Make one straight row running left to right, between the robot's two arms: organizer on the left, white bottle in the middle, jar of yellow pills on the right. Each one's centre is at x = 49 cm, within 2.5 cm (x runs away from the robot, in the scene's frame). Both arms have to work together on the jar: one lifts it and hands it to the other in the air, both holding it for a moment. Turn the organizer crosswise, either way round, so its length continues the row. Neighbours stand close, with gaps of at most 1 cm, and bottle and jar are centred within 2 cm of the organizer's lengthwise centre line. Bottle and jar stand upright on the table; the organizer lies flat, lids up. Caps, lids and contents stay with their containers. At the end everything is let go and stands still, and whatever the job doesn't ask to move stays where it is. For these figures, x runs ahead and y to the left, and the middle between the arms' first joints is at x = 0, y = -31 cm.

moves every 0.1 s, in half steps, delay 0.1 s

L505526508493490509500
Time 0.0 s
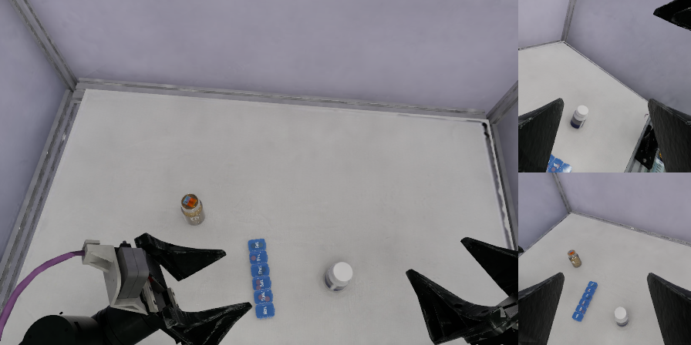C563 R559617288451502587587514548088 L499635284586482549540462416089

L511552517485480517500
L516578525478470526500
L517596535475462532500
L512604543473456534500
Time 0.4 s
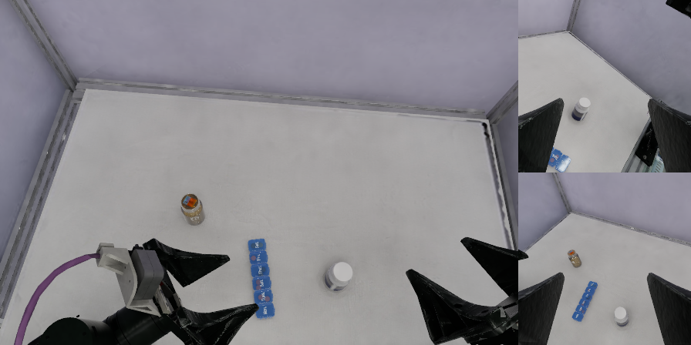C563 R559617288451502587587514548088 L502641284584492554547460421089

L508598545473452534500
L504590546475450532500
L504578544474450530500
L504564542476450526494
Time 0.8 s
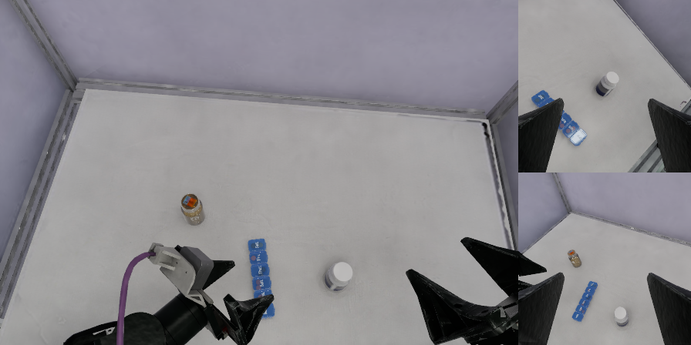C563 R559617288451502587587514548088 L505661289571518568569463438089

L503554540478452522494
L503550536480452520492
L503554536480452520500
L505560534478452522494
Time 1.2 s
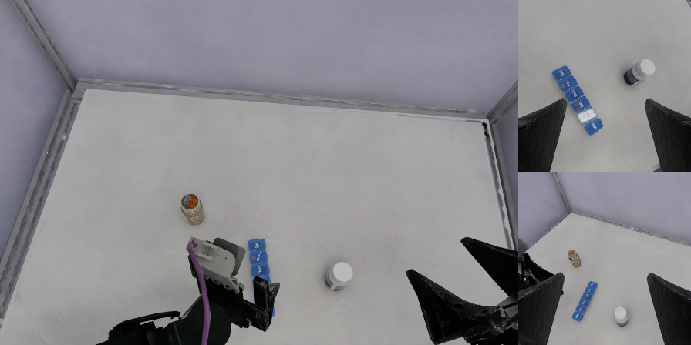C563 R559617288451502587587514548088 L507675294551538577585470458082

L505562532478452524500
L503564530478452524494
L500564528478454526500
L496568528478454526495
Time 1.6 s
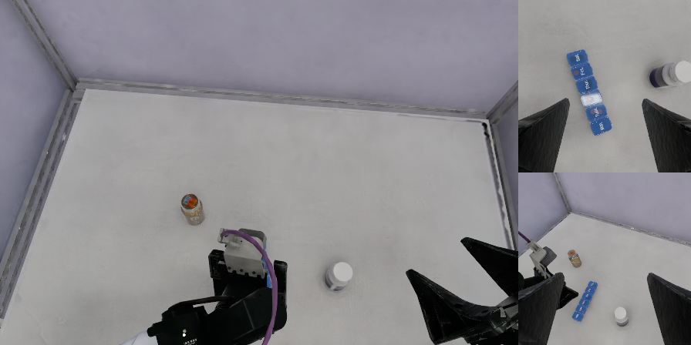C563 R559617288451502587587514548088 L510688298529555578596479479075

L492566527480456526500
L486542521488464519500
L480534522491468517500
L478522524495470514500
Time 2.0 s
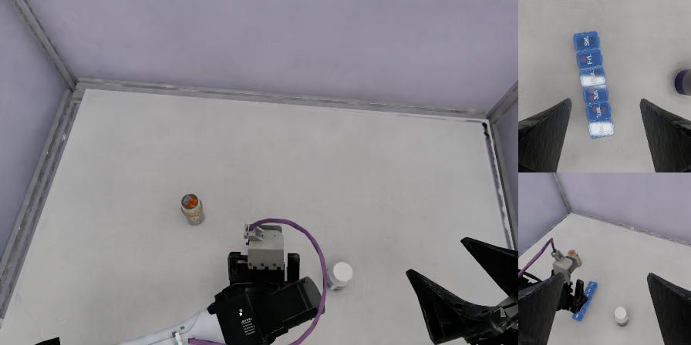C563 R559617288451502587587514548088 L511701300509567573600491496072

L484518529497472512500
L486520527497476514500
L484508521501482510500
L486502519503486508500
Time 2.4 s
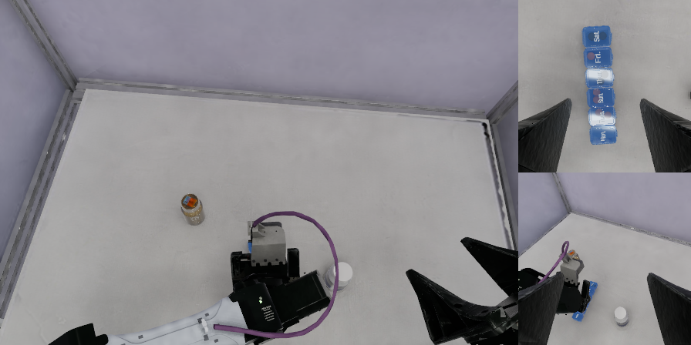C563 R559617288451502587587514548088 L511707301498571570600497506072

L488496519506490503500
L490498523506492501500
L492504523506492503500
L492508523508492503500
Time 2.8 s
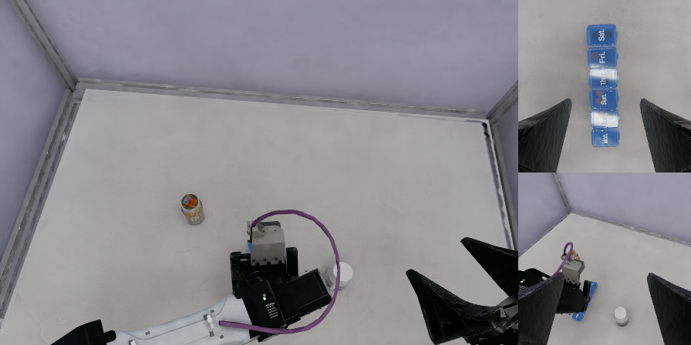C563 R559617288451502587587514548088 L510709302496572569600498508072

L492514521506494503500
L492510521508494501500
L490506519506494503500
L487504517506494503500
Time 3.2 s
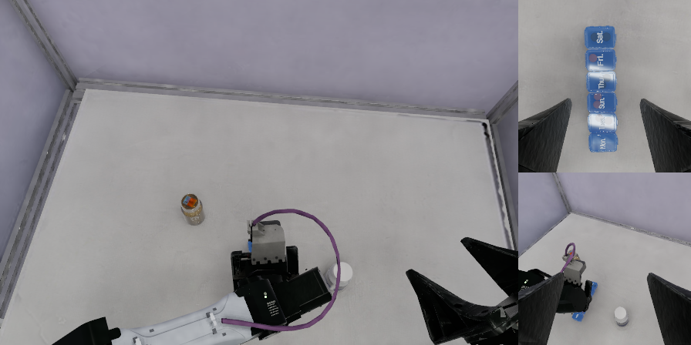C563 R559617288451502587587514548088 L510710303496572569600498509072

L489500517506494505500
L489500515506496505500
L489500515506496505500
L487500515506494503500
L487498515506494505500
L487500515506496505500
L487500515506494505500
L487500515506494505500
L487500515506494505500
L487500515506496505500
L487500513506494505500
L485500513506494505500
L485500513506494505500
L485500513506494505500
L485500513506494505500
L485500513506494505500
L485500513506496505500
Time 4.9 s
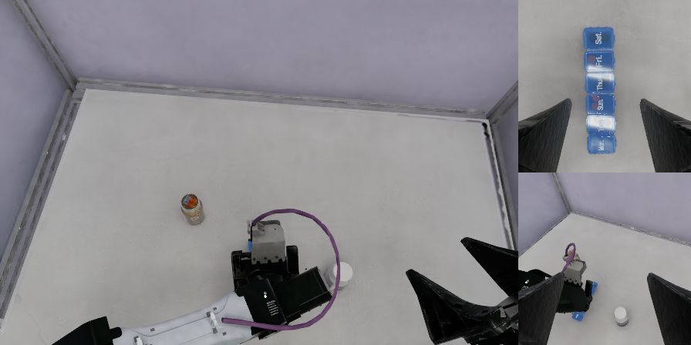C563 R559617288451502587587514548088 L511710303496572570600497509072

L487500513504496506500
L489502511504496506500
L493500509
L493500507
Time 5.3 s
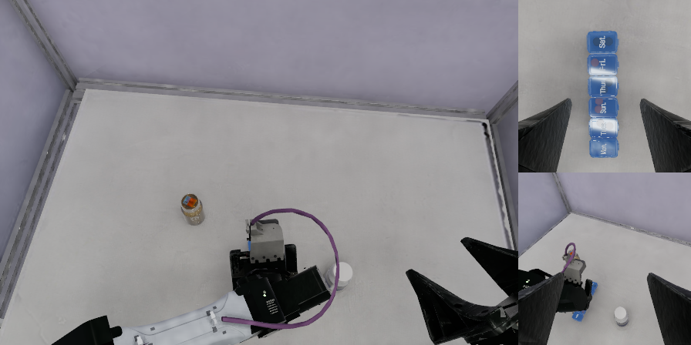C563 R559617288451502587587514548088 L510710304495571571600498510072

L495498506
L495498506
L494498504
R498530504493496493500 L497524506
R499558508487490485500 L497552508
R497588512480486478500 L497564508
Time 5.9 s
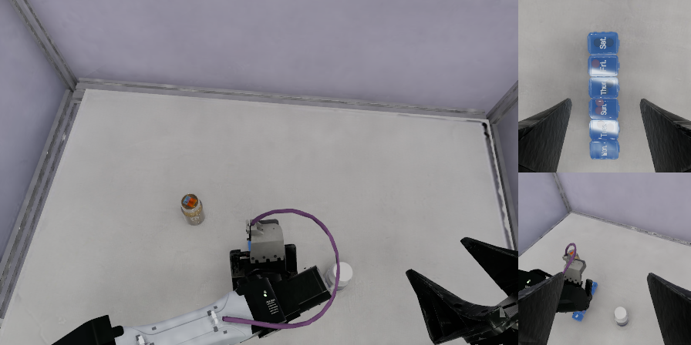C563 R559618288451503587586514548088 L509712304494570571599498510072

R497602514478482474500 L499562506
R495602512478480472500 L503544510
R495602510480480472500 L507524511503498494500
R495600508482478471500 L507516511504498496500
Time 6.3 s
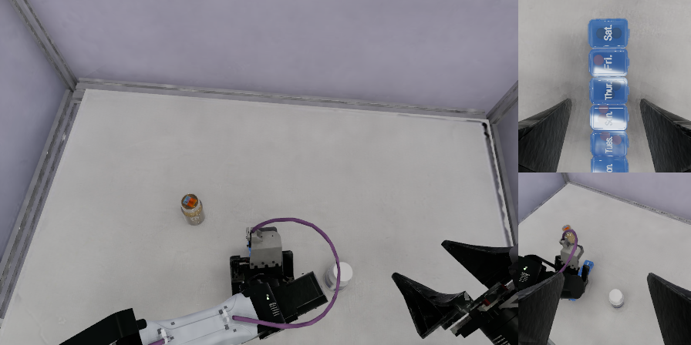C563 R559632291446518582584511552088 L508722304492571570599501510072

R497596506482478471500 L505514510
R496596504482478471500 L503516508
R496596504482478471500 L501518506
R494596503482478471500 L498516504
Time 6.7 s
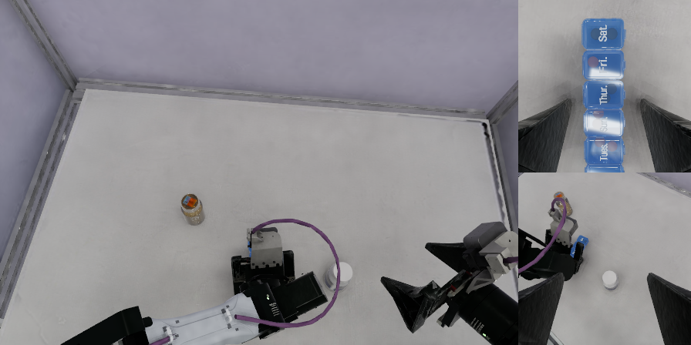C563 R559646293444534575581507558088 L509724304493570571599499510072

R494596503482476471500 L496516504
R492596505482476471500 L496520502
R496594504484478471500 L494524503
R498598504482480471494 L492524501
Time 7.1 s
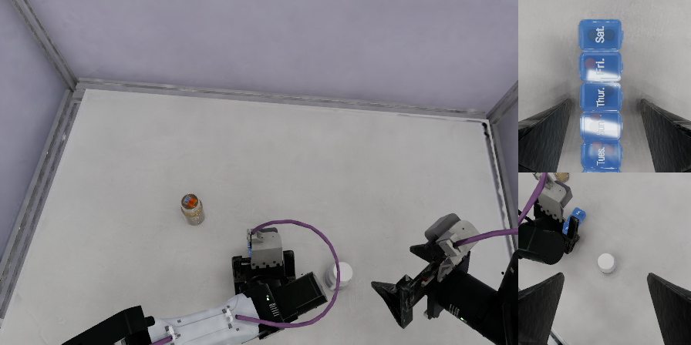C563 R559661295442549565576505564088 L510724305494569572599498511072

R498596504481480469494 L492524499
R498590504484480471495 L492524497
R496594504483478469500 L492524495496500504460
R496598504481480469500 L492524495494500504460
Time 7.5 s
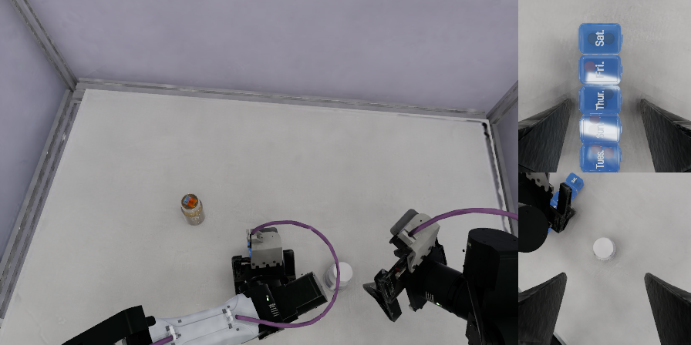C563 R558674297443561555571504570082 L510724306494568573599497511072

R496592504484480471500 L495524492494500503460
R495590506486482473500 L495524490492500503478
R495590508488482475500 L495524490492500503478
R495566510494486480500 L495524490492500503478
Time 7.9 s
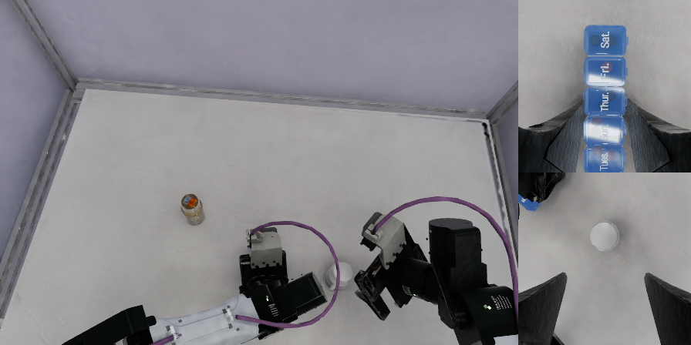C563 R557691297448576540565505576082 L510724306493567574599498511041

R493556515501490488500 L495522490492500503490
R493546515507494493500 L495522490492500503490
R491530513508494497500 L492504501492500503490
R491516513508494497500 L491484511492500503490
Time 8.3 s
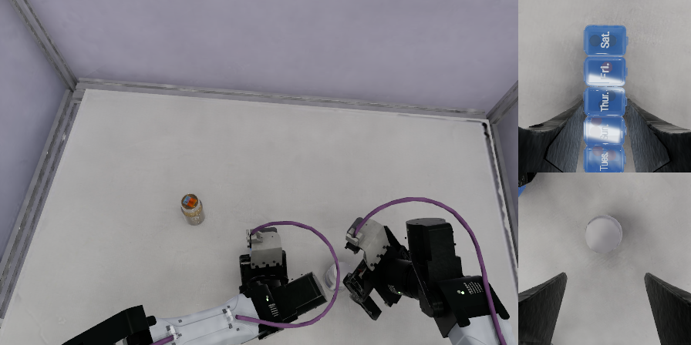C563 R557701297452581534562504578082 L510724306493567574599498511041

R493500513508496499500 L494468525492514503490
R495496510508496499500 L497450536492526503490
R494496504506496499500 L508440542494544503490
R496498502 L522432542496556498490
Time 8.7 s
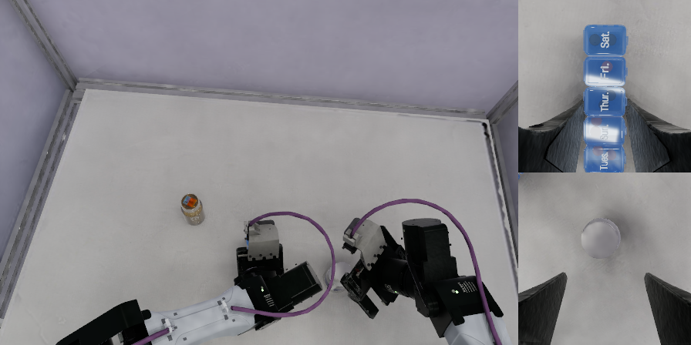C563 R557702298452580535562503578082 L507723310493569572600501508041

R496498500 L536430543499564494490
R496498500 L546434548501568492490
R496498500 L551444552503570492490
R496498500 L555450552505572492490
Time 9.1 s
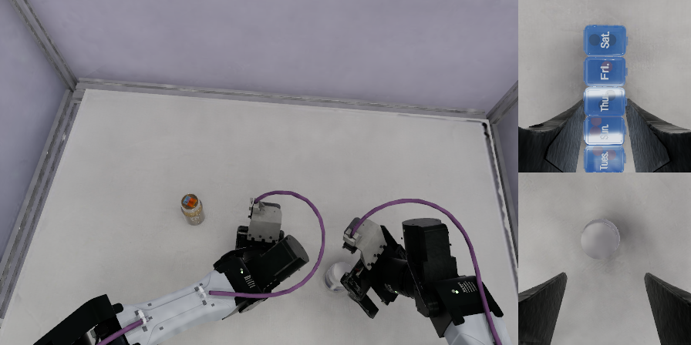C563 R557702299452580536562503578082 L508719317509572569599502485041

R496498500 L559452553505572492490
R496498500 L563454553507572489490
R496498500 L565454557507574489490
L570454564509574487490
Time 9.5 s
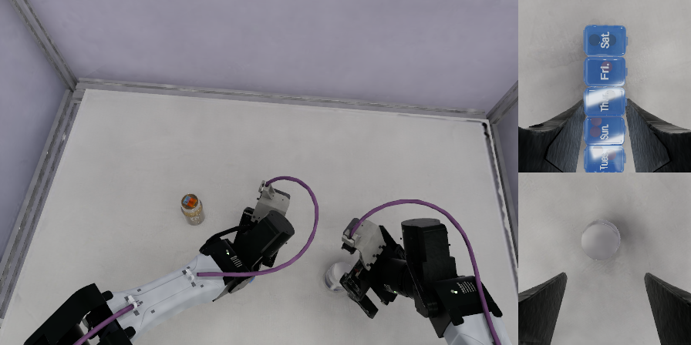C563 R556702299452580536561502579082 L510718323526575561591501459041

L568452570509574485490
L562450571511574485490
L550448568511574485490
L540446565511576485490
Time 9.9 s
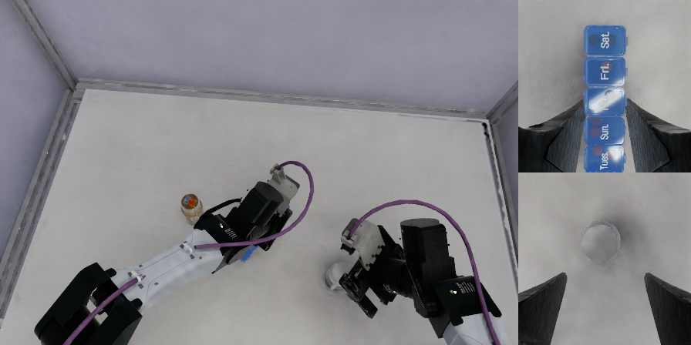C563 R556702299451580536561501579082 L513719332542576550577499436041

L527450558509576485490
L516454551507576487490
L505458540505576488490
L499460532505578490490
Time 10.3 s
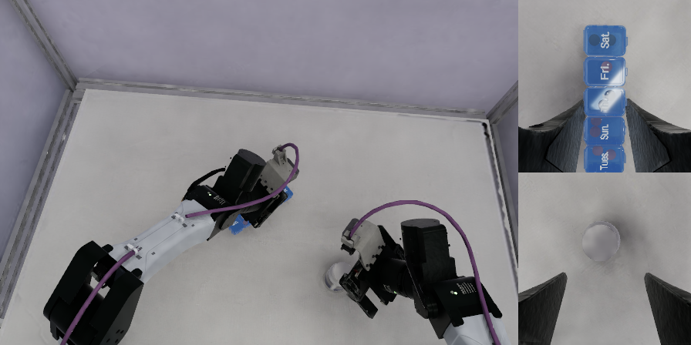C563 R556702299451580536561501579082 L512717343556574537557498418041

L492462527505578488490
L490462525505578488490
L488466521503578488490
L488470519503578488490
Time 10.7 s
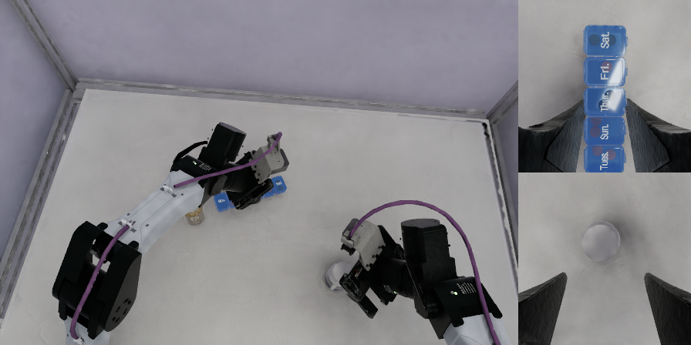C563 R556702299451580536561501579082 L507717349564574522535497406041

L489476513501570488490
L490480503499560488490
L494480495497548486490
L501476488497538486490
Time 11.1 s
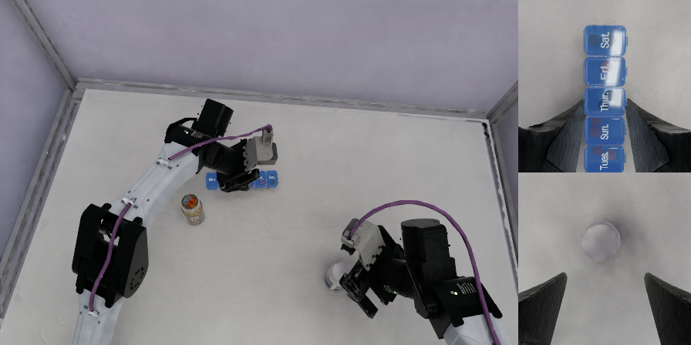C563 R556702299451580536561501579082 L502719358567574503506498400041

L509472487497528484490
L513470491499520484490
L518472496499514484490
L516472503501512484490
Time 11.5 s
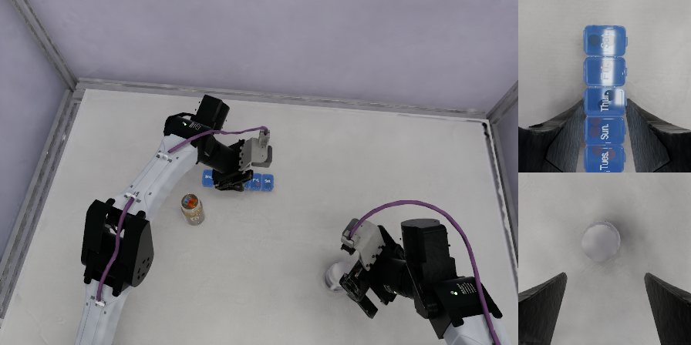C563 R556702299451580536561501579082 L500721358566575495497496400041

L517474507501510484490
L515474507501510484490
L514470503501508484490
L516468499501508484490
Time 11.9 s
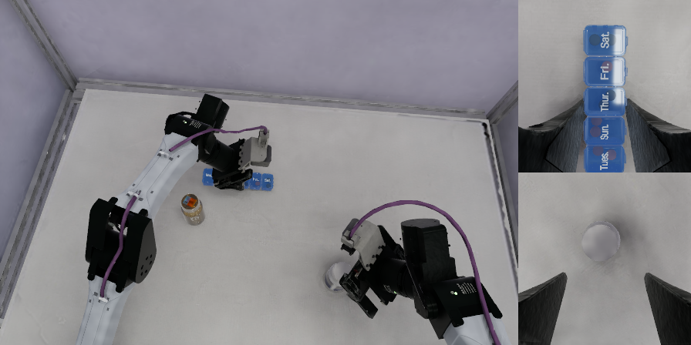C563 R556702299451580536561501579082 L499722359567574494495497400041

L516468495499508486490
L516468495499508486490
L516468495499508486490
L516468495499506486490
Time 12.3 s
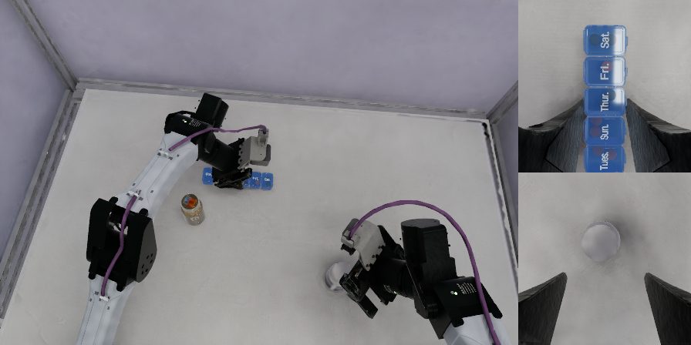C563 R556702299451580536561501579082 L499723360567574494495497400041

L516468495499506486490
L516468495499506486490
L516468495499506486490
L516468495499506486490
L516468495499506486490
L516470495501506486490
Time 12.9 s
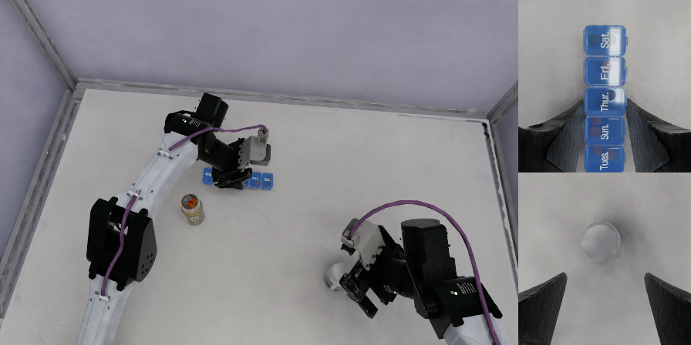C563 R556702299451580536561501579082 L499722360567574493494496400041

L514474497501506488490
L512482497501504492490
L510484497501504494490
L508486499501502494490
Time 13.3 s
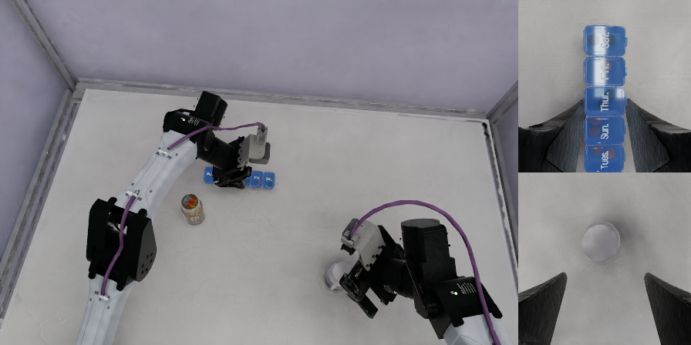C563 R556702299451580536561501579082 L500720359569572492493496400041

L508486499501502494490
L508486499
L508486499
L506486499
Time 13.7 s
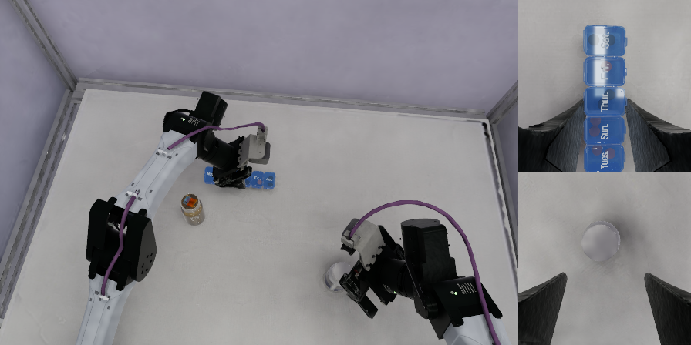C563 R556702299451580536561501579082 L501720359570571492492496400041

L506488499
L506488499
L506488499
L506488499
L506488499
L506488499
L504488502
L504490502
L502490502
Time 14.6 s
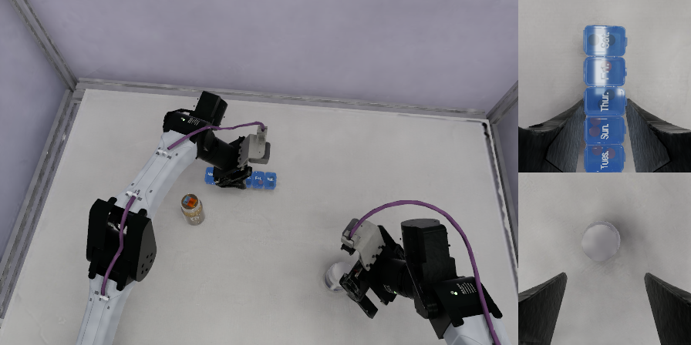C563 R556702299451580536561501579082 L501720359571570491492495400041

L502492502
L500492504
R492522505 L500498502
R483542508 L498506502
R475562514 L498512502
R470570523 L496516500
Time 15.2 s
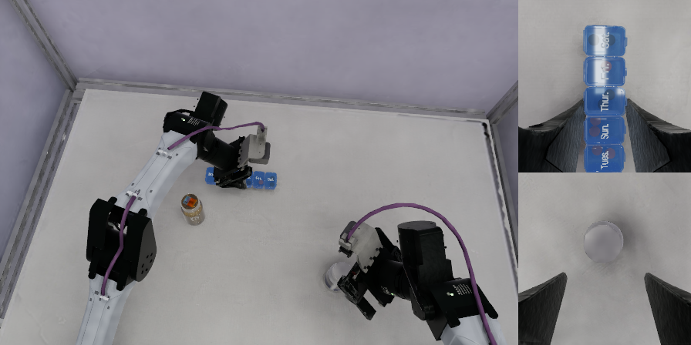C563 R555705298451580535560502580082 L501721359571570491492495400041

R473560532 L496516502
R475550538506504501500 L498514502
R479534538508504501500 L498512502
R483526534508504503500 L496516500
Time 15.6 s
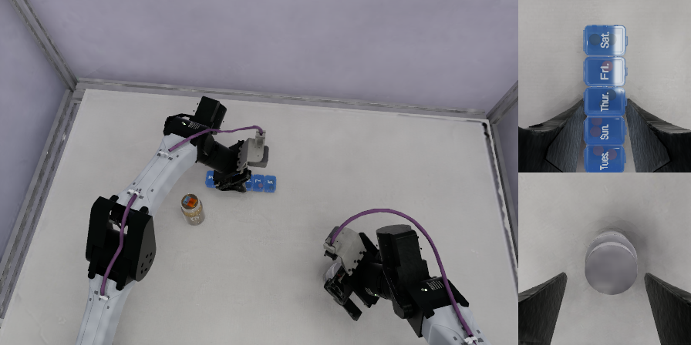C563 R551715299452581533559503580082 L501724358572568490491495400041

R488516525506504501500 L494514499504500506490
R492508519506502501500 L494514499503500506490
R495504514504502502460 L494514499503500506535
R495504510502502502460 L494514499501500506535
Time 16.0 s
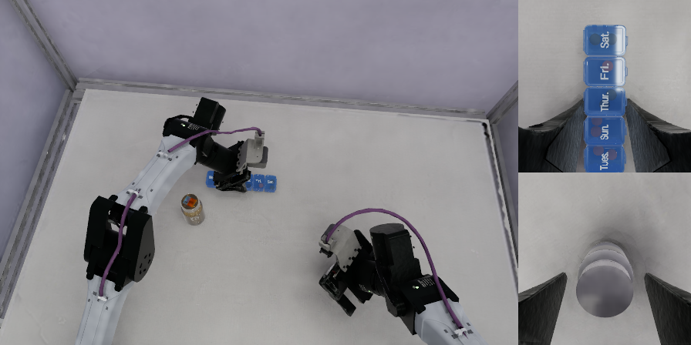C563 R550717302452580535560501580077 L501724359573568491491496400042

R497504508500502502460 L494514499501500506532
R499506506500502500478 L492514499501498508500
R497506506500502500478 L488492499501498508500
R497506506500502500478 L484472499501498508500
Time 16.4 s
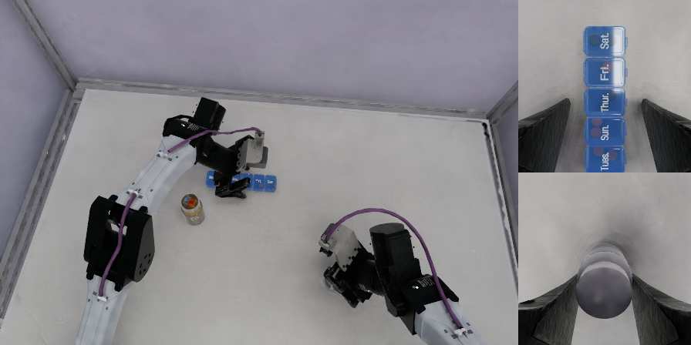C563 R550717302451580535560501580049 L502724359573567491491497400075

R495490516 L478444498501498506500
R492476525 L472414500503496506500
R491468531 L472404502503496506500
R479444562 L455382490504492500500
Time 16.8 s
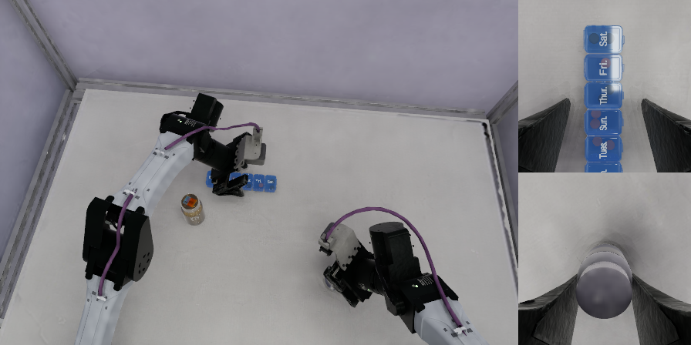C563 R550717303452580535560501580049 L500720359573568491491495400075

R469428587 L438366475504488496500
R464436601500500502490 L426376460501488494500
R466452599 L426388458501488492500
R471474585 L434412457499490492500
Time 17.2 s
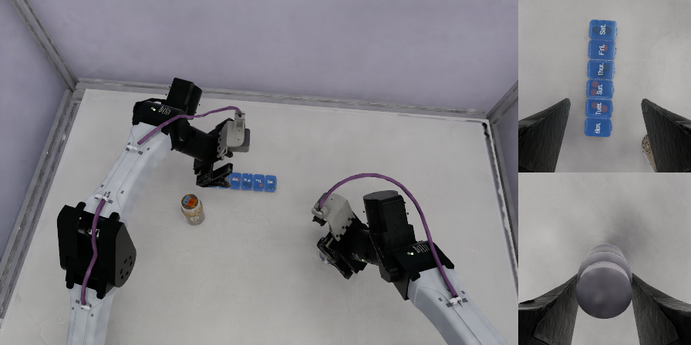C563 R545707316451579537560499580049 L491703357575566497497498400075

R479486558 L456452460496494494500
R475486564496498500490 L454468456494494497500
R472484571 L448470454496494494500
R467482589 L435462449497492494500
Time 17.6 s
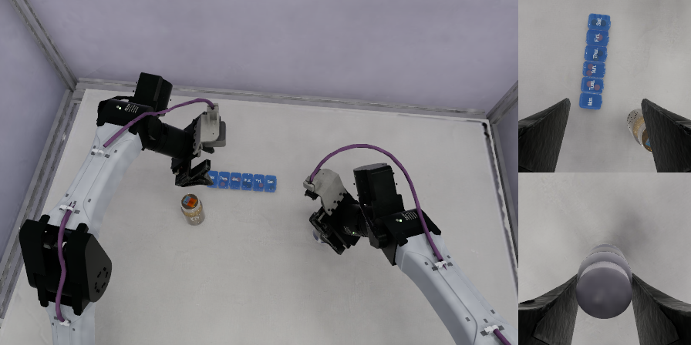C563 R542706327452580535560501580049 L483694353577563500502498400075

R472488573 L445456463501494494500
R472492567 L445460463503494494500
R470494567 L444474455501496492500
R463490583500496502490 L435492443495494492500
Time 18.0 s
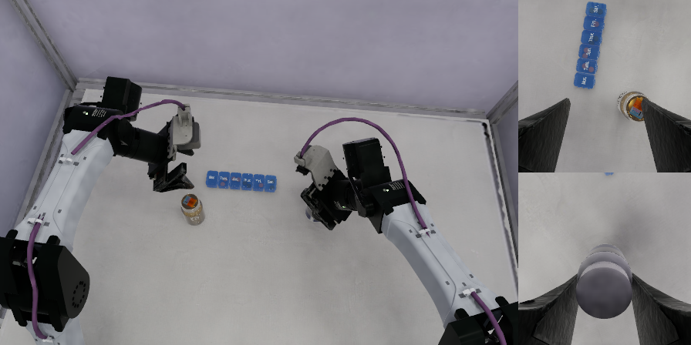C563 R539705338452580535560501580049 L473689349579561505507499400075

R468492569 L446492456497496494500
R471500555 L457500462499496494500
R471504541 L473508462
R470502543 L478518460497500494500
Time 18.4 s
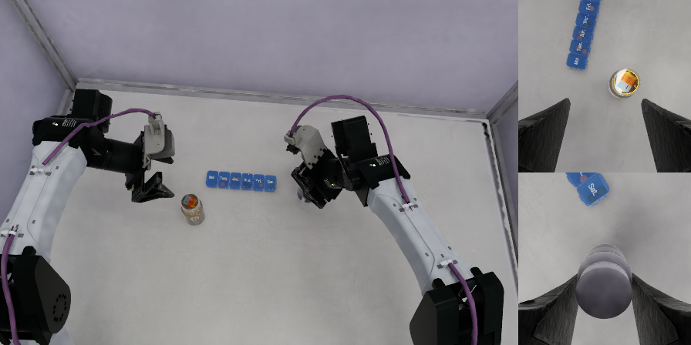C563 R535705349451580535559501581049 L464688345581558508511498401075

R469504541 L478516472
R478502530 L482510479
R480504522 L495508486
R481502518 L505508492
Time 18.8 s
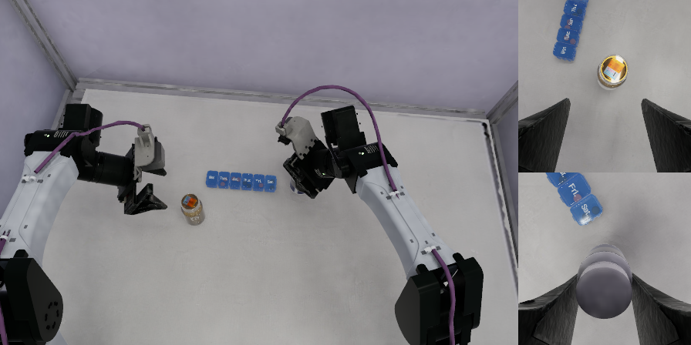C563 R531707355451580534558501581049 L460692339582557507512495401075

R481504516 L511510493
R479504518 L513512493
R481506518 L515512493
R482504520 L517510492
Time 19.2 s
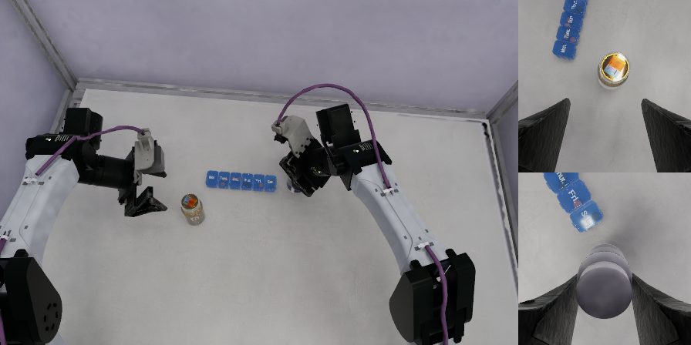C563 R529709356451580533558502582049 L460694339582556508512497401075

R485502517 L515506493
R489498513 L515502491
R491494511 L515498489
R493492511 L515496489
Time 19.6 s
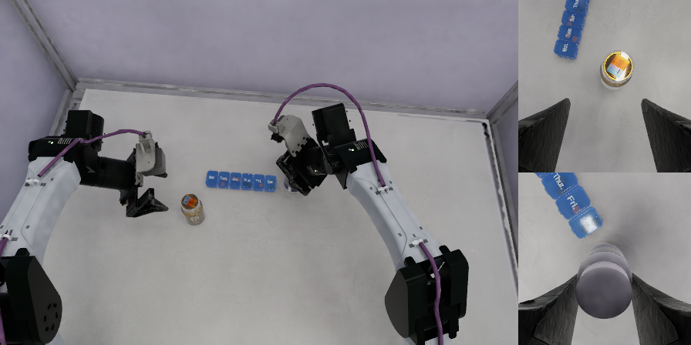C563 R528710357451580533558502582049 L460696340582556509512498401075

R493492511 L515496487
R493492511 L513496487
R493494509 L507498489
R493496509 L507500491
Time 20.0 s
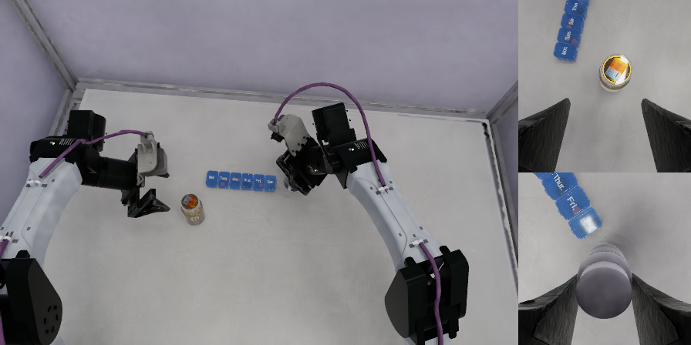C563 R528710357451580533558502582049 L461695340582556509511499401075

R493496509 L507500491
R493496509 L507500491
R495496508 L507500491
R495496508 L507500491
R495496508 L507500491
R495496506 L505500492
R495496506 L503500494
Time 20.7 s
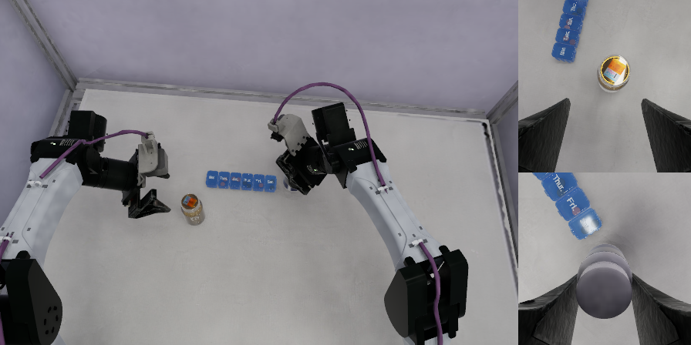C563 R528710358451580533558502581049 L462695339582556508511498401075

R495496506
R495496506
R497496506
R497496506
R497496506
R497496506
R497496506
R497496506
R497496506
R497496506
R497498506
R496498504
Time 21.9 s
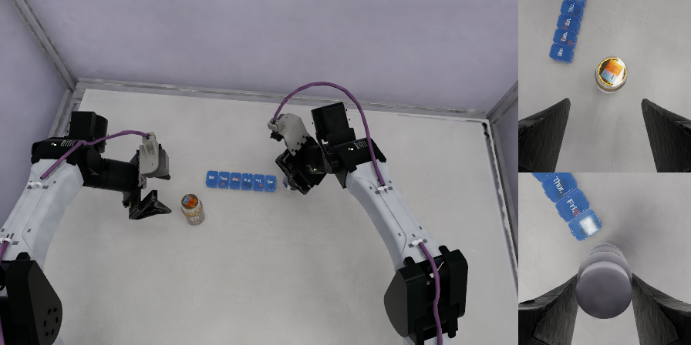C563 R527709358450580534558502581049 L462695339582556508511497401075

R496498504
R496498504
R492508499 L514518495
R487518493 L527534490
R487526493 L541550488
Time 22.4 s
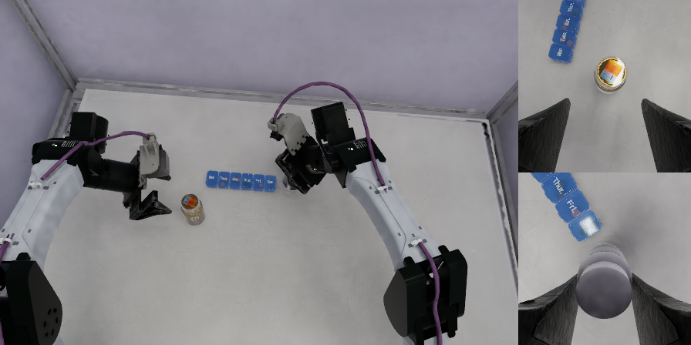C563 R527710358451580534558502581049 L463696338582556507511496401075

R489530493 L548552498
R492518503 L543544512506496501500
R495510510508502501490 L536536523508494501500
R497508512508502501490 L527526530510494503500
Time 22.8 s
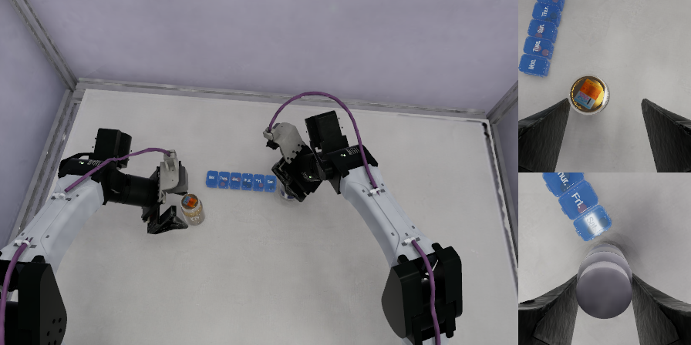C563 R526715355451582531558504581049 L471704333583555504509493401075

R497510510508500501490 L519522531508494503500
R497514508506500501490 L508516525506494503500
R497516506506500501490 L500514520504494506500
R497510506506500501490 L493516517503494506460
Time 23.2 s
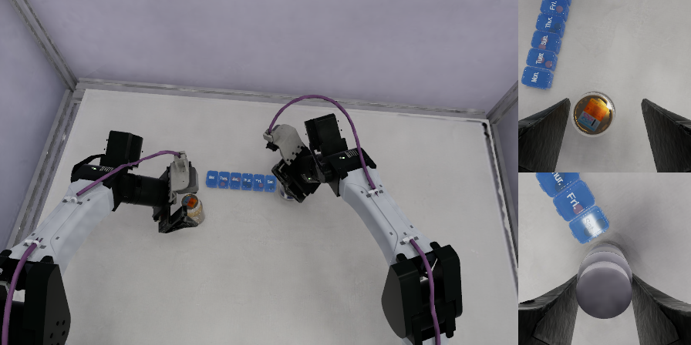C563 R526717356451581532558502581049 L475706335584554506510496401075

R498510504 L493514513503496506460
R500510500502500500527 L493512513503496506460
R502510496500500500527 L493514511503498506478
R502508496500500500524 L495512508503498506478
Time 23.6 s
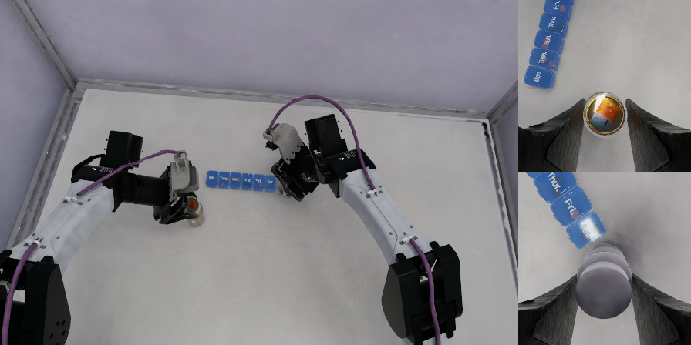C563 R526718357451580534558501581061 L475706336584554507511496401041

R500506498 L493512509503498506478
R511486493 L493508509503498506490
R523470484 L493502509503498506490
R538448473504500504500 L493498509503498506490
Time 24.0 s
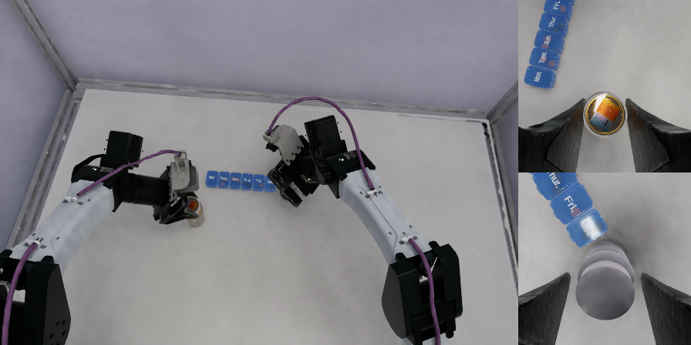C563 R526719356451581533558502581075 L475706336584554507511496401041

R549420464506500505500 L493494509503498506490
R545406468511498507500 L493494509503498506490
R537396469522498522500 L505480508503498506490
R528410457529498532500 L517464507503498506490
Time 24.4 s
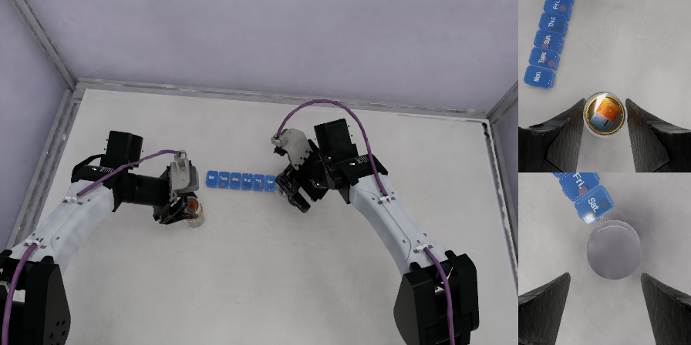C563 R530713351451580534559502581075 L475706336583555507511496401041

R513430441529496540500 L539446507502502504490
R496426452538496545500 L555428509504506504490
R484424481538496541500 L548430516508504503490
R477426486540498541506 L553434512506504503490
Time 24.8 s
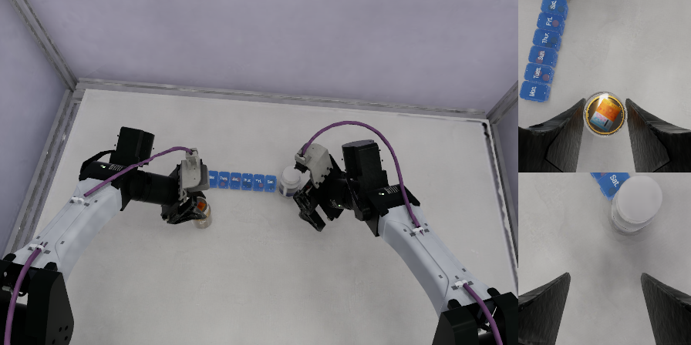C563 R534707340441571539559504581075 L481701334583555504508495400041

R477430486537498539506 L557444505504504504490
R480442476535500537505 L563446507502504504490
R477436470535498539500 L573446508504506504490
R472430472538498541500 L573454510502506504490
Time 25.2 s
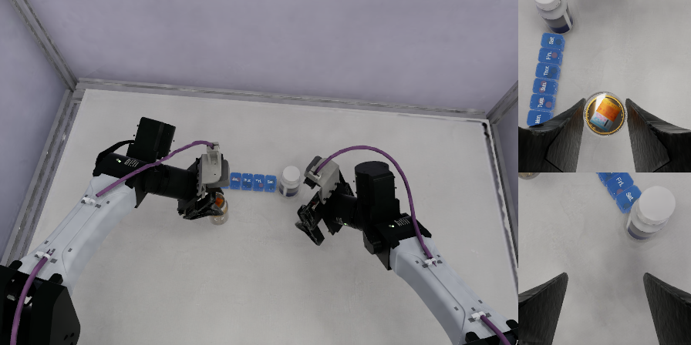C563 R532703334432557547559504581080 L491693333584555500503496400041

R474432474537498539500 L565468513500504504490
R470434476537498539500 L559484515498502504490
R464438479535498537500 L547496514497500506490
R462442479533498533500 L540498517499498506490
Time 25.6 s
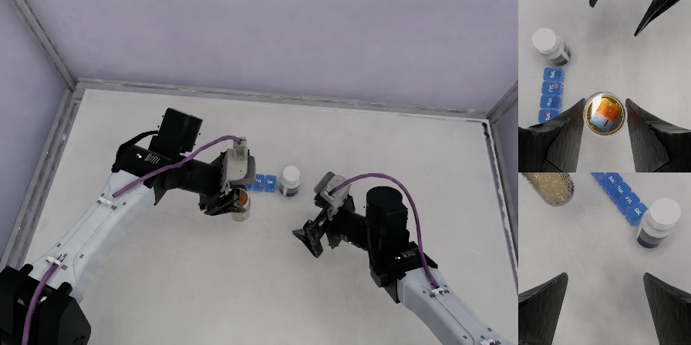C563 R530700329426540553560504580080 L502686331584554496497498400041

R464442481531498530500 L534496519501498506490
R475444490526498524500 L522496522
R480450496524498518500 L516498525
R480456500519500512500 L514502525502496504490
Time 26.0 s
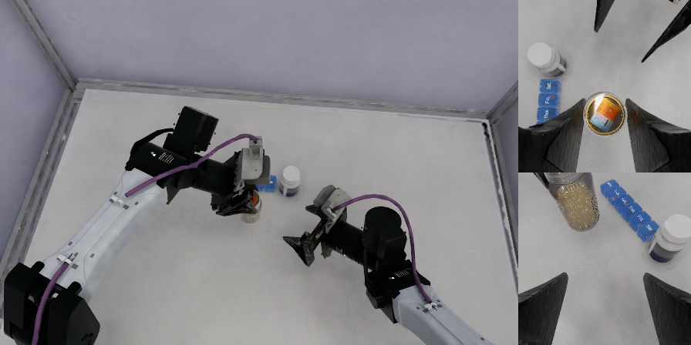C563 R525698326422529555559504581080 L507684330583555494495496400041

R479468494515500509500 L516502523502496504490
R479476492513500507500 L520502522
R483482493510502505500 L520500522504496504490
R488484497508502505500 L520500524504496504490
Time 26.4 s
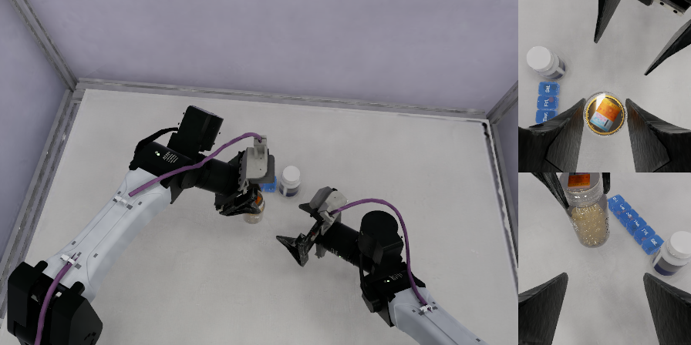C563 R521695325420523555557503582080 L509684330583555494495495400041

R492486499508504505500 L514502527504496504490
R498488500508504503500 L510502527504496504490
R502490502506504503500 L504504528504496504490
R504492502506502501500 L504504526504496504490
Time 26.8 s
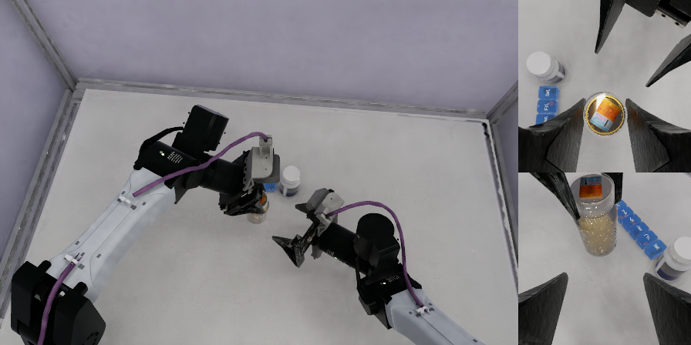C563 R519694325420521555557502582080 L511683330583555493495495400041

R504492500506502501500 L504504526504496502490
R504492500506502501500 L504504526506496501490
R504492500506502501500 L504504526506496501490
R504492500506502501500 L504504526506496501490
R504492500506502501500 L504504528506496501490
R504492500506502501500 L504504526506496501490
R502490502506502501500 L504504528506496501490
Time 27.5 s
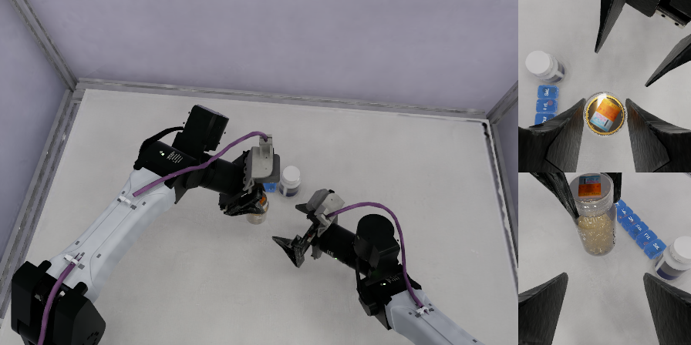C563 R520694325420521556558502582080 L511683330583555493496495400041

R500488502 L504504526506496501490
R500488502 L504504526506496501490
R500490500 L504504528506496501490
R500490500 L504504528506498501490
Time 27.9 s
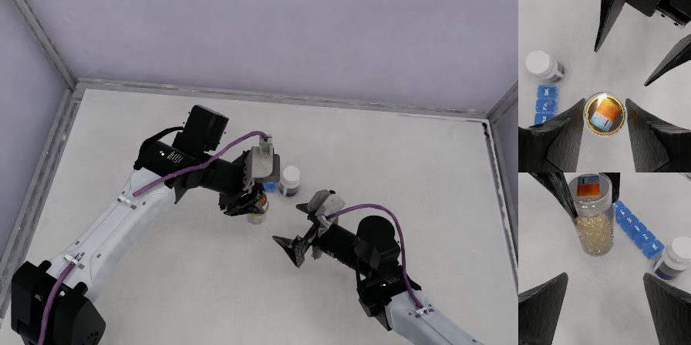C563 R520694325420520557558501581080 L511683329583555493496494400041

R500492500 L504504528506498501490
R500492500 L504504528506498501490
R500492500 L504504528506498501490
R500492500 L504504528506498501490
R500492500 L502504524506498501490
R500492498 L499504516506498501490
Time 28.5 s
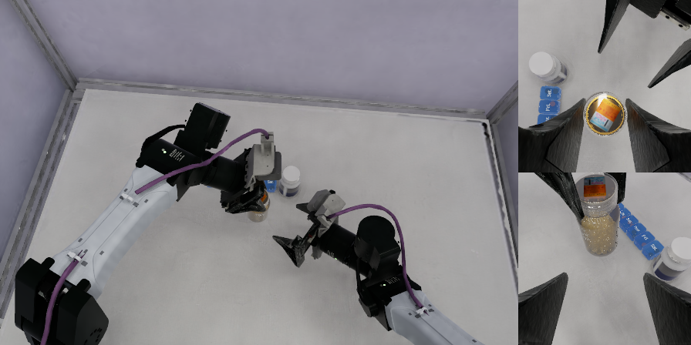C563 R520694325420520557558501581080 L511683331583555494496495400041

R500494498 L499500510
R500494498 L499498508
L499496508
L499496508
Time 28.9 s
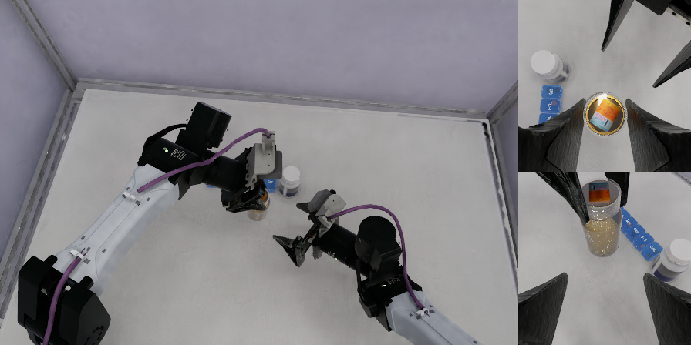C563 R520693325420519557558500581080 L511684332582556494497495400041

L499496508
R481498512 L499496508
R460500525 L499496508
R441502539 L501496506
R431504556 L501496506
R441508557 L500496504
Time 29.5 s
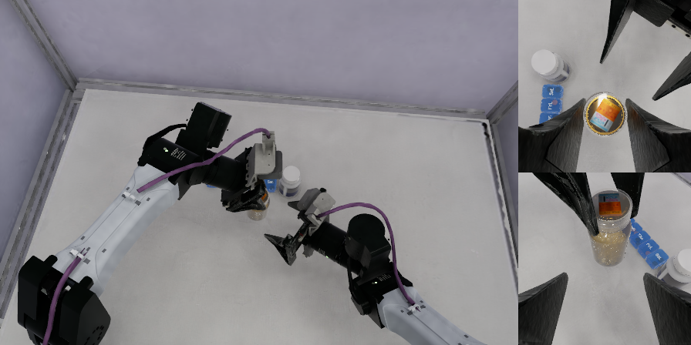C563 R514693327419519556557499582080 L511684332582557495497495400041

R448508555 L500496504
R462506545 L500496504
R467504539 L500496502
R478504528 L502496502
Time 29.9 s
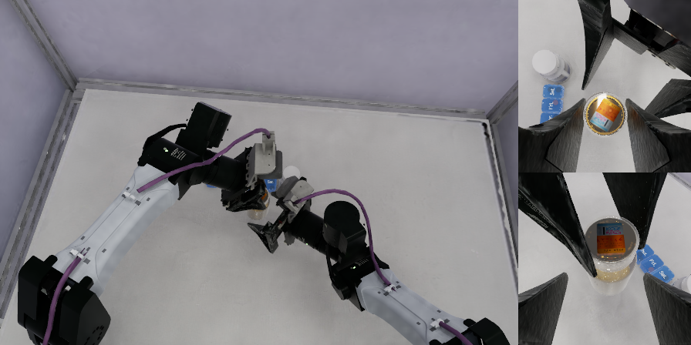C563 R507695333420520556557499582080 L511684332582557495497496400041

R488502521 L502496502
R492500519498502502460 L500496502
R493500517498502502460 L500496504
R493500517498500502460 L500496502
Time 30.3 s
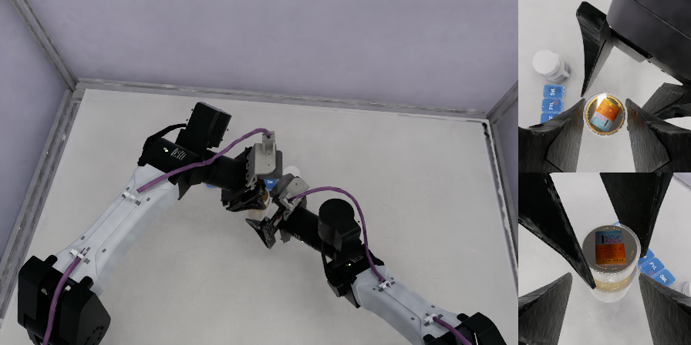C563 R506695334421520557558499581059 L511684332582557495497496400041

R489500513498498502478 L502496504
R491500513498498502479 L502496504
R491500513498498502479 L500496504
R491500513 L500496504
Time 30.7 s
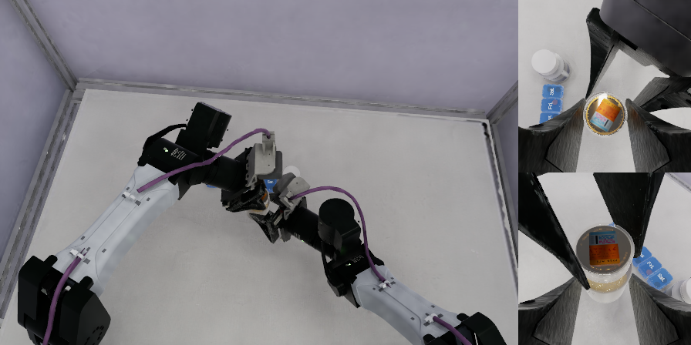C563 R506695334421520558559499581048 L511684332582557495497495400041

R489500513 L500496504
R491500513 L502496504
R491498511 L502496502
R495498508 L502494502502500498533
R495498508 L502494502502500498533
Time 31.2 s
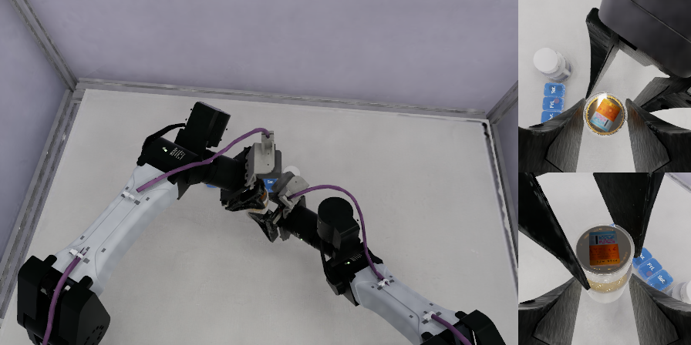C563 R505695335421520558559499581048 L511684333582557496497496400042

R495498508 L484482501502500498530
R495498510 L465470493
R511498509 L445450491
R525498506 L429432488
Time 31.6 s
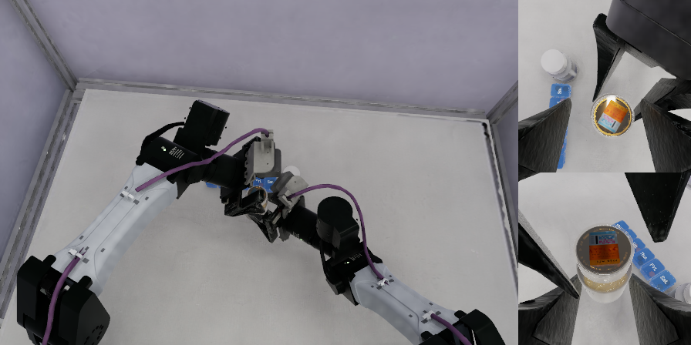C563 R505695334420520556558500582048 L511684334582557497497499400072

R538500503 L422422485
R561506509 L428418476494504499500
R581512513 L435420467492506499500
R588510515 L443426463492506499500
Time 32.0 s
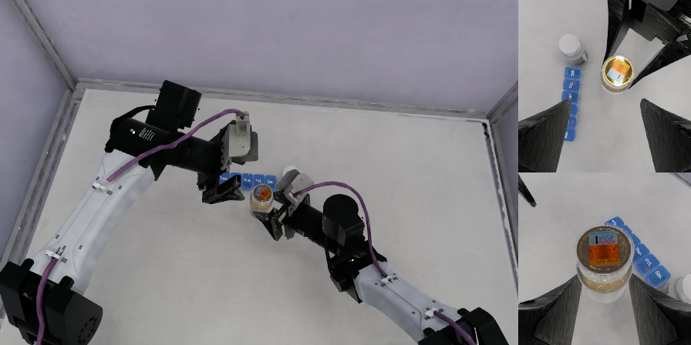C563 R509697336421521557559502581048 L500674338582557500499501400072

R586508519504496500490 L453444464488506499500
R578508521506492499490 L461466465484506499500
R576512524508490499490 L467476469482504500500
R558516519506490497490 L476492472482504500500
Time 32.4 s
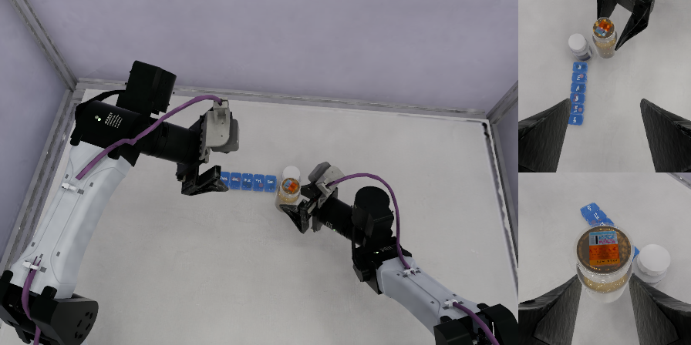C563 R523699341422521559561503579048 L494662336582557501498505400072

R554524525504492498490 L484506475480502500500
R553524534504490498490 L490512477482502500500
R558522543506490497490 L494512482484502497500
R549516536506492497490 L497510484486502497500
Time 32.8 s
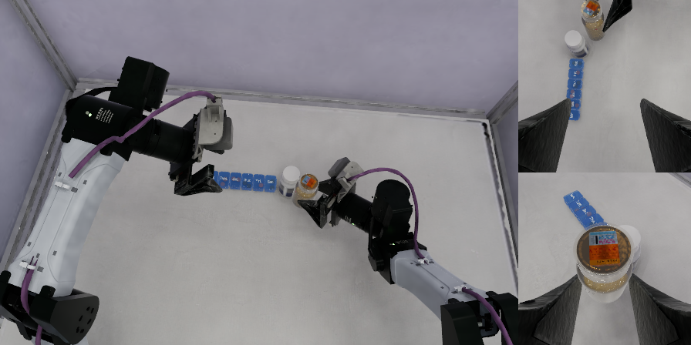C563 R533703346422522559560503580048 L492661335582558500498503400072

R543522534504494498490 L497508486488502497500
R524526528502492498490 L497508486488502497500
R517528531502490498490 L497508488488502497500
R516530529500492498490 L495508488488502497500
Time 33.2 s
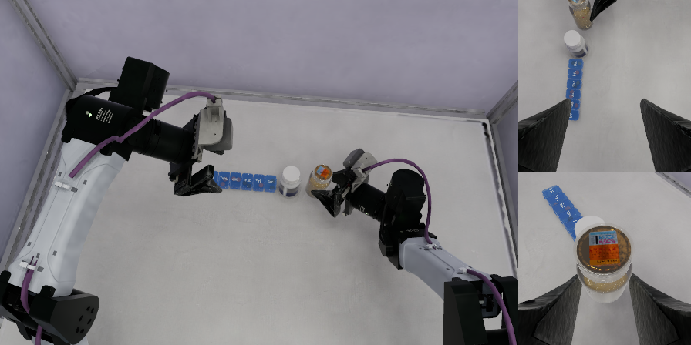C563 R540705352422521559561502579048 L492661335582558499497503400072

R516524519500494498490 L497508486488502497500
R511518515 L497508488488502497500
R503516512 L497508488488502497500
R497516512 L497508488488502497500
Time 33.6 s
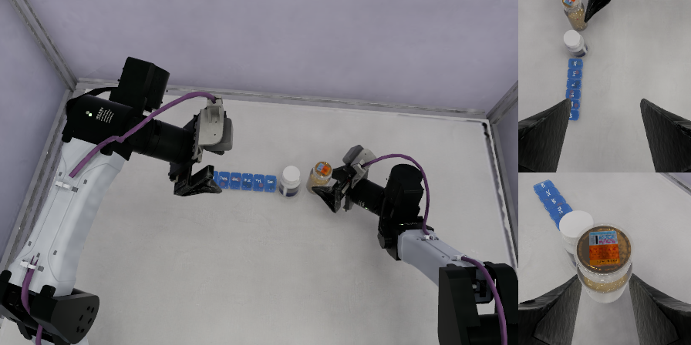C563 R541709356422521558560502580048 L492661335582558499497503400072

R495518512 L497508488488502497500
R495518512 L497506486488500497500
R495516512 L497506486488500497500
R495512510 L497506488488500497500
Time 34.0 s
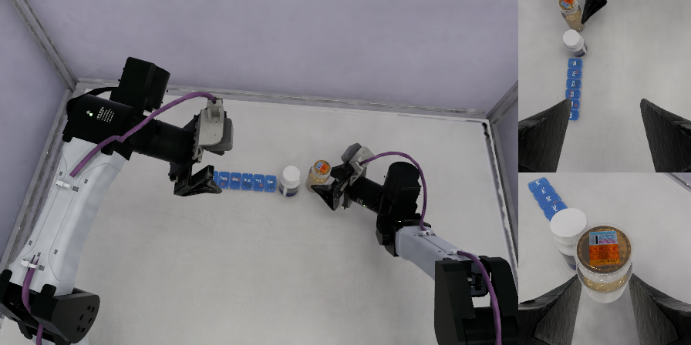C563 R541711358422522558560502580048 L492661335582558499497502400072

R497506508 L497506488488500497500
R496502504 L497506488488500497500
R496500502 L497506488488500497500
R496500502 L497506488488500497500
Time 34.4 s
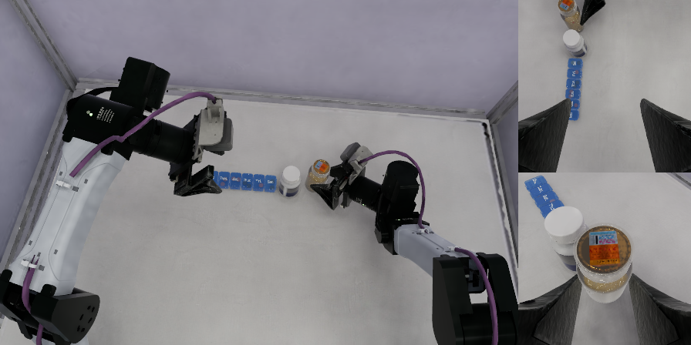C563 R541712358422522558560502580048 L492661335582558499497502400072

R496500502 L497506488488500497500
R496502502 L495506490490500497500
R496502502 L497506494492500499500
R496502502 L500506496
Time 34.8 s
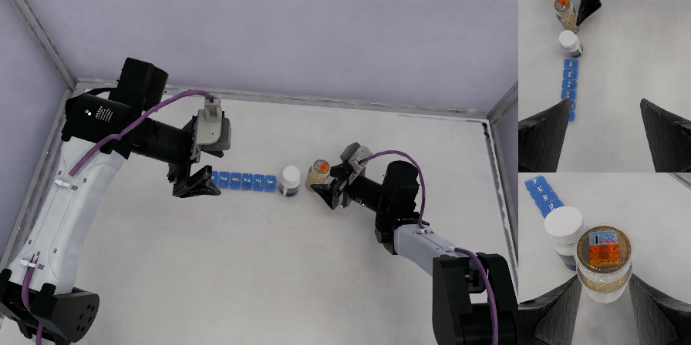C563 R541712358422522558560502580048 L491661334582557497497499400072

R496502502 L500506496
R496500502 L500504496
hold
hold
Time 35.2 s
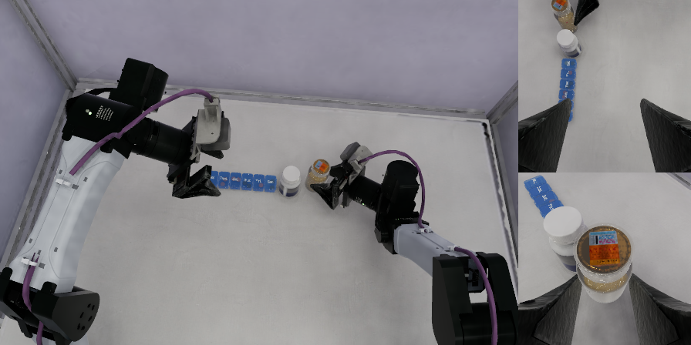C563 R541712359422522558560502580048 L491661333582556496497498400072

hold
hold
R491508489
R484516479
R486522479
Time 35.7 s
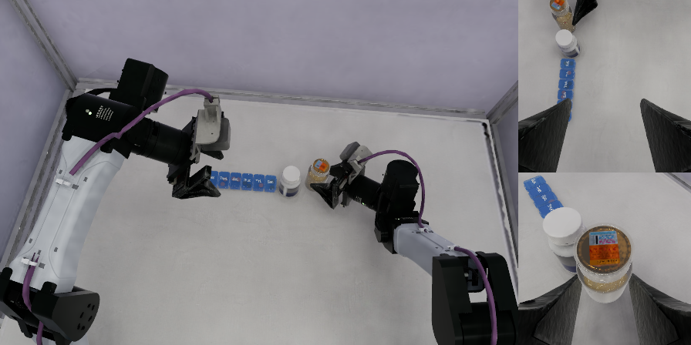C563 R540712359421522558559501580048 L491661333582556496497497400072

R490532479
R499538484
R505540488
R505540488
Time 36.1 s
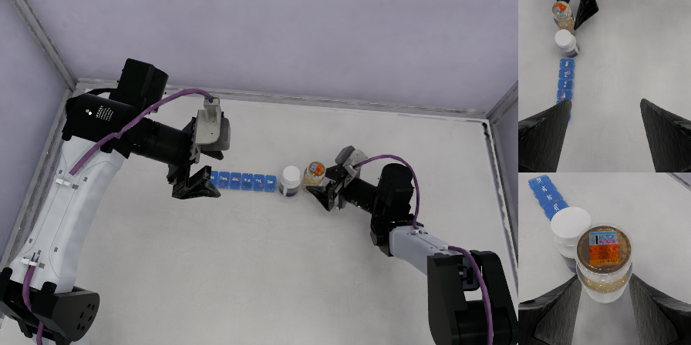C563 R538713358420521557558500581048 L491661333583556496497497400072

R505538488
R505530488
R505524488
R505518488496502500527
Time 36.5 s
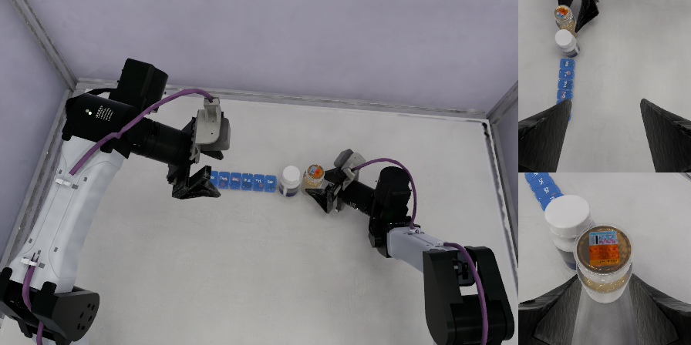C563 R538716358420521557558500581048 L491661333583556496497497400072

R505518488496502500527
R505518488494502501524
R505518490494502501500
R505520488492502499500
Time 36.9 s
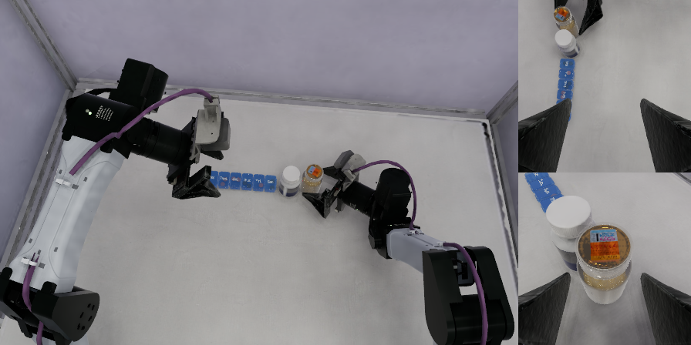C563 R538716358420519557558498581074 L491662333583556496497497400072

R505522488492502499500
R505522488490502499500
R505522488490502499500
R505522488490502499500
R518516478490502499500
R531508467490502499500
R552494453492502499500
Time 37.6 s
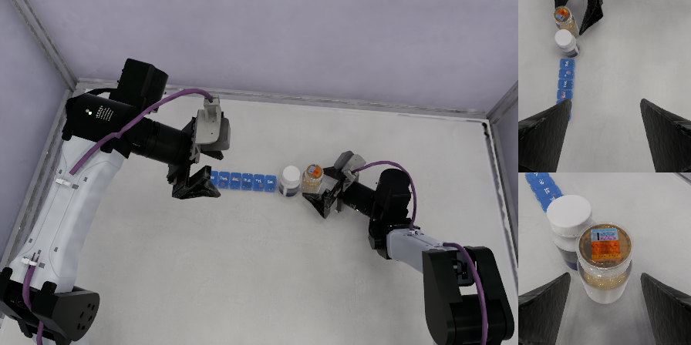C563 R538717357420520557558499582074 L491662333583556496497497400072

R566468446
R563452461
R565428460
R562424451
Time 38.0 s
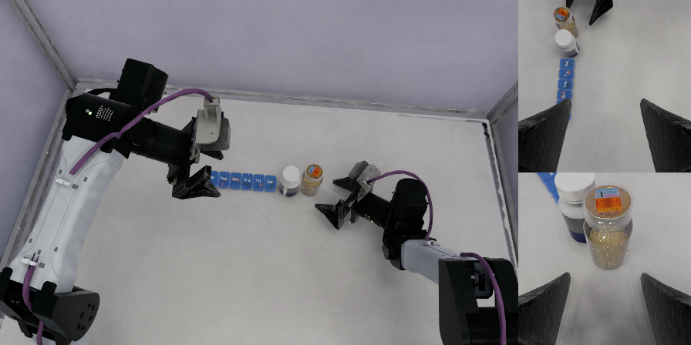C563 R547716351421522558559501580074 L491662333583556496497497400072

R559428443496496500500
R553424443494496501500
R542436454494496501500
R530456455490496503500
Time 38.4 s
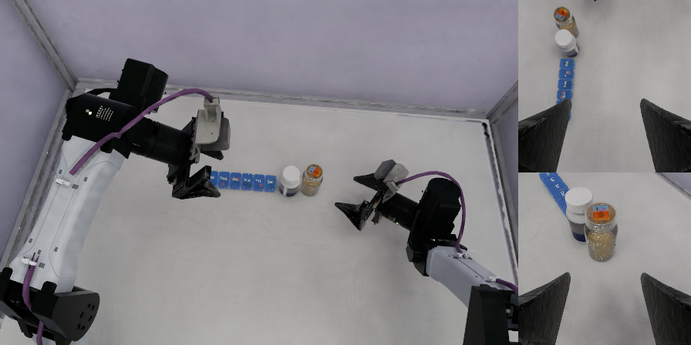C563 R555705347421520559559497580074 L491662333583556496497497400072

R517480464488496503500
R510494473488498503500
R506500479490498501500
R504496482492500501500
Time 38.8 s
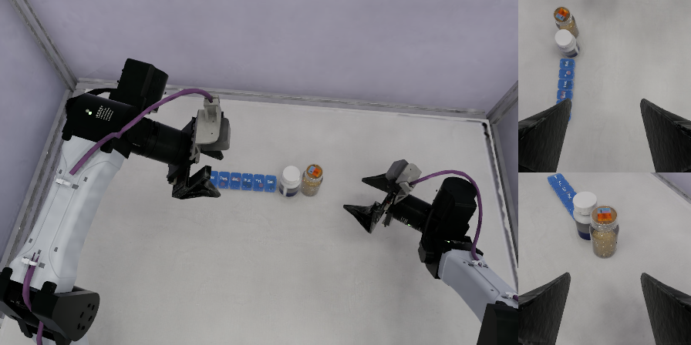C563 R558700344421520557558499581074 L491662333583556496497497400072

R505494486
R505490488
R505490488
R505488488
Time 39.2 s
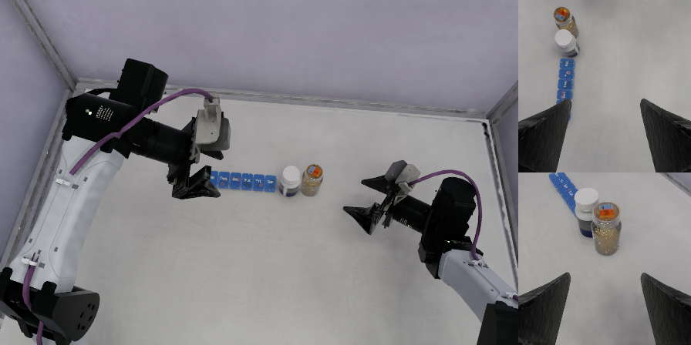C563 R558701343420521557558500581074 L491662333583556496497497400072

R505488488
R505488488
R505488488
R505488488
R505490490
R505498492
R503506494
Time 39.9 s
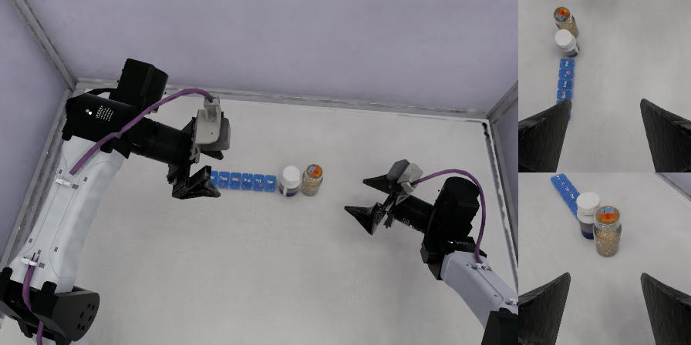C563 R558698342421521557558499581074 L491662333583556496497497400072

R501512494
R500510496
R502510496
R502510496
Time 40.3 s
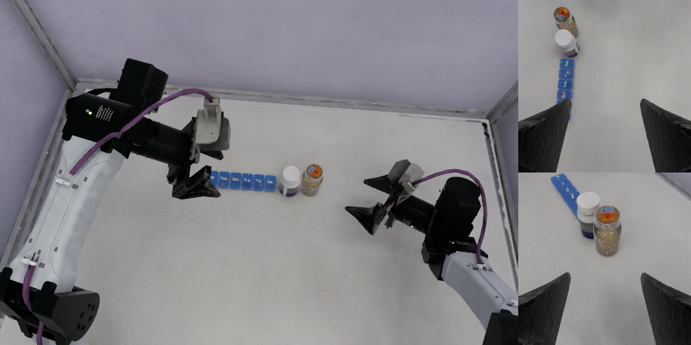C563 R558698342421521557558500581074 L491662333583556496497497400072

R502510496
R502510496
R502510496
R500508496
R500506498
R500504500
hold
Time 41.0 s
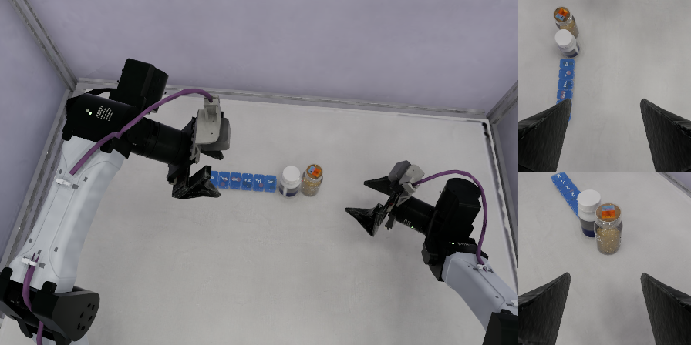C563 R558699342421521557558501581074 L491662333583556496497497400072

hold
hold
hold
hold
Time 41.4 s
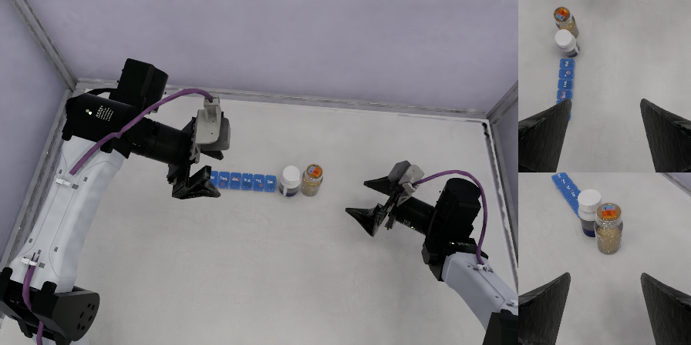C563 R558699341421522557558501581074 L491662333583556496497497400072

hold
hold
hold
hold
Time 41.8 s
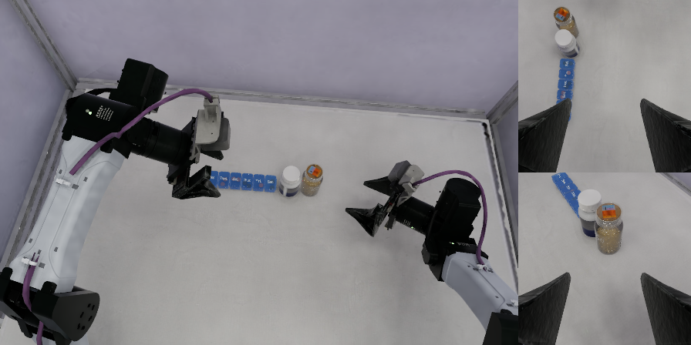C563 R558699341421522557558501581074 L491662333583556496497497400072

hold
hold
hold
hold
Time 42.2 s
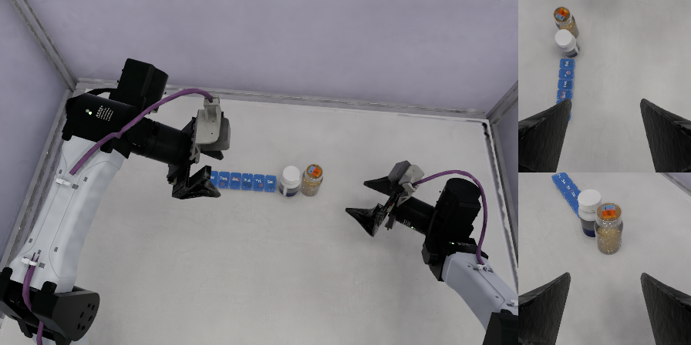C563 R558699341421522557558501581074 L491662333583556496497497400072

done
